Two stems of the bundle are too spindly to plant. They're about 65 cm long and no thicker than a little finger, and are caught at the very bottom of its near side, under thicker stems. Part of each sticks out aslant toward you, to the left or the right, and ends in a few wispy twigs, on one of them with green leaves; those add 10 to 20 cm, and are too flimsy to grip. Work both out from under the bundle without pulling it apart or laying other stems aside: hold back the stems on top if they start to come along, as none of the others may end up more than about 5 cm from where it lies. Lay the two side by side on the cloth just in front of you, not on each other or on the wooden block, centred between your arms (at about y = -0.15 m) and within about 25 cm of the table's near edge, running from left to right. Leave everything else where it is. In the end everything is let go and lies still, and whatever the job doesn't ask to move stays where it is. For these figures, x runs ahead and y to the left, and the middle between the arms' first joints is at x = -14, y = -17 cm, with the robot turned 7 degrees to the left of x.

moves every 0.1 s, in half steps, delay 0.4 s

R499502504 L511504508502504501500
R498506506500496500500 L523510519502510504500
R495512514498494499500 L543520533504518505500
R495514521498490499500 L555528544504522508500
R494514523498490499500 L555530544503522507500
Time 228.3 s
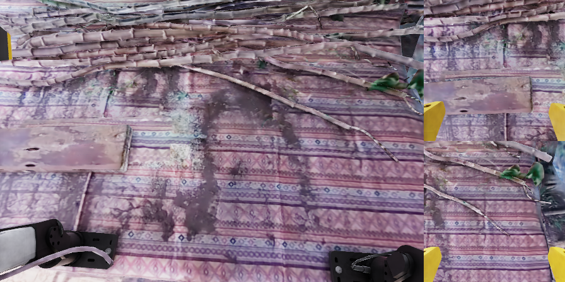C567 R600558297505588548600497495094 L413558308504588547600499494094

R493516524500490497500 L555534544501522508500
R490516525501488498500 L557532545503522510500
R490516525500488497500 L562534548505524511500
R492512519498490499500 L540528533501518508500
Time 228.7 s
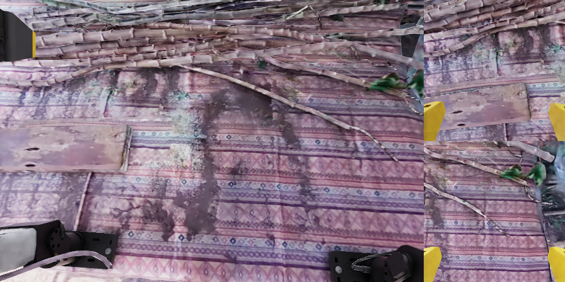C567 R600560299504588546600496498094 L421561315508586550598502481094

R492512521500490500500 L540528533502520511500
R494512523501490498500 L548528539504522512500
R490514525500488500500 L563534549505528513500
R489512519500490500500 L543532533500520510500
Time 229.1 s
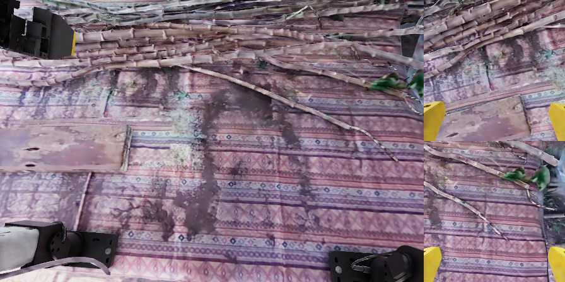C567 R599563302503589546600495503094 L431566322511585551595506469094

R488512521500490500500 L542530534502520511500
R488512524500488500500 L550528540505524511500
R489516526500486500500 L563532549506530512500
R491512520500490500500 L545526534503522510500
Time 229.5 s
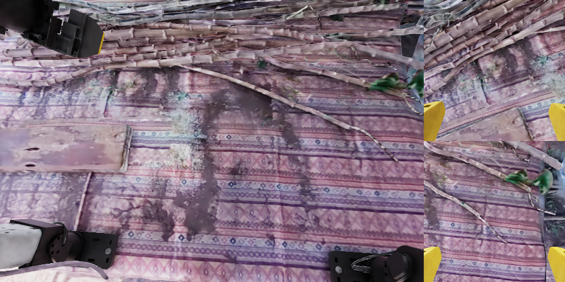C567 R599565304502589545600494507094 L440569329514584552590511459094

R488510521502490501500 L545520537505522511500
R487512522502488501500 L554512545510526510500
R487516525499486502500 L567514554512530511500
R486516520499488502500 L549506542509524509500
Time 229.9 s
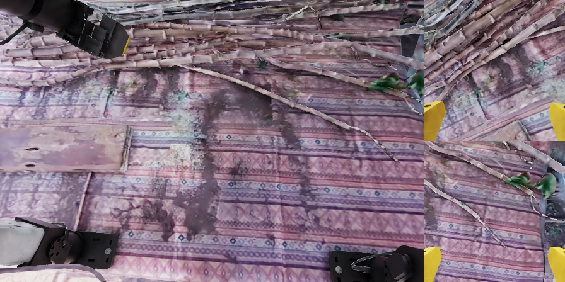C567 R599567307501590544599493511094 L448575335516584551584515448094

R486512520502490501500 L544500538510520507500
R487506518502490501500 L543492540513520506500
R488508516500492503500 L547494541514520505500
R490508518500492503500 L541498536511518505500
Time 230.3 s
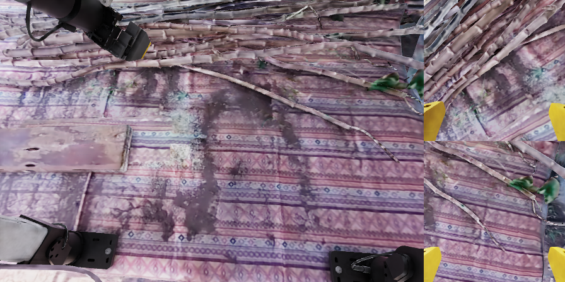C567 R598569310500590543599493516094 L456581341519584550576519438094

R488504516503492502500 L533496530509516504500
R490500515503492502500 L528492527508512503500
R488500514503494502500 L527488524509512501500
R489502512502494501500 L527488524509510501500
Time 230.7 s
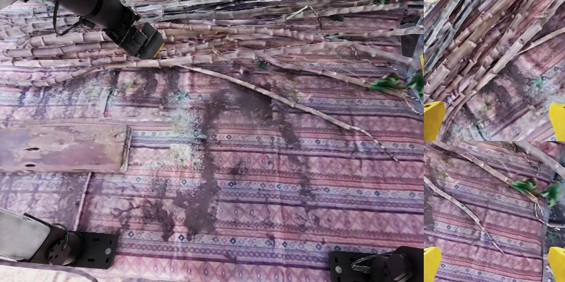C567 R598571311499591542598493518094 L462582345521583551570523433094

R491502513502494501500 L526490523509510501500
R491500513 L526490523507510500500
R492500514 L526490523507510500500
R492498514 L522488518507508500500
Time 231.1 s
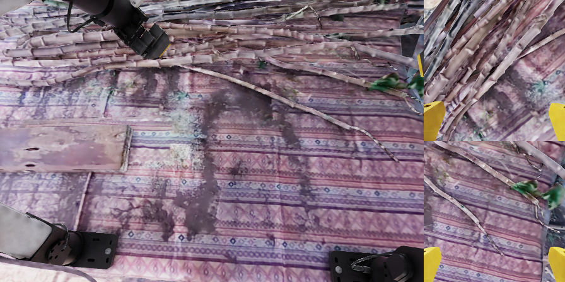C567 R597572312498591542598493520094 L464584348522583551567525430094

R494496513504496501500 L517486514507506500500
R493494510 L515484513506504499500
R493494510 L512484514506504499500
R493494510 L514486512506504499500
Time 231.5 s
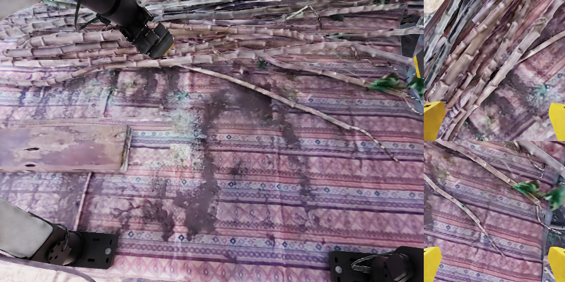C567 R597573313498591541597493521094 L466585350522583551564527428094

R493494510 L512488511506504499500
R494496508 L510490507
R495496507 L505492506
R498496503 L504496505
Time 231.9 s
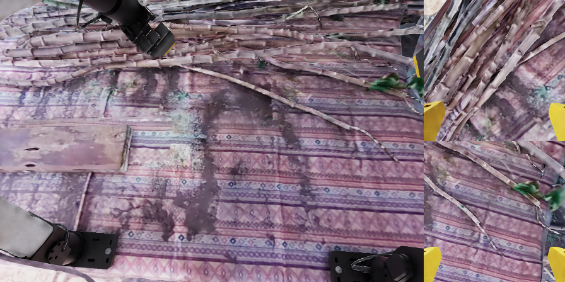C567 R597573313498591541597492522094 L467584350523582552564528428094

R498496503
R499496502
R500496503
R500496503
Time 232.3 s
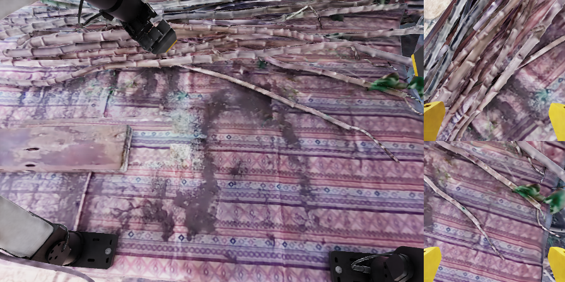C567 R596572314497591542597493523094 L468583351524581553563529428094

R502496501
R502496501
R502496501
R502496501
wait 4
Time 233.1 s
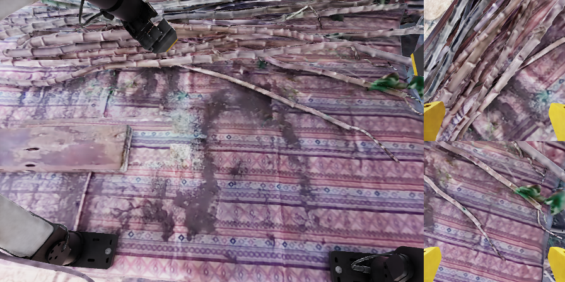C567 R596572314497591542597493523094 L468583351524581553563529428094

R497506505500496500492 L504508505497504500483
R494512513501490498492 L508514510496510502483
R484530526501478496487 L517534524493522503475
R476548534497468493490 L524550532488532504483
R466566537494458491486 L531562539485542504475
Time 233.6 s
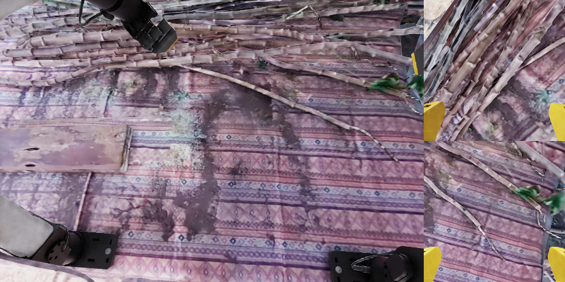C567 R596572314497590543597492523091 L468583352524581553563529428086

R464580538490454490491 L529566542483546503482
R463584535491450489487 L528562547486548502475
R465584536491450489491 L531560546487550501483
R463582535491448489487 L529560542490546498492
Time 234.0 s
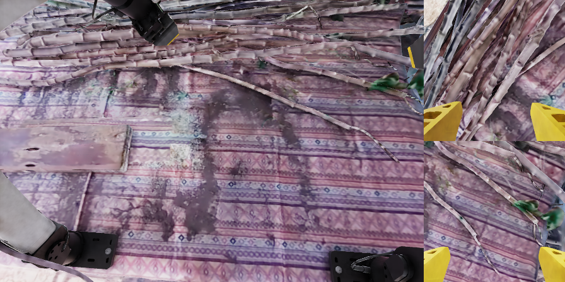C567 R594575322494588546593488535073 L473589357528584546552527419053

R462582537492448487491 L524564539492542497500
R462576540495448487486 L514568529493530495500
R463568542496448488490 L505572521496520495500
R465560546499448487487 L499558509496512495500
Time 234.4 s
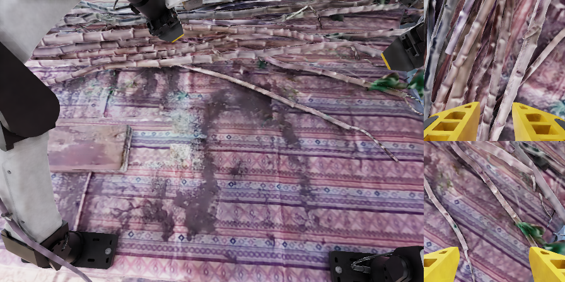C567 R589586331489590543580483557057 L478601366533589531531521407028

R464556551501446488491 L493546503495506497500
R465560549501448488492 L490540490490504498500
R469560544501452491500 L488534489490502498500
R478546528500466493500 L488530489490500498500
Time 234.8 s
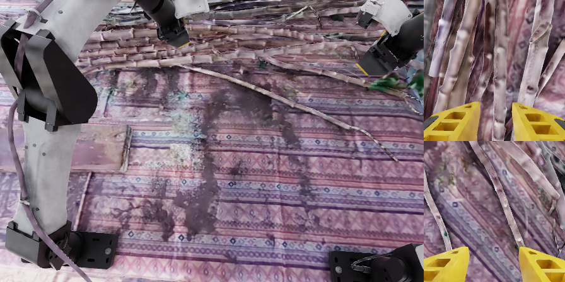C567 R583598338484592536562481576039 L481610371537588528520522404028

R486542520501476496500 L488528489490500498500
R490536518502484497500 L488522489490500498500
R492540514501488498500 L490520490490500498500
R493540507496490499500 L491518491491500499500
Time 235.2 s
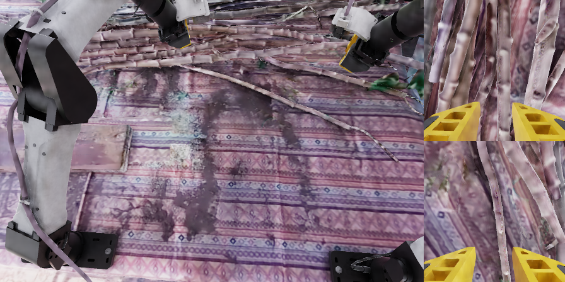C567 R579608346481593532542478588032 L481612372538588528519522404028

R492538501496492499500 L494516491493500500500
R492528501497494500500 L499514492
R493522500 L501508496
R493526495
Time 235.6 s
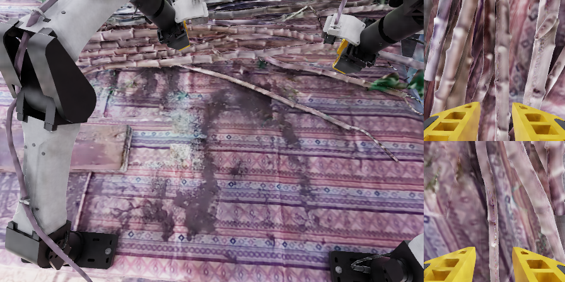C567 R578612349480592533535475590032 L480613371539589526519520404028

R495532494494498501500
R494538491492498501500 L502492504
R495540489492498501500 L502486504
R495534489492498501500 L502486504
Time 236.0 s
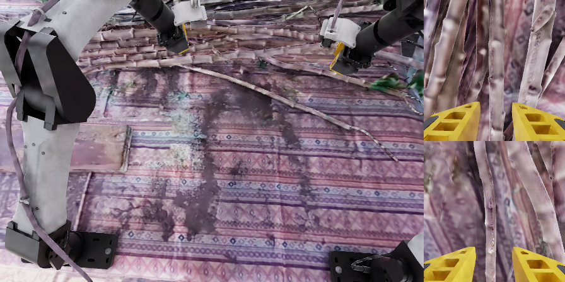C567 R578614351480592534534474590032 L479616370538590522519516403028

R495528487493498503500 L502488504
R495524487493498503500 L502488504
R496522485493500503500 L502488504
R497524483492500501500 L502488504
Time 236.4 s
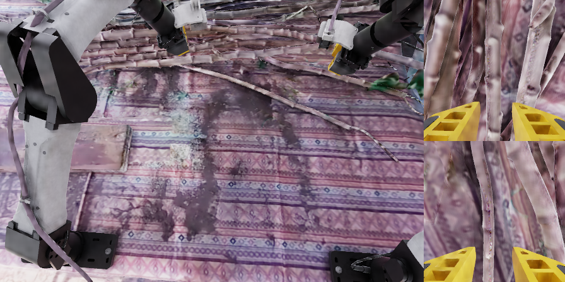C567 R578616352480592534533474591032 L479617370538590522519516403028

R497524483492500501500 L502488504
R496524485492500501500 L502488504
R496520488493500500500 L502490504
R499512492 L500494503
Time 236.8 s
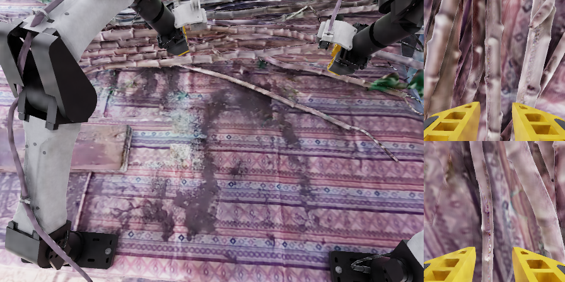C567 R578617352480592534533474591032 L479617370538590522519516403028

R499504494 L500496500
R498500496
hold
hold
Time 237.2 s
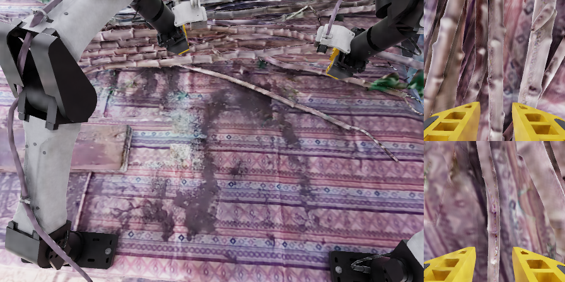C567 R578619351479593531533476591032 L479616370539589523519517403028

hold
hold
hold
R503508502 L499508502
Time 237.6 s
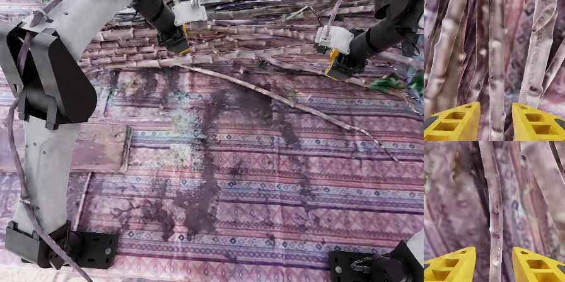C567 R577620350479593531532477592032 L480616370539589523519517403028

R504518505 L498518503
R505530511 L498534503
R507538515 L495548497
R506536512 L493552495493498503500
R508526510 L493544493493498503500
R508518510 L493538495
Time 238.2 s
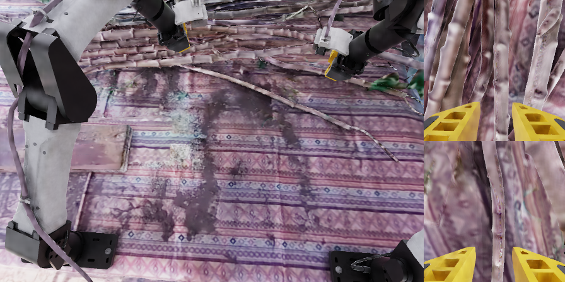C567 R577621351479593530532477592032 L480616372539588526519520404028

R508516510 L492538494493498503500
R508516510 L492538494493498503500
R509520509 L492542494493498503500
R509514509 L490540493493498503500
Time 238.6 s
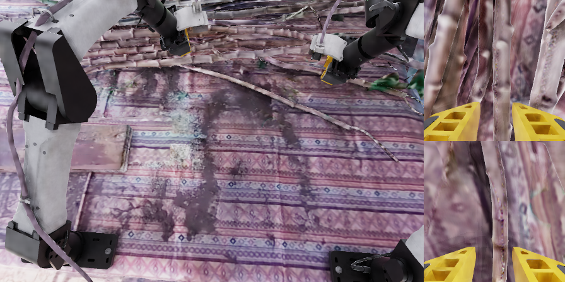C567 R577626351479593529532478592032 L480621372539588526519520404028

R510514507 L490540493493498503500
R509514509 L490540493492498504500
R509510509 L489538492490498503500
R508508506 L489538492490498503500
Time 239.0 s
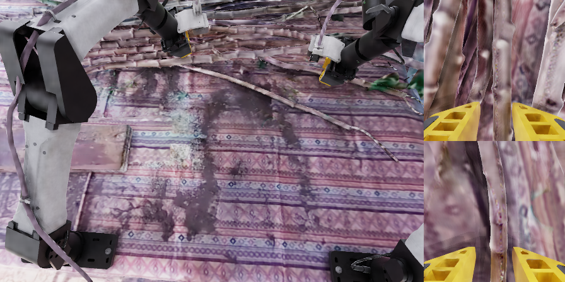C567 R577629352479593529532478592032 L480622373540588527519521404028

R508504506 L489538492490498503500
R508504506 L489538492490498503500
R508504506503500500469 L490536490490498503484
R508504506503500500469 L491536491490498503484
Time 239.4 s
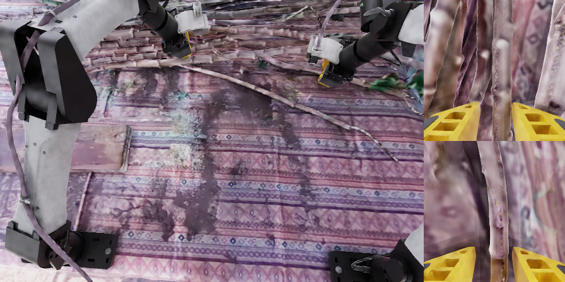C567 R577630352479593529533478592032 L481622373540588527519521404028

R506504502502500501486 L491534496493498503492
R504504501500500500486 L491530496495498504495
R504502501500500500486 L491530496495498504495
R504502501 L491530496495498504495
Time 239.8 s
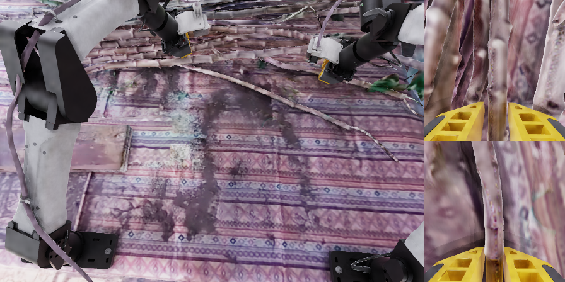C567 R578630353479593530533477592016 L480623373540588526519520404017

R504500501 L491528496495498504505
L491528496495498504500
L492528494495498504500
L492528494495498504500
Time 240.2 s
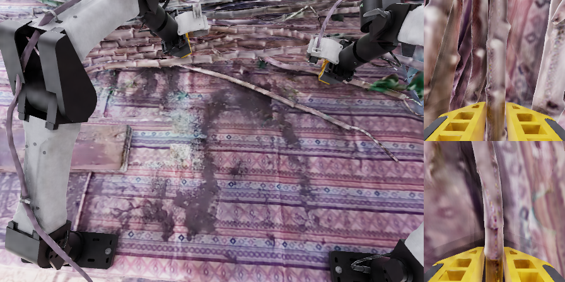C567 R578630353479593530532477592016 L480623373540588526519520404017

L492526494495498504500
L492526494495498504500
L493526495495498504500
L493526495494498505500
L492526494494498505500
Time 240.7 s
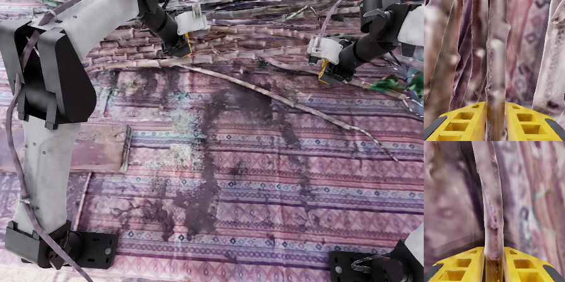C567 R578630353479593531532477592016 L480623373541587526519520404017

L493526495495498504500
L493526495495498504500
L493526495495498504500
L492526494494498505500
R504496501 L493520495494498505500
R506490499 L493516495497498505500
R517484497 L494510498497498505500
R525476496 L493506495495498504500
R539476490 L495506497497498505500
R549476486 L494506498
R555476485 L494506498
R563478483503502492490 L494506498
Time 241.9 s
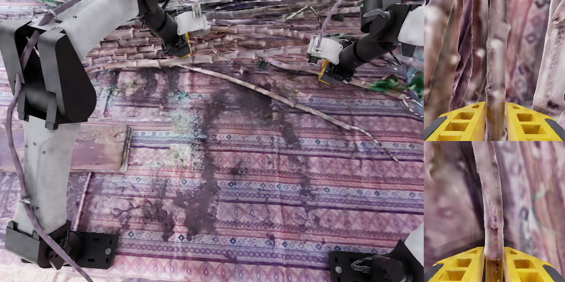C567 R578630353478593531532477592016 L480623373541587526519519404017

R569478482502502490490 L494506498
R574478481503504485490 L494506498
R580478480503504482490 L496506499
R585478479502504480490 L494506501
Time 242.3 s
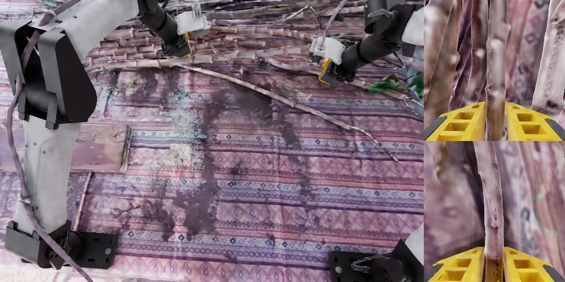C567 R577630352472591530532480592016 L480623373541588525519519404017

R591478478503506478490 L494506501
R593478480503506475490 L494506501
R593478480501506474490 L494506501
R591478481502506472490 L494506501
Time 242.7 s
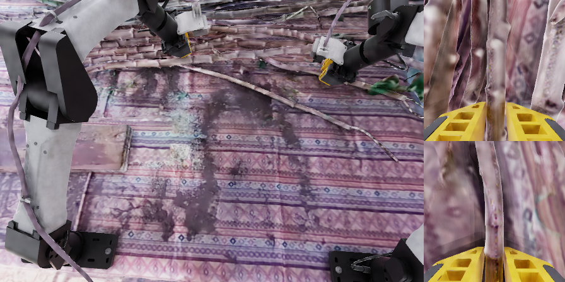C567 R577630352468590530532481593016 L480623372541588525519518404017

R591478481502506472490 L494506501
R591478481502508472490 L494506501
R591478481502508472490 L494506501
R591478481501508471490 L494506501
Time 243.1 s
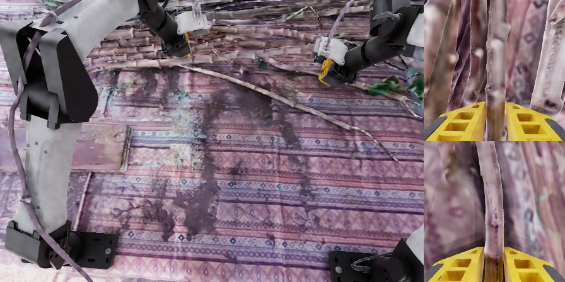C567 R577630352466589530532481593016 L480623372541588524519518403017

R591478481501508471490 L494506501
R591478481502508470490 L494506501
R593478482502508470490 L494506501
R591478481502508470490 L494506501
R591478481502508470490 L494506501
R593478482502508470490 L494506501
R593478482502508470490 L494506501
R500500500500500500490 L500500500500500500500
hold
R506498499
R508500499
R535490488
R561482477
R569478475
R595476466502500494490
R622476461504500488490
R645476458504502481490
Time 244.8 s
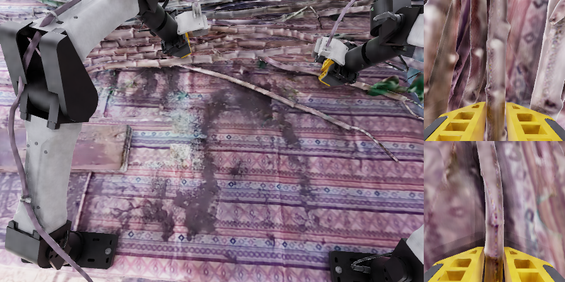C567 R577630351463588529532483593016 L480623372541588524519518403017

R636476466506502475490
R629478473507504469490 L496502502
R623476479509506467490 L493502503
R569466485508500479490 L493502503
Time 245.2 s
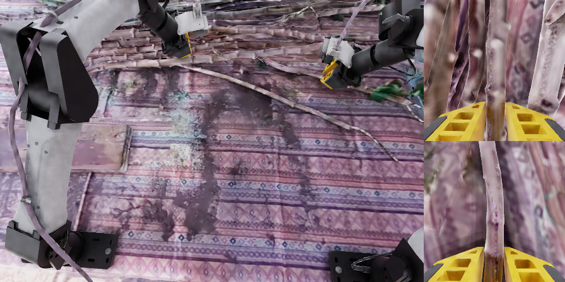C567 R579629347452584526532489594016 L481623372541588524518518403017

R541466487506498485490 L493502503
R531464490508496489490 L493502503
R529464494508496489490 L493502503
R523464494508498489490 L493502503
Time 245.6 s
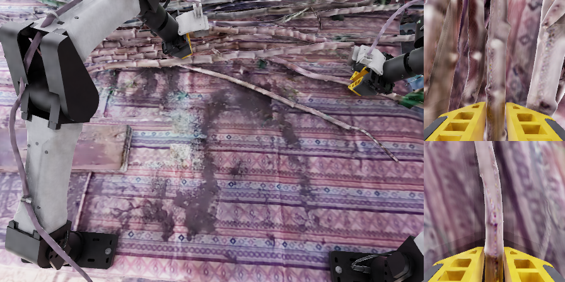C567 R599631343461588527534486593016 L481623372541588523517518403017

R520464497508498489490 L493502503
R517464497509498491490 L494502501
R518464495509498491490 L494502501
R518464495507498493490 L494502501
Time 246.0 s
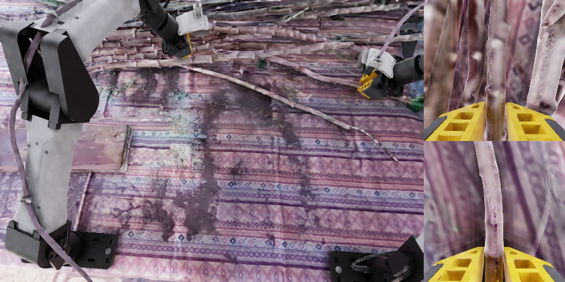C567 R603631341462589527534486593016 L481623372541588523517518403017

R511464498506498492490 L494502501
R503464502507498493490 L494502501
R498464506507498493490 L494502501
R498464506507498493490 L494502501
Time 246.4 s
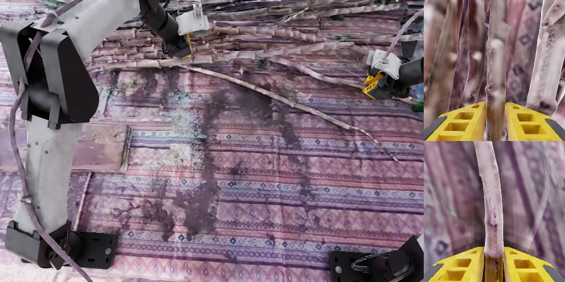C567 R606630340463589527534485593016 L481623372541588523518518403017

R498464506507498493490 L494502501
R498464506507498493490 L494502501
R498466506507498493490 L494502501
R495474507506498495490 L494502501
R490486503 L494502501
R489496502 L494502501
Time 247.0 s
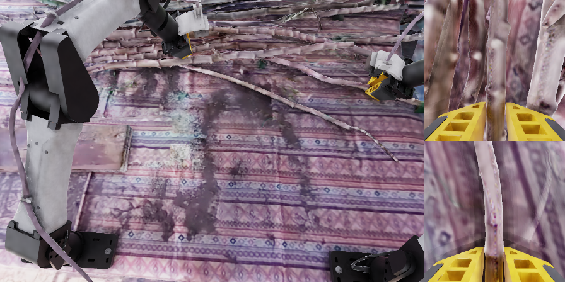C567 R608629339465589527534485593016 L481623372541588523518518403017

R487500501 L494502501
R489498502 L494502501
R489498502 L494502501
R490498503 L494502501
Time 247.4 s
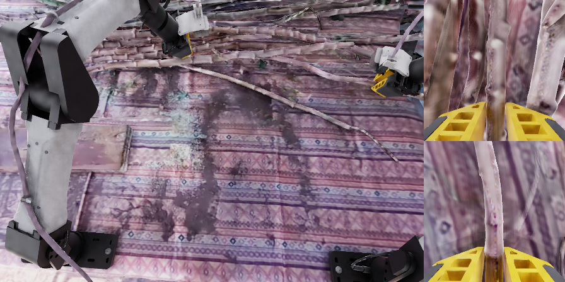C567 R609626339468590529533482593016 L481623372541588523518518403017

R493498503 L494502501
R498496503 L494502501
R499496504 L494502501
R500496503 L494502501
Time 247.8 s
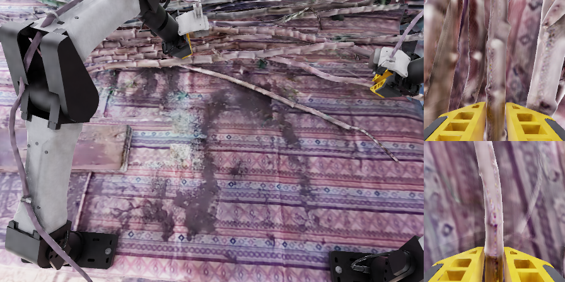C567 R608627339467590528532483593016 L481623372541588523518518403017

R500496503 L494502501
R500496503 L494502501
R500496503 L494502501
R500496503 L494502501
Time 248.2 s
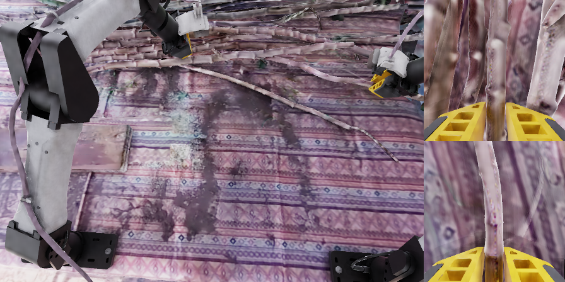C567 R607627339467590528532483593016 L481623372541588523518518403017

R500496503 L494502501
R500498503 L494502501
L494502501
L494502501
L494502501
L494502501
L494502501
R514498498 L494502501
R526498491 L494502501
R550498481502498501490 L494502501
R577498471502496501490 L494502501
R576498475 L494502501
R576496475504490498490 L494502501
R569502468501486498490 L494502501
R552498458498482499490 L494502501
R539496452500478497490 L494502501
R509478453500478497490 L494502501500498500514
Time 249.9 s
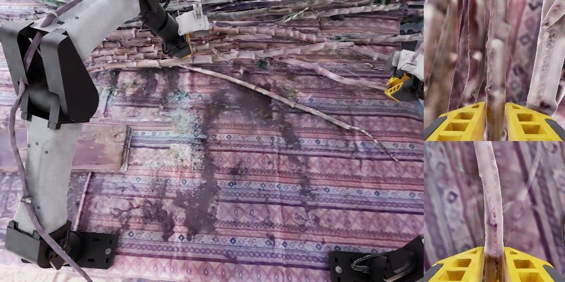C567 R619624335466589530534481592016 L481623372541588523518518403017

R491454457502478497490 L494502501500498500505
R489452468502484497490 L497504498
R473464459501486498490 L499500492
R454486448496488499490 L497492493
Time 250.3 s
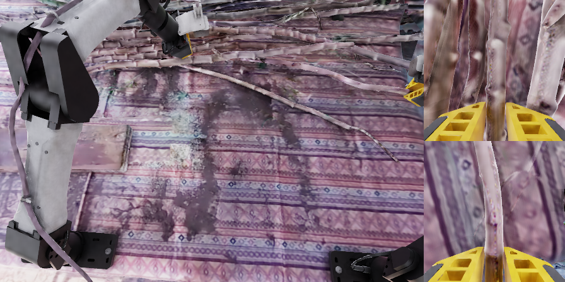C567 R624622328463589527528483594016 L481623372541588524519518403021

R445496439493488500490 L497488493
R437500441494488498490 L500474490
R431506442496488499490 L502458490
R429512441494488498490 L505444486
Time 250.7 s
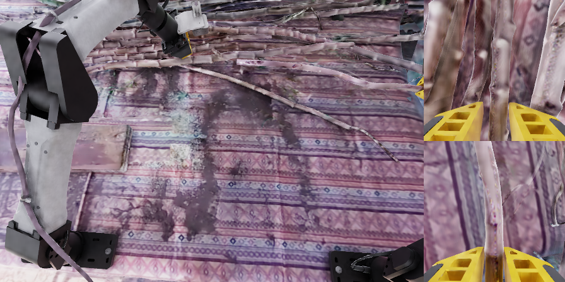C567 R621612322463588528523480595016 L481623372542588524521517404022

R451516455493492500490 L510444490504506501500
R451518455493494500490 L525426488508508496507
R447524450493496500490 L538410488512510494507
R430524439490496500490 L549396483514512490500
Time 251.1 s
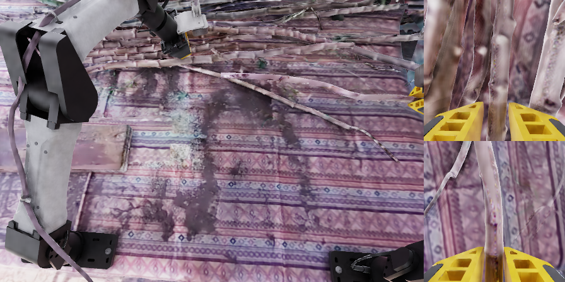C567 R609609313462588527518479596016 L479623371538590523522515404021

R449520454490496500490 L551396490515512486500
R452520454490498500490 L570390483519516487500
R448524449490498500490 L587382481525518486500
R458524456490498500490 L584384481524518483500
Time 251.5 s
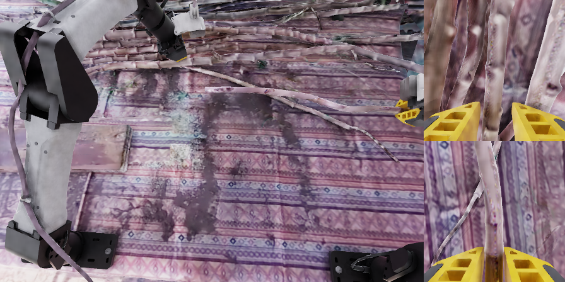C567 R600610307461588526515478596016 L476623369532592521523514404028

R457522457491498499490 L596380472524520483500
R475522470491500499490 L580384476521518481500
R479522471488498499490 L569388482519516479500
R471522465490498498490 L578388479523516482506
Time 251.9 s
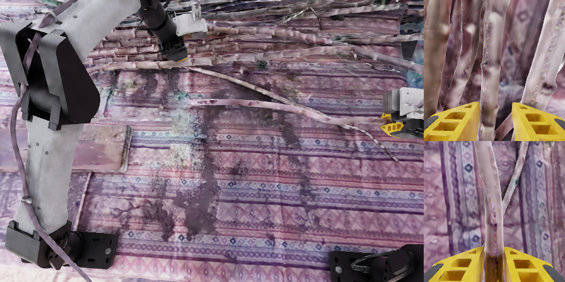C567 R591610300460588525513479597016 L479622368528593523522517404028

R450526450490496498490 L593386472526518484506
R461524455490498498490 L588386472524520483500
R462524456490500498490 L599386464524522483500
R477526467488502496490 L580388473521518481500
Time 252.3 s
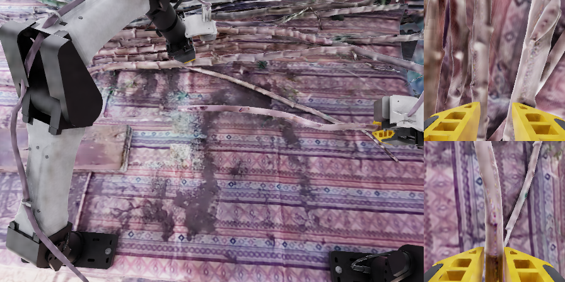C567 R586610298460588525513478597016 L482621367527593525520520404031

R462526454488498496490 L582384474524516483500
R452526449489498495490 L590378473529518484500
R464526457489500495490 L582378474524518483500
R465526456489502495490 L589378467524520483500
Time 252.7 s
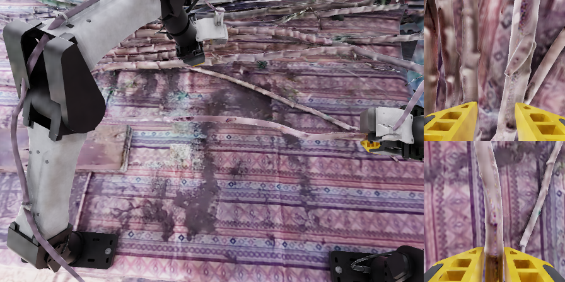C567 R578611291458587525511478597016 L490620363525593528516524404033

R480526469487504494490 L573382476523516482500
R465528456487502494490 L579378475525516481506
R457528450487502494490 L589376467527518482506
R471528458487502494490 L582378470524518483500
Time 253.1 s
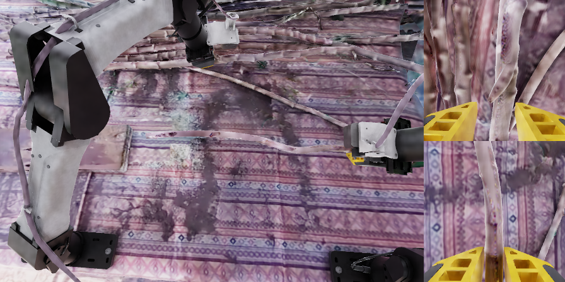C567 R570611286457587525508477597016 L496619361524592531512529405033

R470526459489506492490 L589380464524520483500
R484526471489506492490 L573382473521518481500
R470528459489504492490 L575384477523516482500
R462528456490504490490 L579386478523518482500
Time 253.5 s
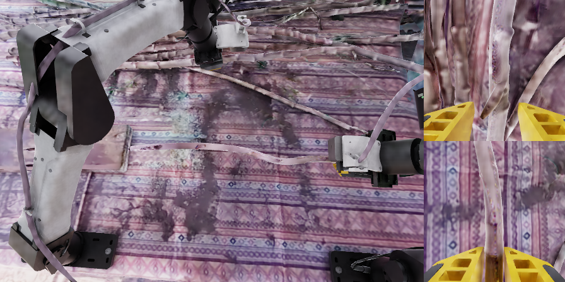C567 R561611279456587522506478597016 L502618359522590536509535407039

R450530445490504490490 L589388477525518481500
R470528462490508490490 L584388481524518480500
R474530464491512489490 L573406493519516479500
R468532463492510487490 L563426505518516478500
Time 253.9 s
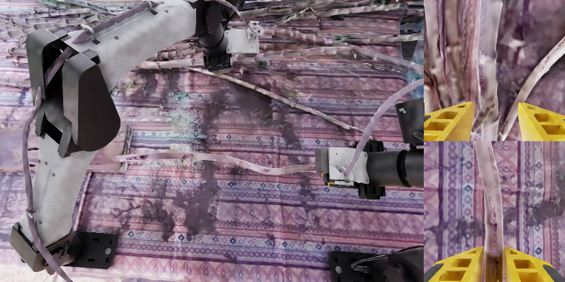C567 R555612275455587522504478597016 L506617357520590539506538408039

R455532453492508487490 L561444511515516479500
R480530473493512485490 L554452499510516482500
R482540477495516487490 L548460497506516485500
R476550476499516484490 L550452501508516481500
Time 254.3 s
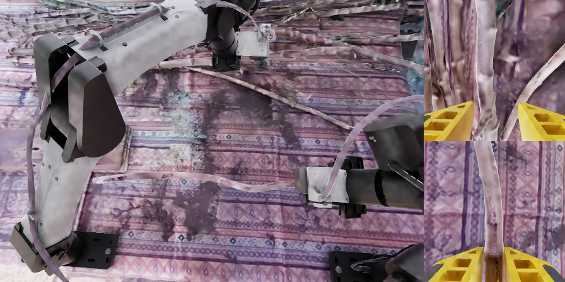C567 R544613266453586518500479598016 L512614356521587545504545411039

R477552474497512483490 L551442504509518480500
R487560481495514482490 L549434500509516480500
R494560491498516482490 L547432496508516481500
R497560490500514483490 L548428497509516480500
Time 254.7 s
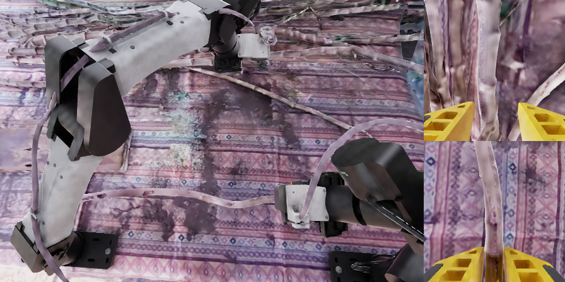C567 R534614259451586517499480598016 L513619358521587545504545411039

R503554495501512481490 L549426496508518481500
R509550501503510482490 L548428495508518481500
R512546504504510483490 L548428495508518481500
R514544505504508483490 L542436493507516483500
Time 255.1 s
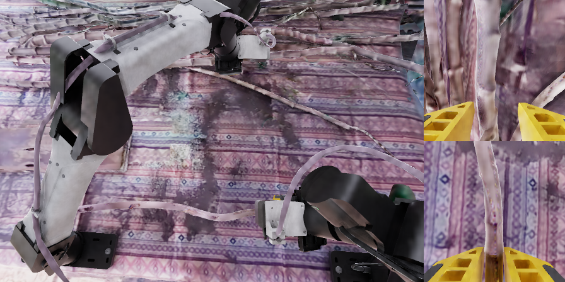C567 R528620254452586515500483598016 L513620358521587545504545411039

R515544506504506483490 L535444493506512485500
R514542508506506485490 L524456490504508488500
R517542507506506485490 L517462493503506492500
R521542508504506483490 L512464494505504493500
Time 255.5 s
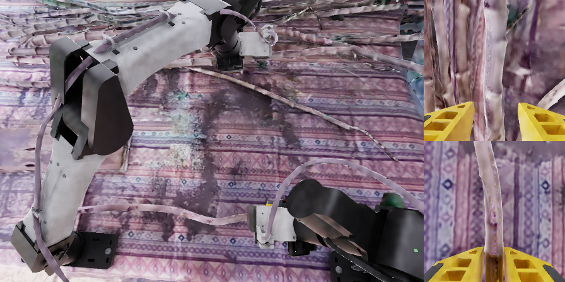C567 R526623252453587515502484599016 L515617359524585547503547412039

R522536511504506483490 L508470496503502495500
R522532511506504485490 L502484497
R519526511506504485516
R522526511506504485516 L496512499
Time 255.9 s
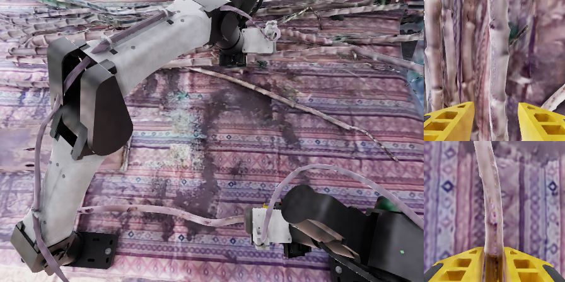C567 R525626252453587516502484599016 L517614359529584546502547412039

R521526512506504485513 L496514499
R522526511506504485500 L496514499
R520524509506502485500 L496514499
R514516508505502489500 L496512499
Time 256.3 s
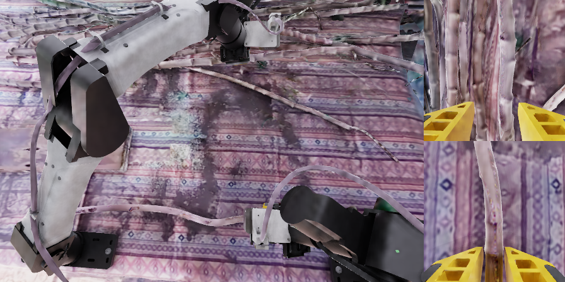C567 R526627252453587516503484599030 L519610359532582547502549413039

R509510504505500493500 L496512499
R504504501 L496512499
L497512498
L496512499
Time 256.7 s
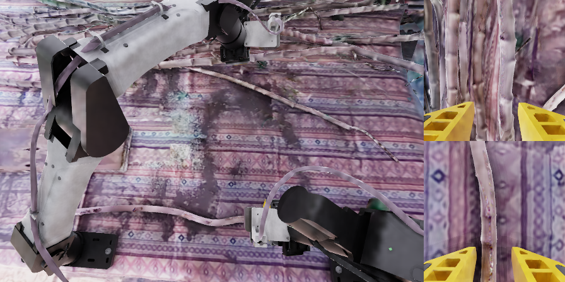C567 R527629253458589518504482598030 L519610359532582547502549413039

L497512498
L497512498
L498510499
L499506502
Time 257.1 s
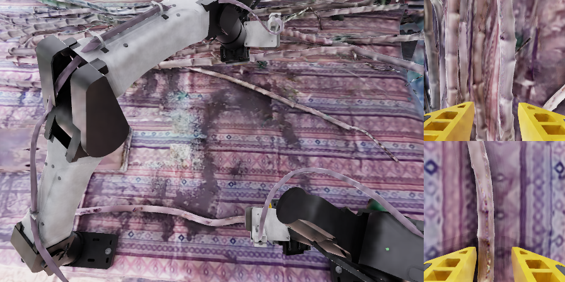C567 R528630253460589519504481598030 L519610359532582547502549413039

L499504502
L499504502
L499504502
hold
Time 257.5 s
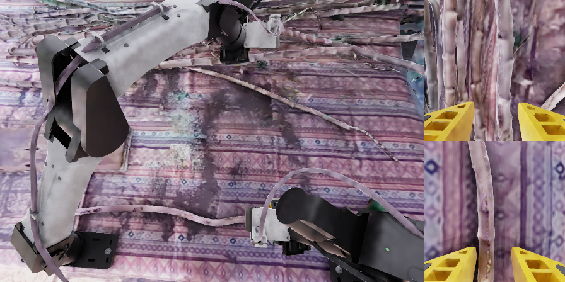C567 R528630253460590519503481598030 L518610358531583547502549413039

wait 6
R500490500
R501480498
R505458511499502502500
R499434529499504504500
R499428558500508510500
R503436576500508510500
R509452567499506509500
R512460567497502508505
R517464570494502505505
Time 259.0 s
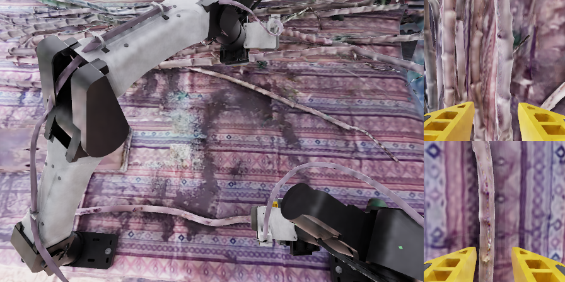C567 R532625256464592518506483598030 L518610358531583547502549413039

R518466576495504504500
R518464579497502505500
R520464580495502507500
R521466581495504507500
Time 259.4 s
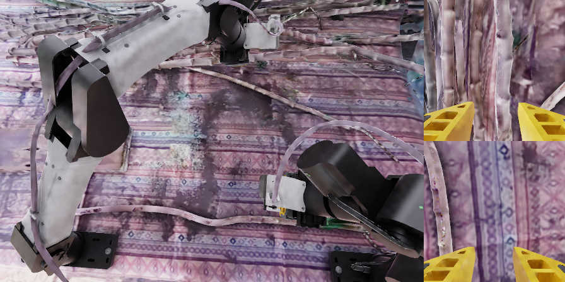C567 R537621267465592518514486598035 L518611358531583547502549413039

R520466583497504505500
R521466581497504505500
R523468582498506506500
R525468583498506506500
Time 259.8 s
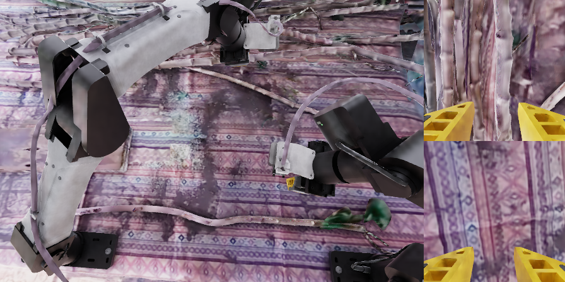C567 R542618280467593516520490597035 L518611358531583547502549413039

R526468584497506505500
R528468586497508505500
R528468586497508505506
R531470585497508505506
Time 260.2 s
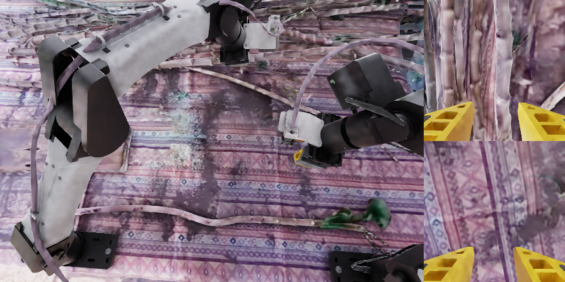C567 R547615292469594515525493597035 L518611358531583547502549413039

R531472585498510503500
R532478586498510503500
R530482582498510503500
R527486573498508503500
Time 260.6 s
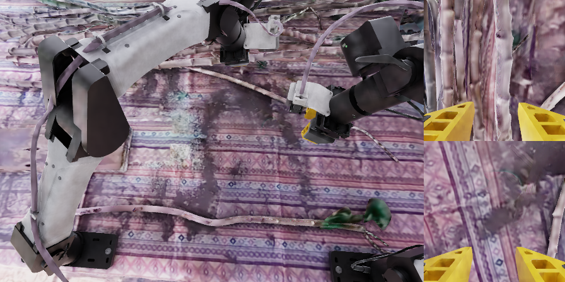C567 R553612305470595513531497595040 L518611358531583547502549413039

R521502554498506503500
R514514539499504504500
R510520527499504504500
R509516526501504506500
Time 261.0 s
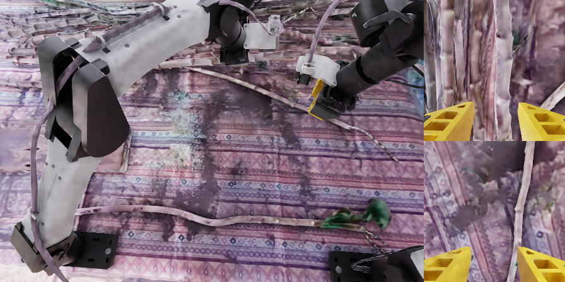C567 R558610318472595512536499593040 L518611358531583547502549413039

R508510523501504506500
R507510517
R504510515
R502512511
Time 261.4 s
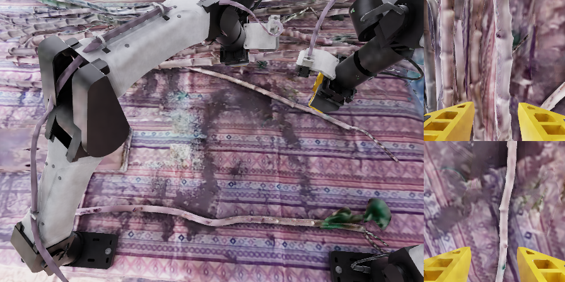C567 R559614322472595511538500593040 L518611358531583547502549413039

R503516507
R504520501
R505520496495502504500
R505516493495502504500
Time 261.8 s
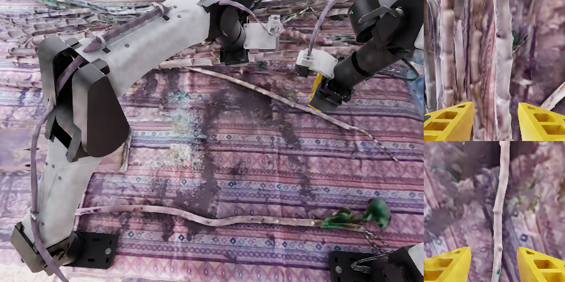C567 R559615324472595513538499592040 L518611358531583547502549413039

R505512496
R505510496
R505510496
R504510498
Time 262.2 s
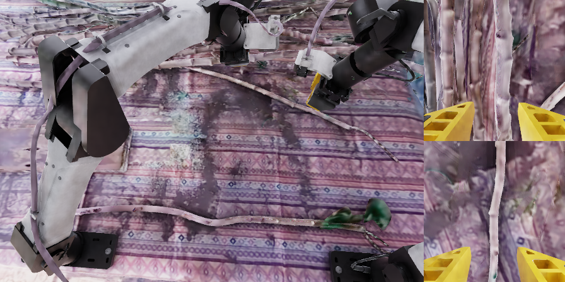C567 R559616325472595514538498592040 L518611358531583547502549413039

R504508498
R501506498
hold
hold
hold
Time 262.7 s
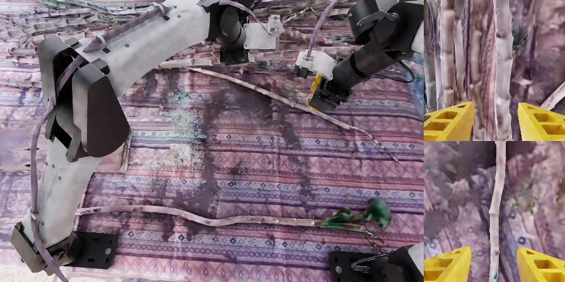C567 R560617324471595513539499592040 L518611358531583547502549413039

hold
hold
R500512500 L500508503
R500524500 L500518507
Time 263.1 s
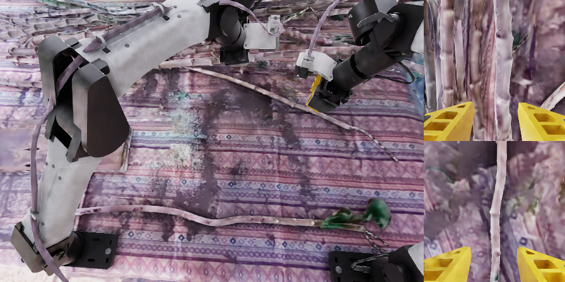C567 R560618324470595512539501592040 L518611358531583547502549413039

R498544499499498502500 L500538514
R497554498 L497554515
R498542496 L493554510
R498532496 L487554508497500505500
R497522500 L488548511
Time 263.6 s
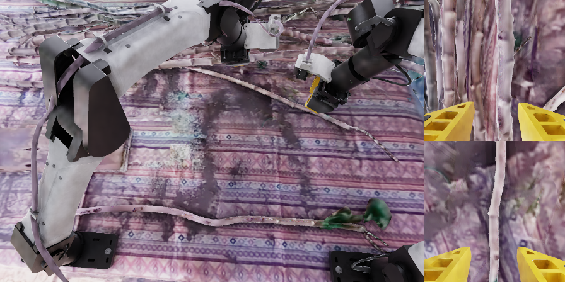C567 R560621325470594513539500592040 L519612359532582548503550413039

R497522500 L488546511497502505500
R498518496 L487542508495502504500
R500512497 L489534509
R498508499 L493524510
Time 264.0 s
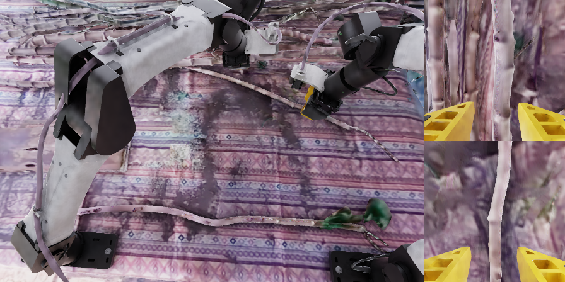C567 R560628324469594512538501592040 L520618361532581549503550414039

R499506502 L495518511
R499508502 L496518509
R497506500 L498516510
L499512512
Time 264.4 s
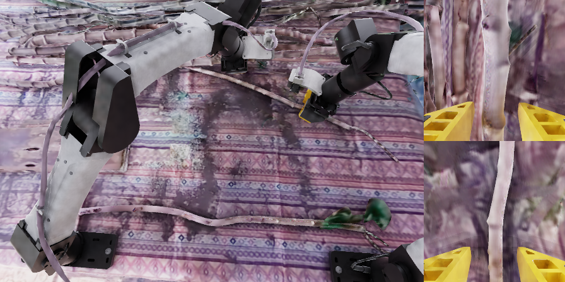C567 R560631324469594512538501592040 L519624363531583547503549413039

L500504510
L503494510
L503490507
L503490507
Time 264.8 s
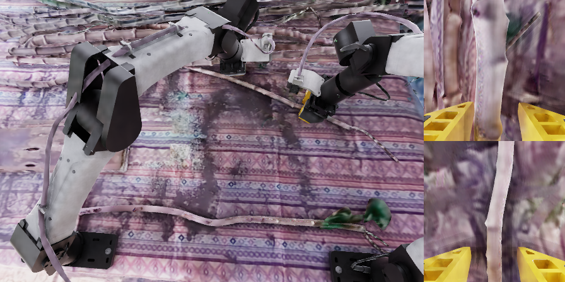C567 R560632324469594512538501592040 L518628363529584546503548412039

R498500499500498500461 L503490507502504497474
R498500499500498500461 L503490507501504498474
R498500499500498500485 L502492504501504498487
R500500497498500499488 L502494501501504498495
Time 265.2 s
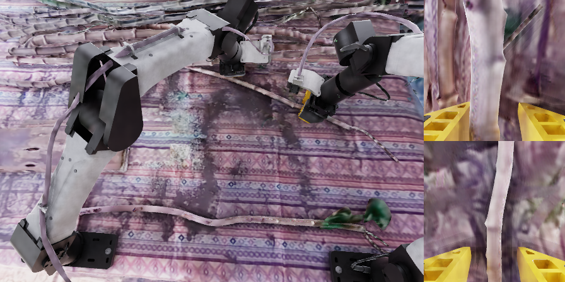C567 R560632324469594512538501592040 L518628364529584546503548412039

R500500497498500499488 L502494501500504500495
R501500498498500499488 L502496501500504500495
L502494501503504500505
L500494503
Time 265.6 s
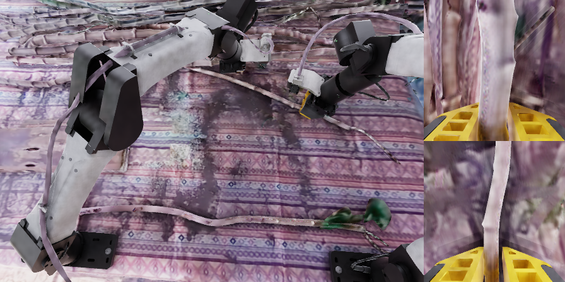C567 R560632324469594512538501592014 L518628364530583547503548412018

L502496501
hold
hold
hold
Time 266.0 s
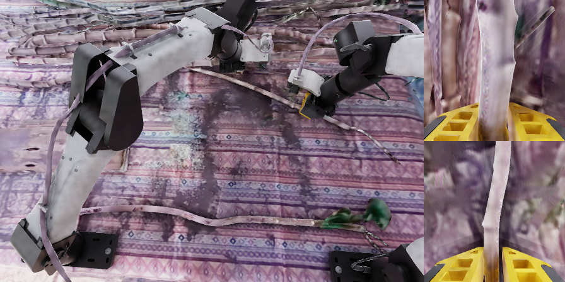C567 R560632324469594512539501592014 L518628364530583546503548412019

hold
hold
hold
hold
hold
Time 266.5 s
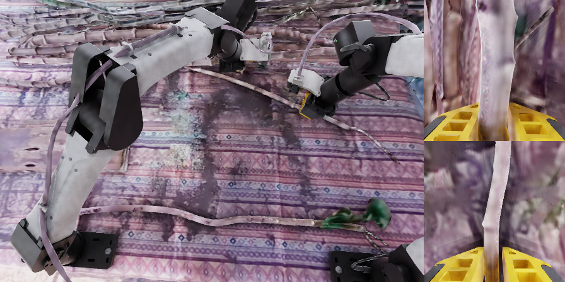C567 R560632324469594512539501592014 L518628365531583547503548412019

L500496497
L500496497
R504490501 L500488497
R508480499 L500480497
R535476485 L501474498
R562474475 L500466500
R566474476 L502464504
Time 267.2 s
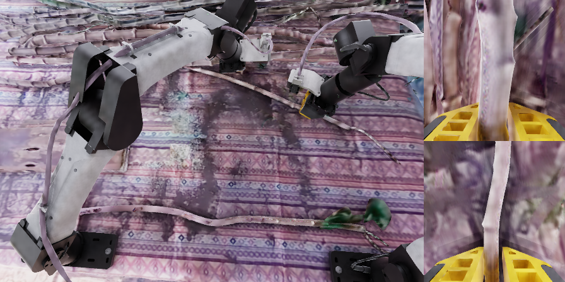C567 R560632324469594512539501592014 L518628365531583547503548413019

R582474467507496497490 L499466509504496501500
R583474465510496497490 L491468516506492502500
R588476459510496497490 L491468520509492501500
R563478473510496497490 L491470520509490501500
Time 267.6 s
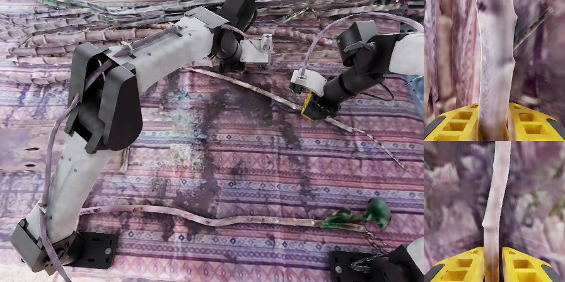C567 R564631322467594508540506592014 L519627362533584543499546411019

R557478474511494498490 L489470522509490501500
R561478469510496500490 L489470522509490501500
R574478461510496500490 L492476521509492501500
R553476476510496500490 L492482519509492501500
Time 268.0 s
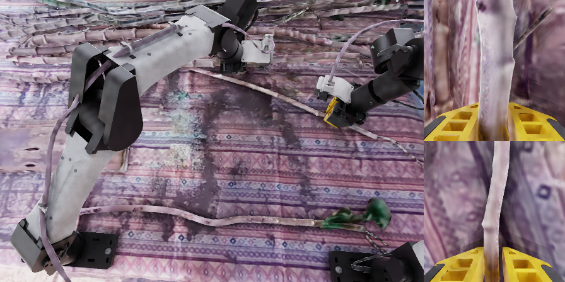C567 R578631316469595508540505591014 L519627361534585541499544410019

R548476477512494501490 L492488514506494502500
R546478476512494501490 L493496510503494502500
R551478472512496501490 L493496510
R545478478512496501490 L495500507
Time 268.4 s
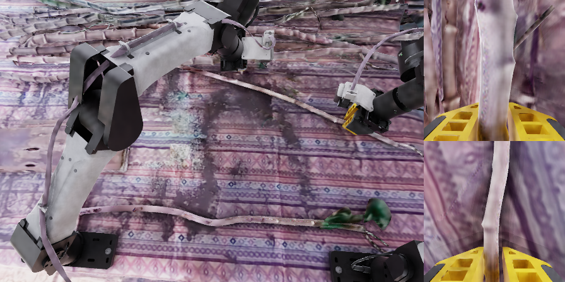C567 R589631311469595508540505591014 L519624363533584544500546411019

R528478485512496501490 L496506502
R521478488512496501490 L496508502
R518480488509498501490 L496508499
R518480488509498501490 L496510499
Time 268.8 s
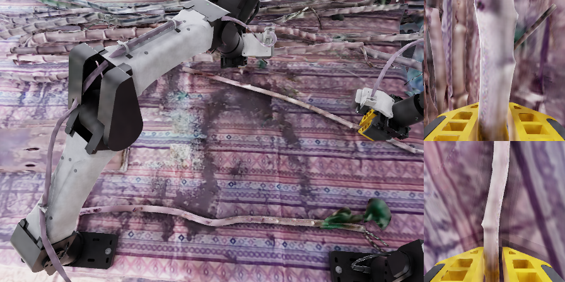C567 R597631307469595508539505592014 L519622364532583546501548412019

R516480492509498501490 L496510499
R512480494510498500490 L496510499
R513480495510500500490 L496510499
R513480495510500500490 L498510499
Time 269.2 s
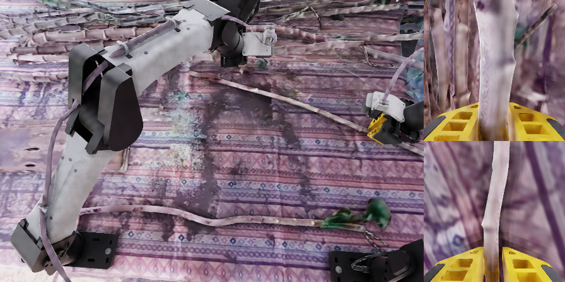C567 R601631305469595508539505592014 L519622364532583546501548413019

R511480495509500501490 L497510498
R505480496509500501490 L498508499
R500480500509500501490 L498508499
R499480502509502501490 L500508497
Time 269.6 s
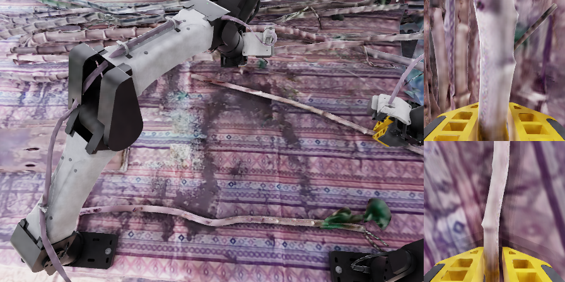C567 R603631304469595508538504593014 L519622364532583546501549413019

R499480502509502501490 L500506497
R498480503509502501490 L502504497
R496482502509502501490 L502506497
R496488502506502502490 L502504497
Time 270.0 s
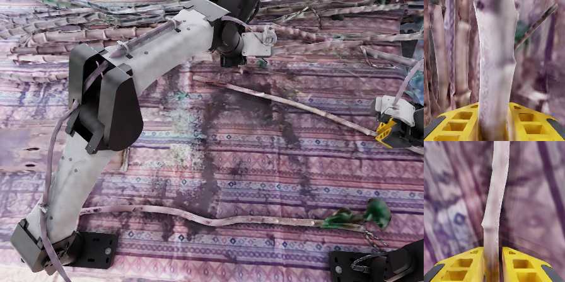C567 R605631303469595508537504593014 L518622364531583547502549413019

R494494501 L502504497
L502502497
L502502497
L502502497
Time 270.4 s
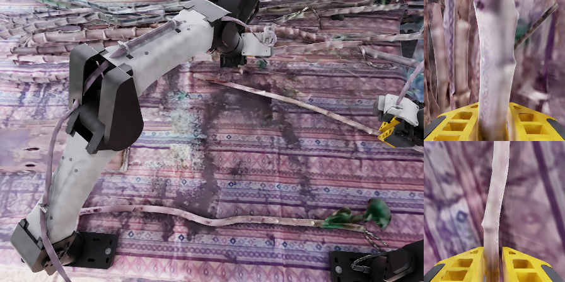C567 R605628303469595511538501593014 L518623365530583547502549413019

L502502497
L502502497
L502502497
L502502497
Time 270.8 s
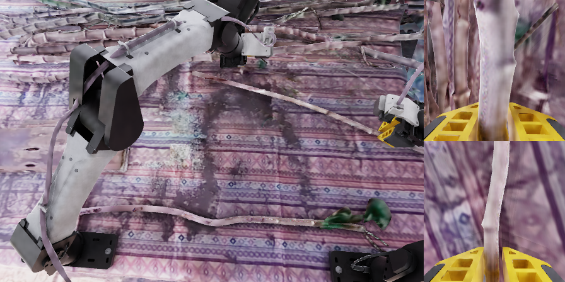C567 R604628303468594511538502593014 L518623365530583547502549413019

L502502497
L502502497
L502502497
R501498496500496500490 L502502497
R501498488500492500490
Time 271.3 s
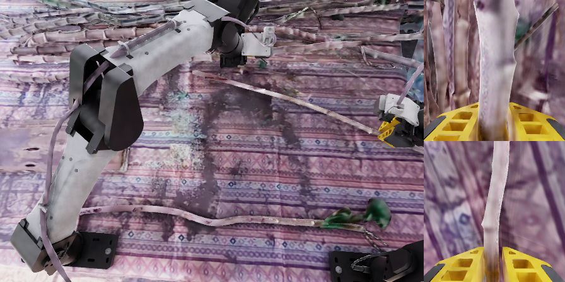C567 R604628303468594511538502592014 L518623365530583547502549413019

R497488473500486500490
R495480462500480500490
R479462456501476498490 L501506498
R470450459504476498490 L501510498
R474460472504480498490 L500510497
R461466475503482500490 L500518497
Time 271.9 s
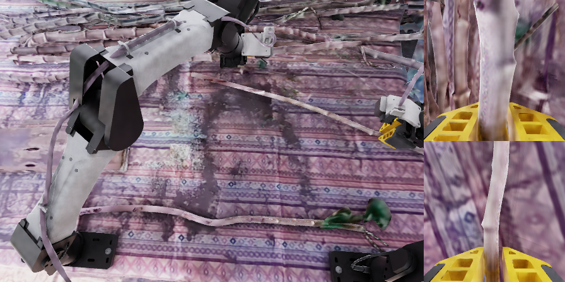C567 R604627301468594510536502593014 L518623365530583547502549413019

R446470469498482499490 L501526496
R444472465497482500490 L501524496
R440482467500484500490 L502524494
R434496461497486500490 L503522495
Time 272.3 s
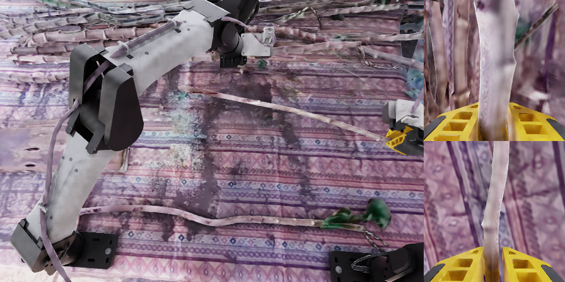C567 R600619294468594510528499596014 L518624365530583547502549413019

R431504459494486501490 L503522495498498499500
R430504461497486500490 L503518495
R428508459497488500490 L505518493
R427510458496488502490 L505520493
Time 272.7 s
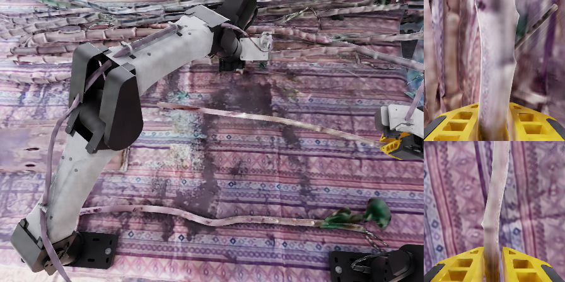C567 R589614288467594507518499598014 L518627365530583547502549413018

R427510461497490500490 L506518492
R426512460496490502490 L504516491
R432512462494492501490 L504516491
R435524464494496501490 L504514491498498499514
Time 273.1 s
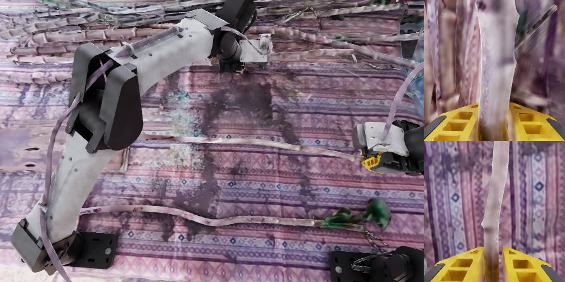C567 R577615280467594503509500600014 L518628365530583547502549413018

R435536464496498499490 L504514491498498499511
R453532469494500498490 L504510491497496498506
R462540471491504499490 L503512485493498500500
R463550476494506498490 L503512485494498501500
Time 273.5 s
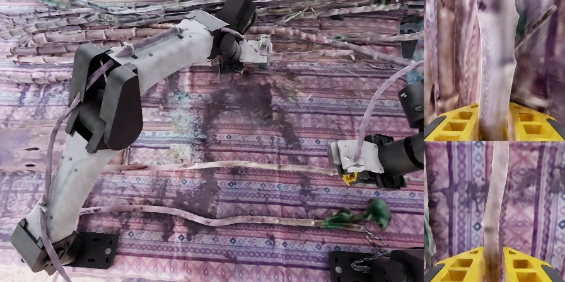C567 R565617274466594501500499600014 L518629365530582548501550413023

R468554475494506498490 L503504482494498501500
R481552479493506495490 L499498480
R494540488493506495490 L501478471
R500532493492504494490 L503460465
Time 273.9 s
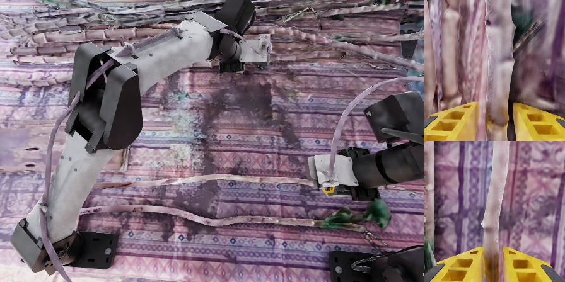C567 R557623270465594501498498600014 L518629366531581549502551414030

R503522495493502493490 L504434459
R502516497495500494490 L505412457
R502512497496498495518 L500390461506500495500
R502512497496498495518 L498376472510500492500
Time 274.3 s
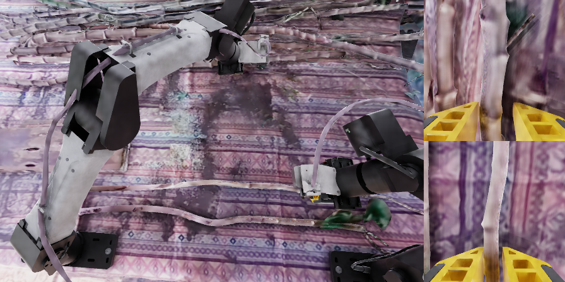C567 R554629268464593501501499600014 L516629363529584546503548412029

R503512495496498495514 L497378483511500491500
R503512495496498495500 L495390489511500491500
R505510496496498495500 L495408489510500492500
R504508498 L494422491509500494500
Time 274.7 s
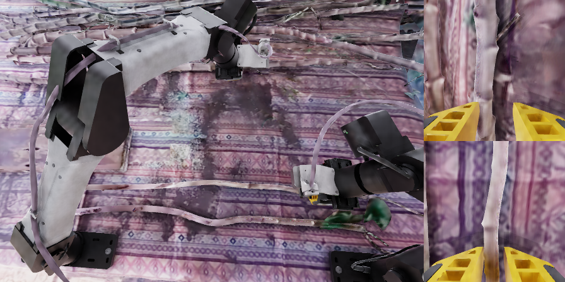C567 R554629268464593501501499600023 L514624356527586542501544410029

R504504501 L495426494509500494500
R503502502 L498428496510498492500
L498430499510500492500
L498432499510500492500
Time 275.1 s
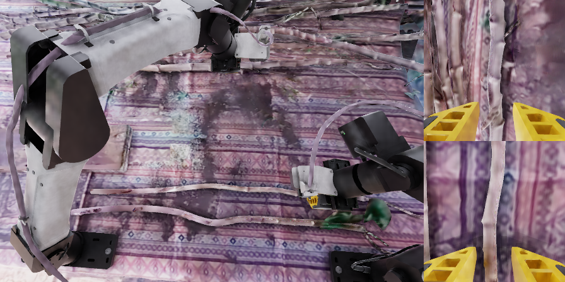C567 R554630267465594499501502600030 L512613352528586543501545411029

L498434499510500492500
L498436499509500494500
L498436499509500494500
L503438502510500492500
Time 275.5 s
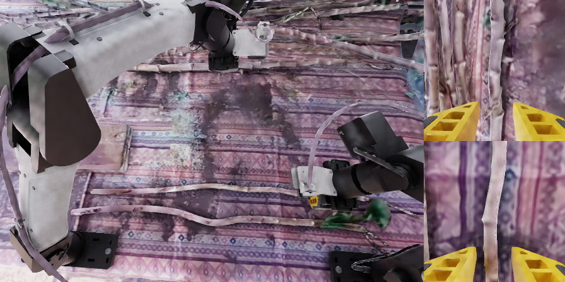C567 R554631267467594499501502600030 L511609351528586544501545411029

L505440506513500492500
L507444505510500492500
L505446506510500492500
L507446507510500492500
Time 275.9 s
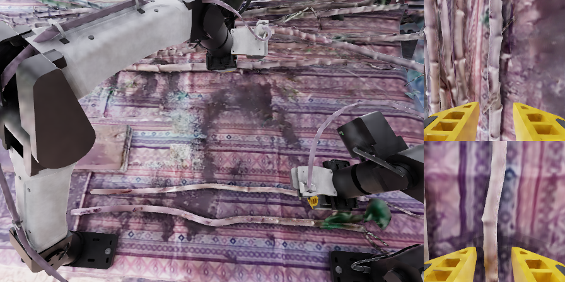C567 R554631267467594499501502600030 L510608350527586543501544410029

L507446507510500492500
L507450507510500492500
L504458508509500494500
L504472508508500496500
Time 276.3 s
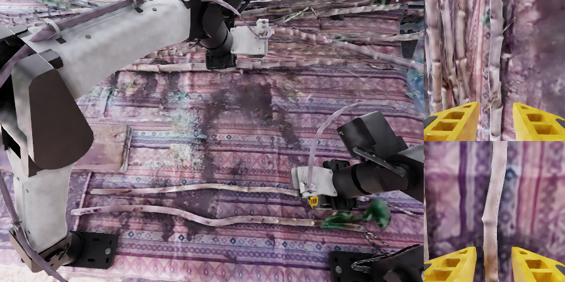C567 R554631267467594499500501600030 L510607350528586543501545411029

L505486506
L504494505
L503498502
L503498502
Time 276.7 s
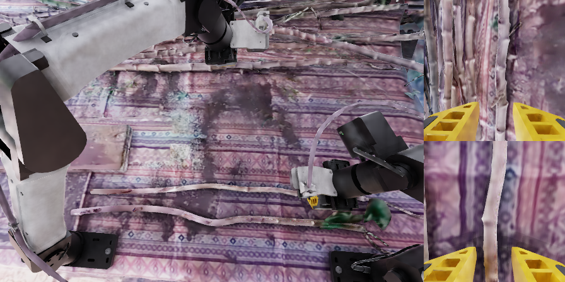C567 R554631267467594499500501600030 L510602350530584546503547412029

hold
hold
hold
hold
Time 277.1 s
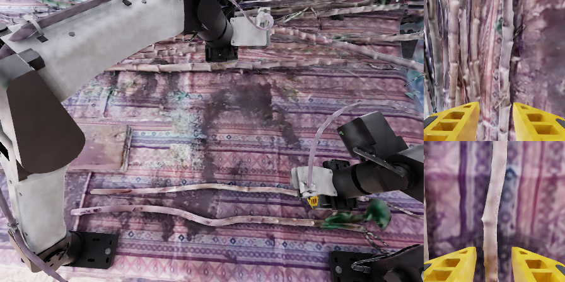C567 R554631267467594499500501600030 L510601350531583547503548412029

R499488502
R499478502
R503448507
R506422512
R515396528509500504500
R525386537509500504500
R530386541509498504500
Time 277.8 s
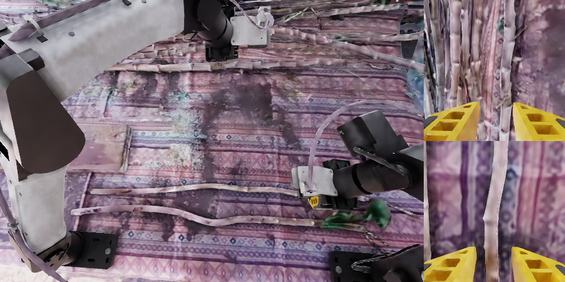C567 R555629266468595496500505600030 L510601351531583547503549413029

R531390539511496505500
R524416529509496504500
R517440521508494503500
R507468507503496502500
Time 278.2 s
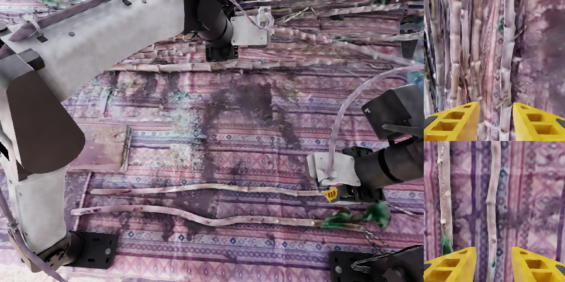C567 R559612270468595496502505600030 L510601350531583547503549413029

R502484504
R500492500
R501492498
R501492498
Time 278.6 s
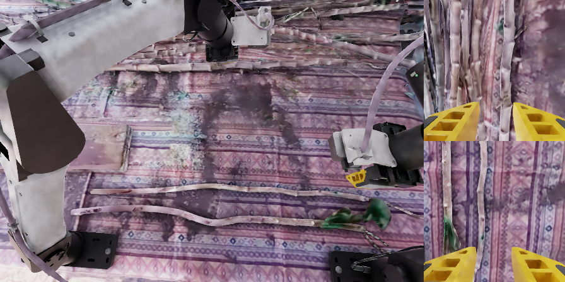C567 R563600274468595500501500600030 L510601350531583547503549413029

R500492500
R497494500
hold
hold
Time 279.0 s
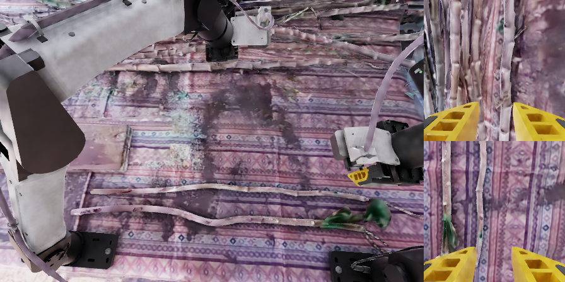C567 R563600274468595500500500600030 L510601350531583547503549413029

hold
hold
hold
hold
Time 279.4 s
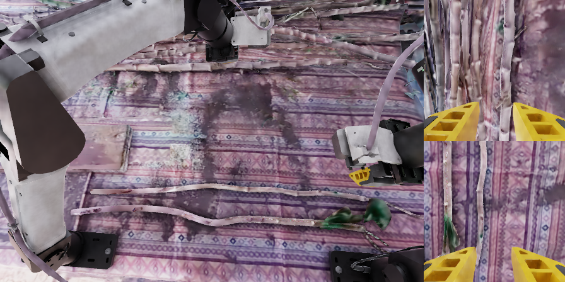C567 R562599274467594500500500600030 L510601350531583547503549413029

hold
hold
hold
hold
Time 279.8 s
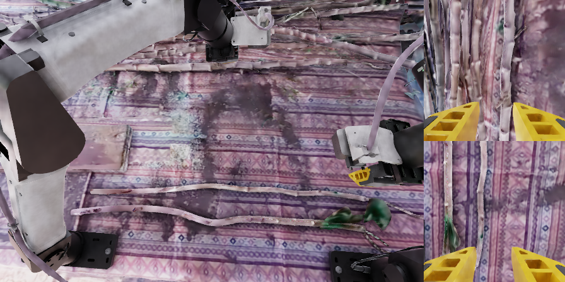C567 R562599274467594500500500600030 L510601350531583547503549413029

hold
hold
hold
hold
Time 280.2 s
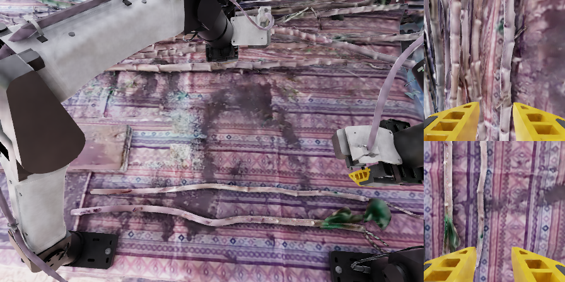C567 R562599274467594500500500600030 L510601350531583547503549413029

hold
hold
hold
hold
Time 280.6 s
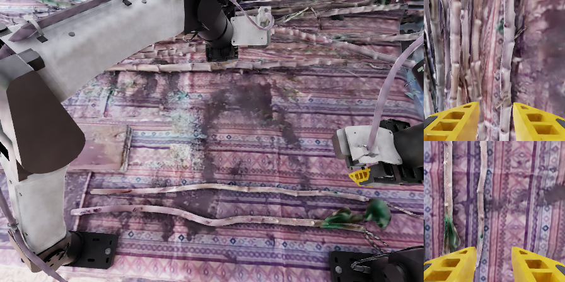C567 R562599274467594500500500600030 L510601350531583547503549413029

done
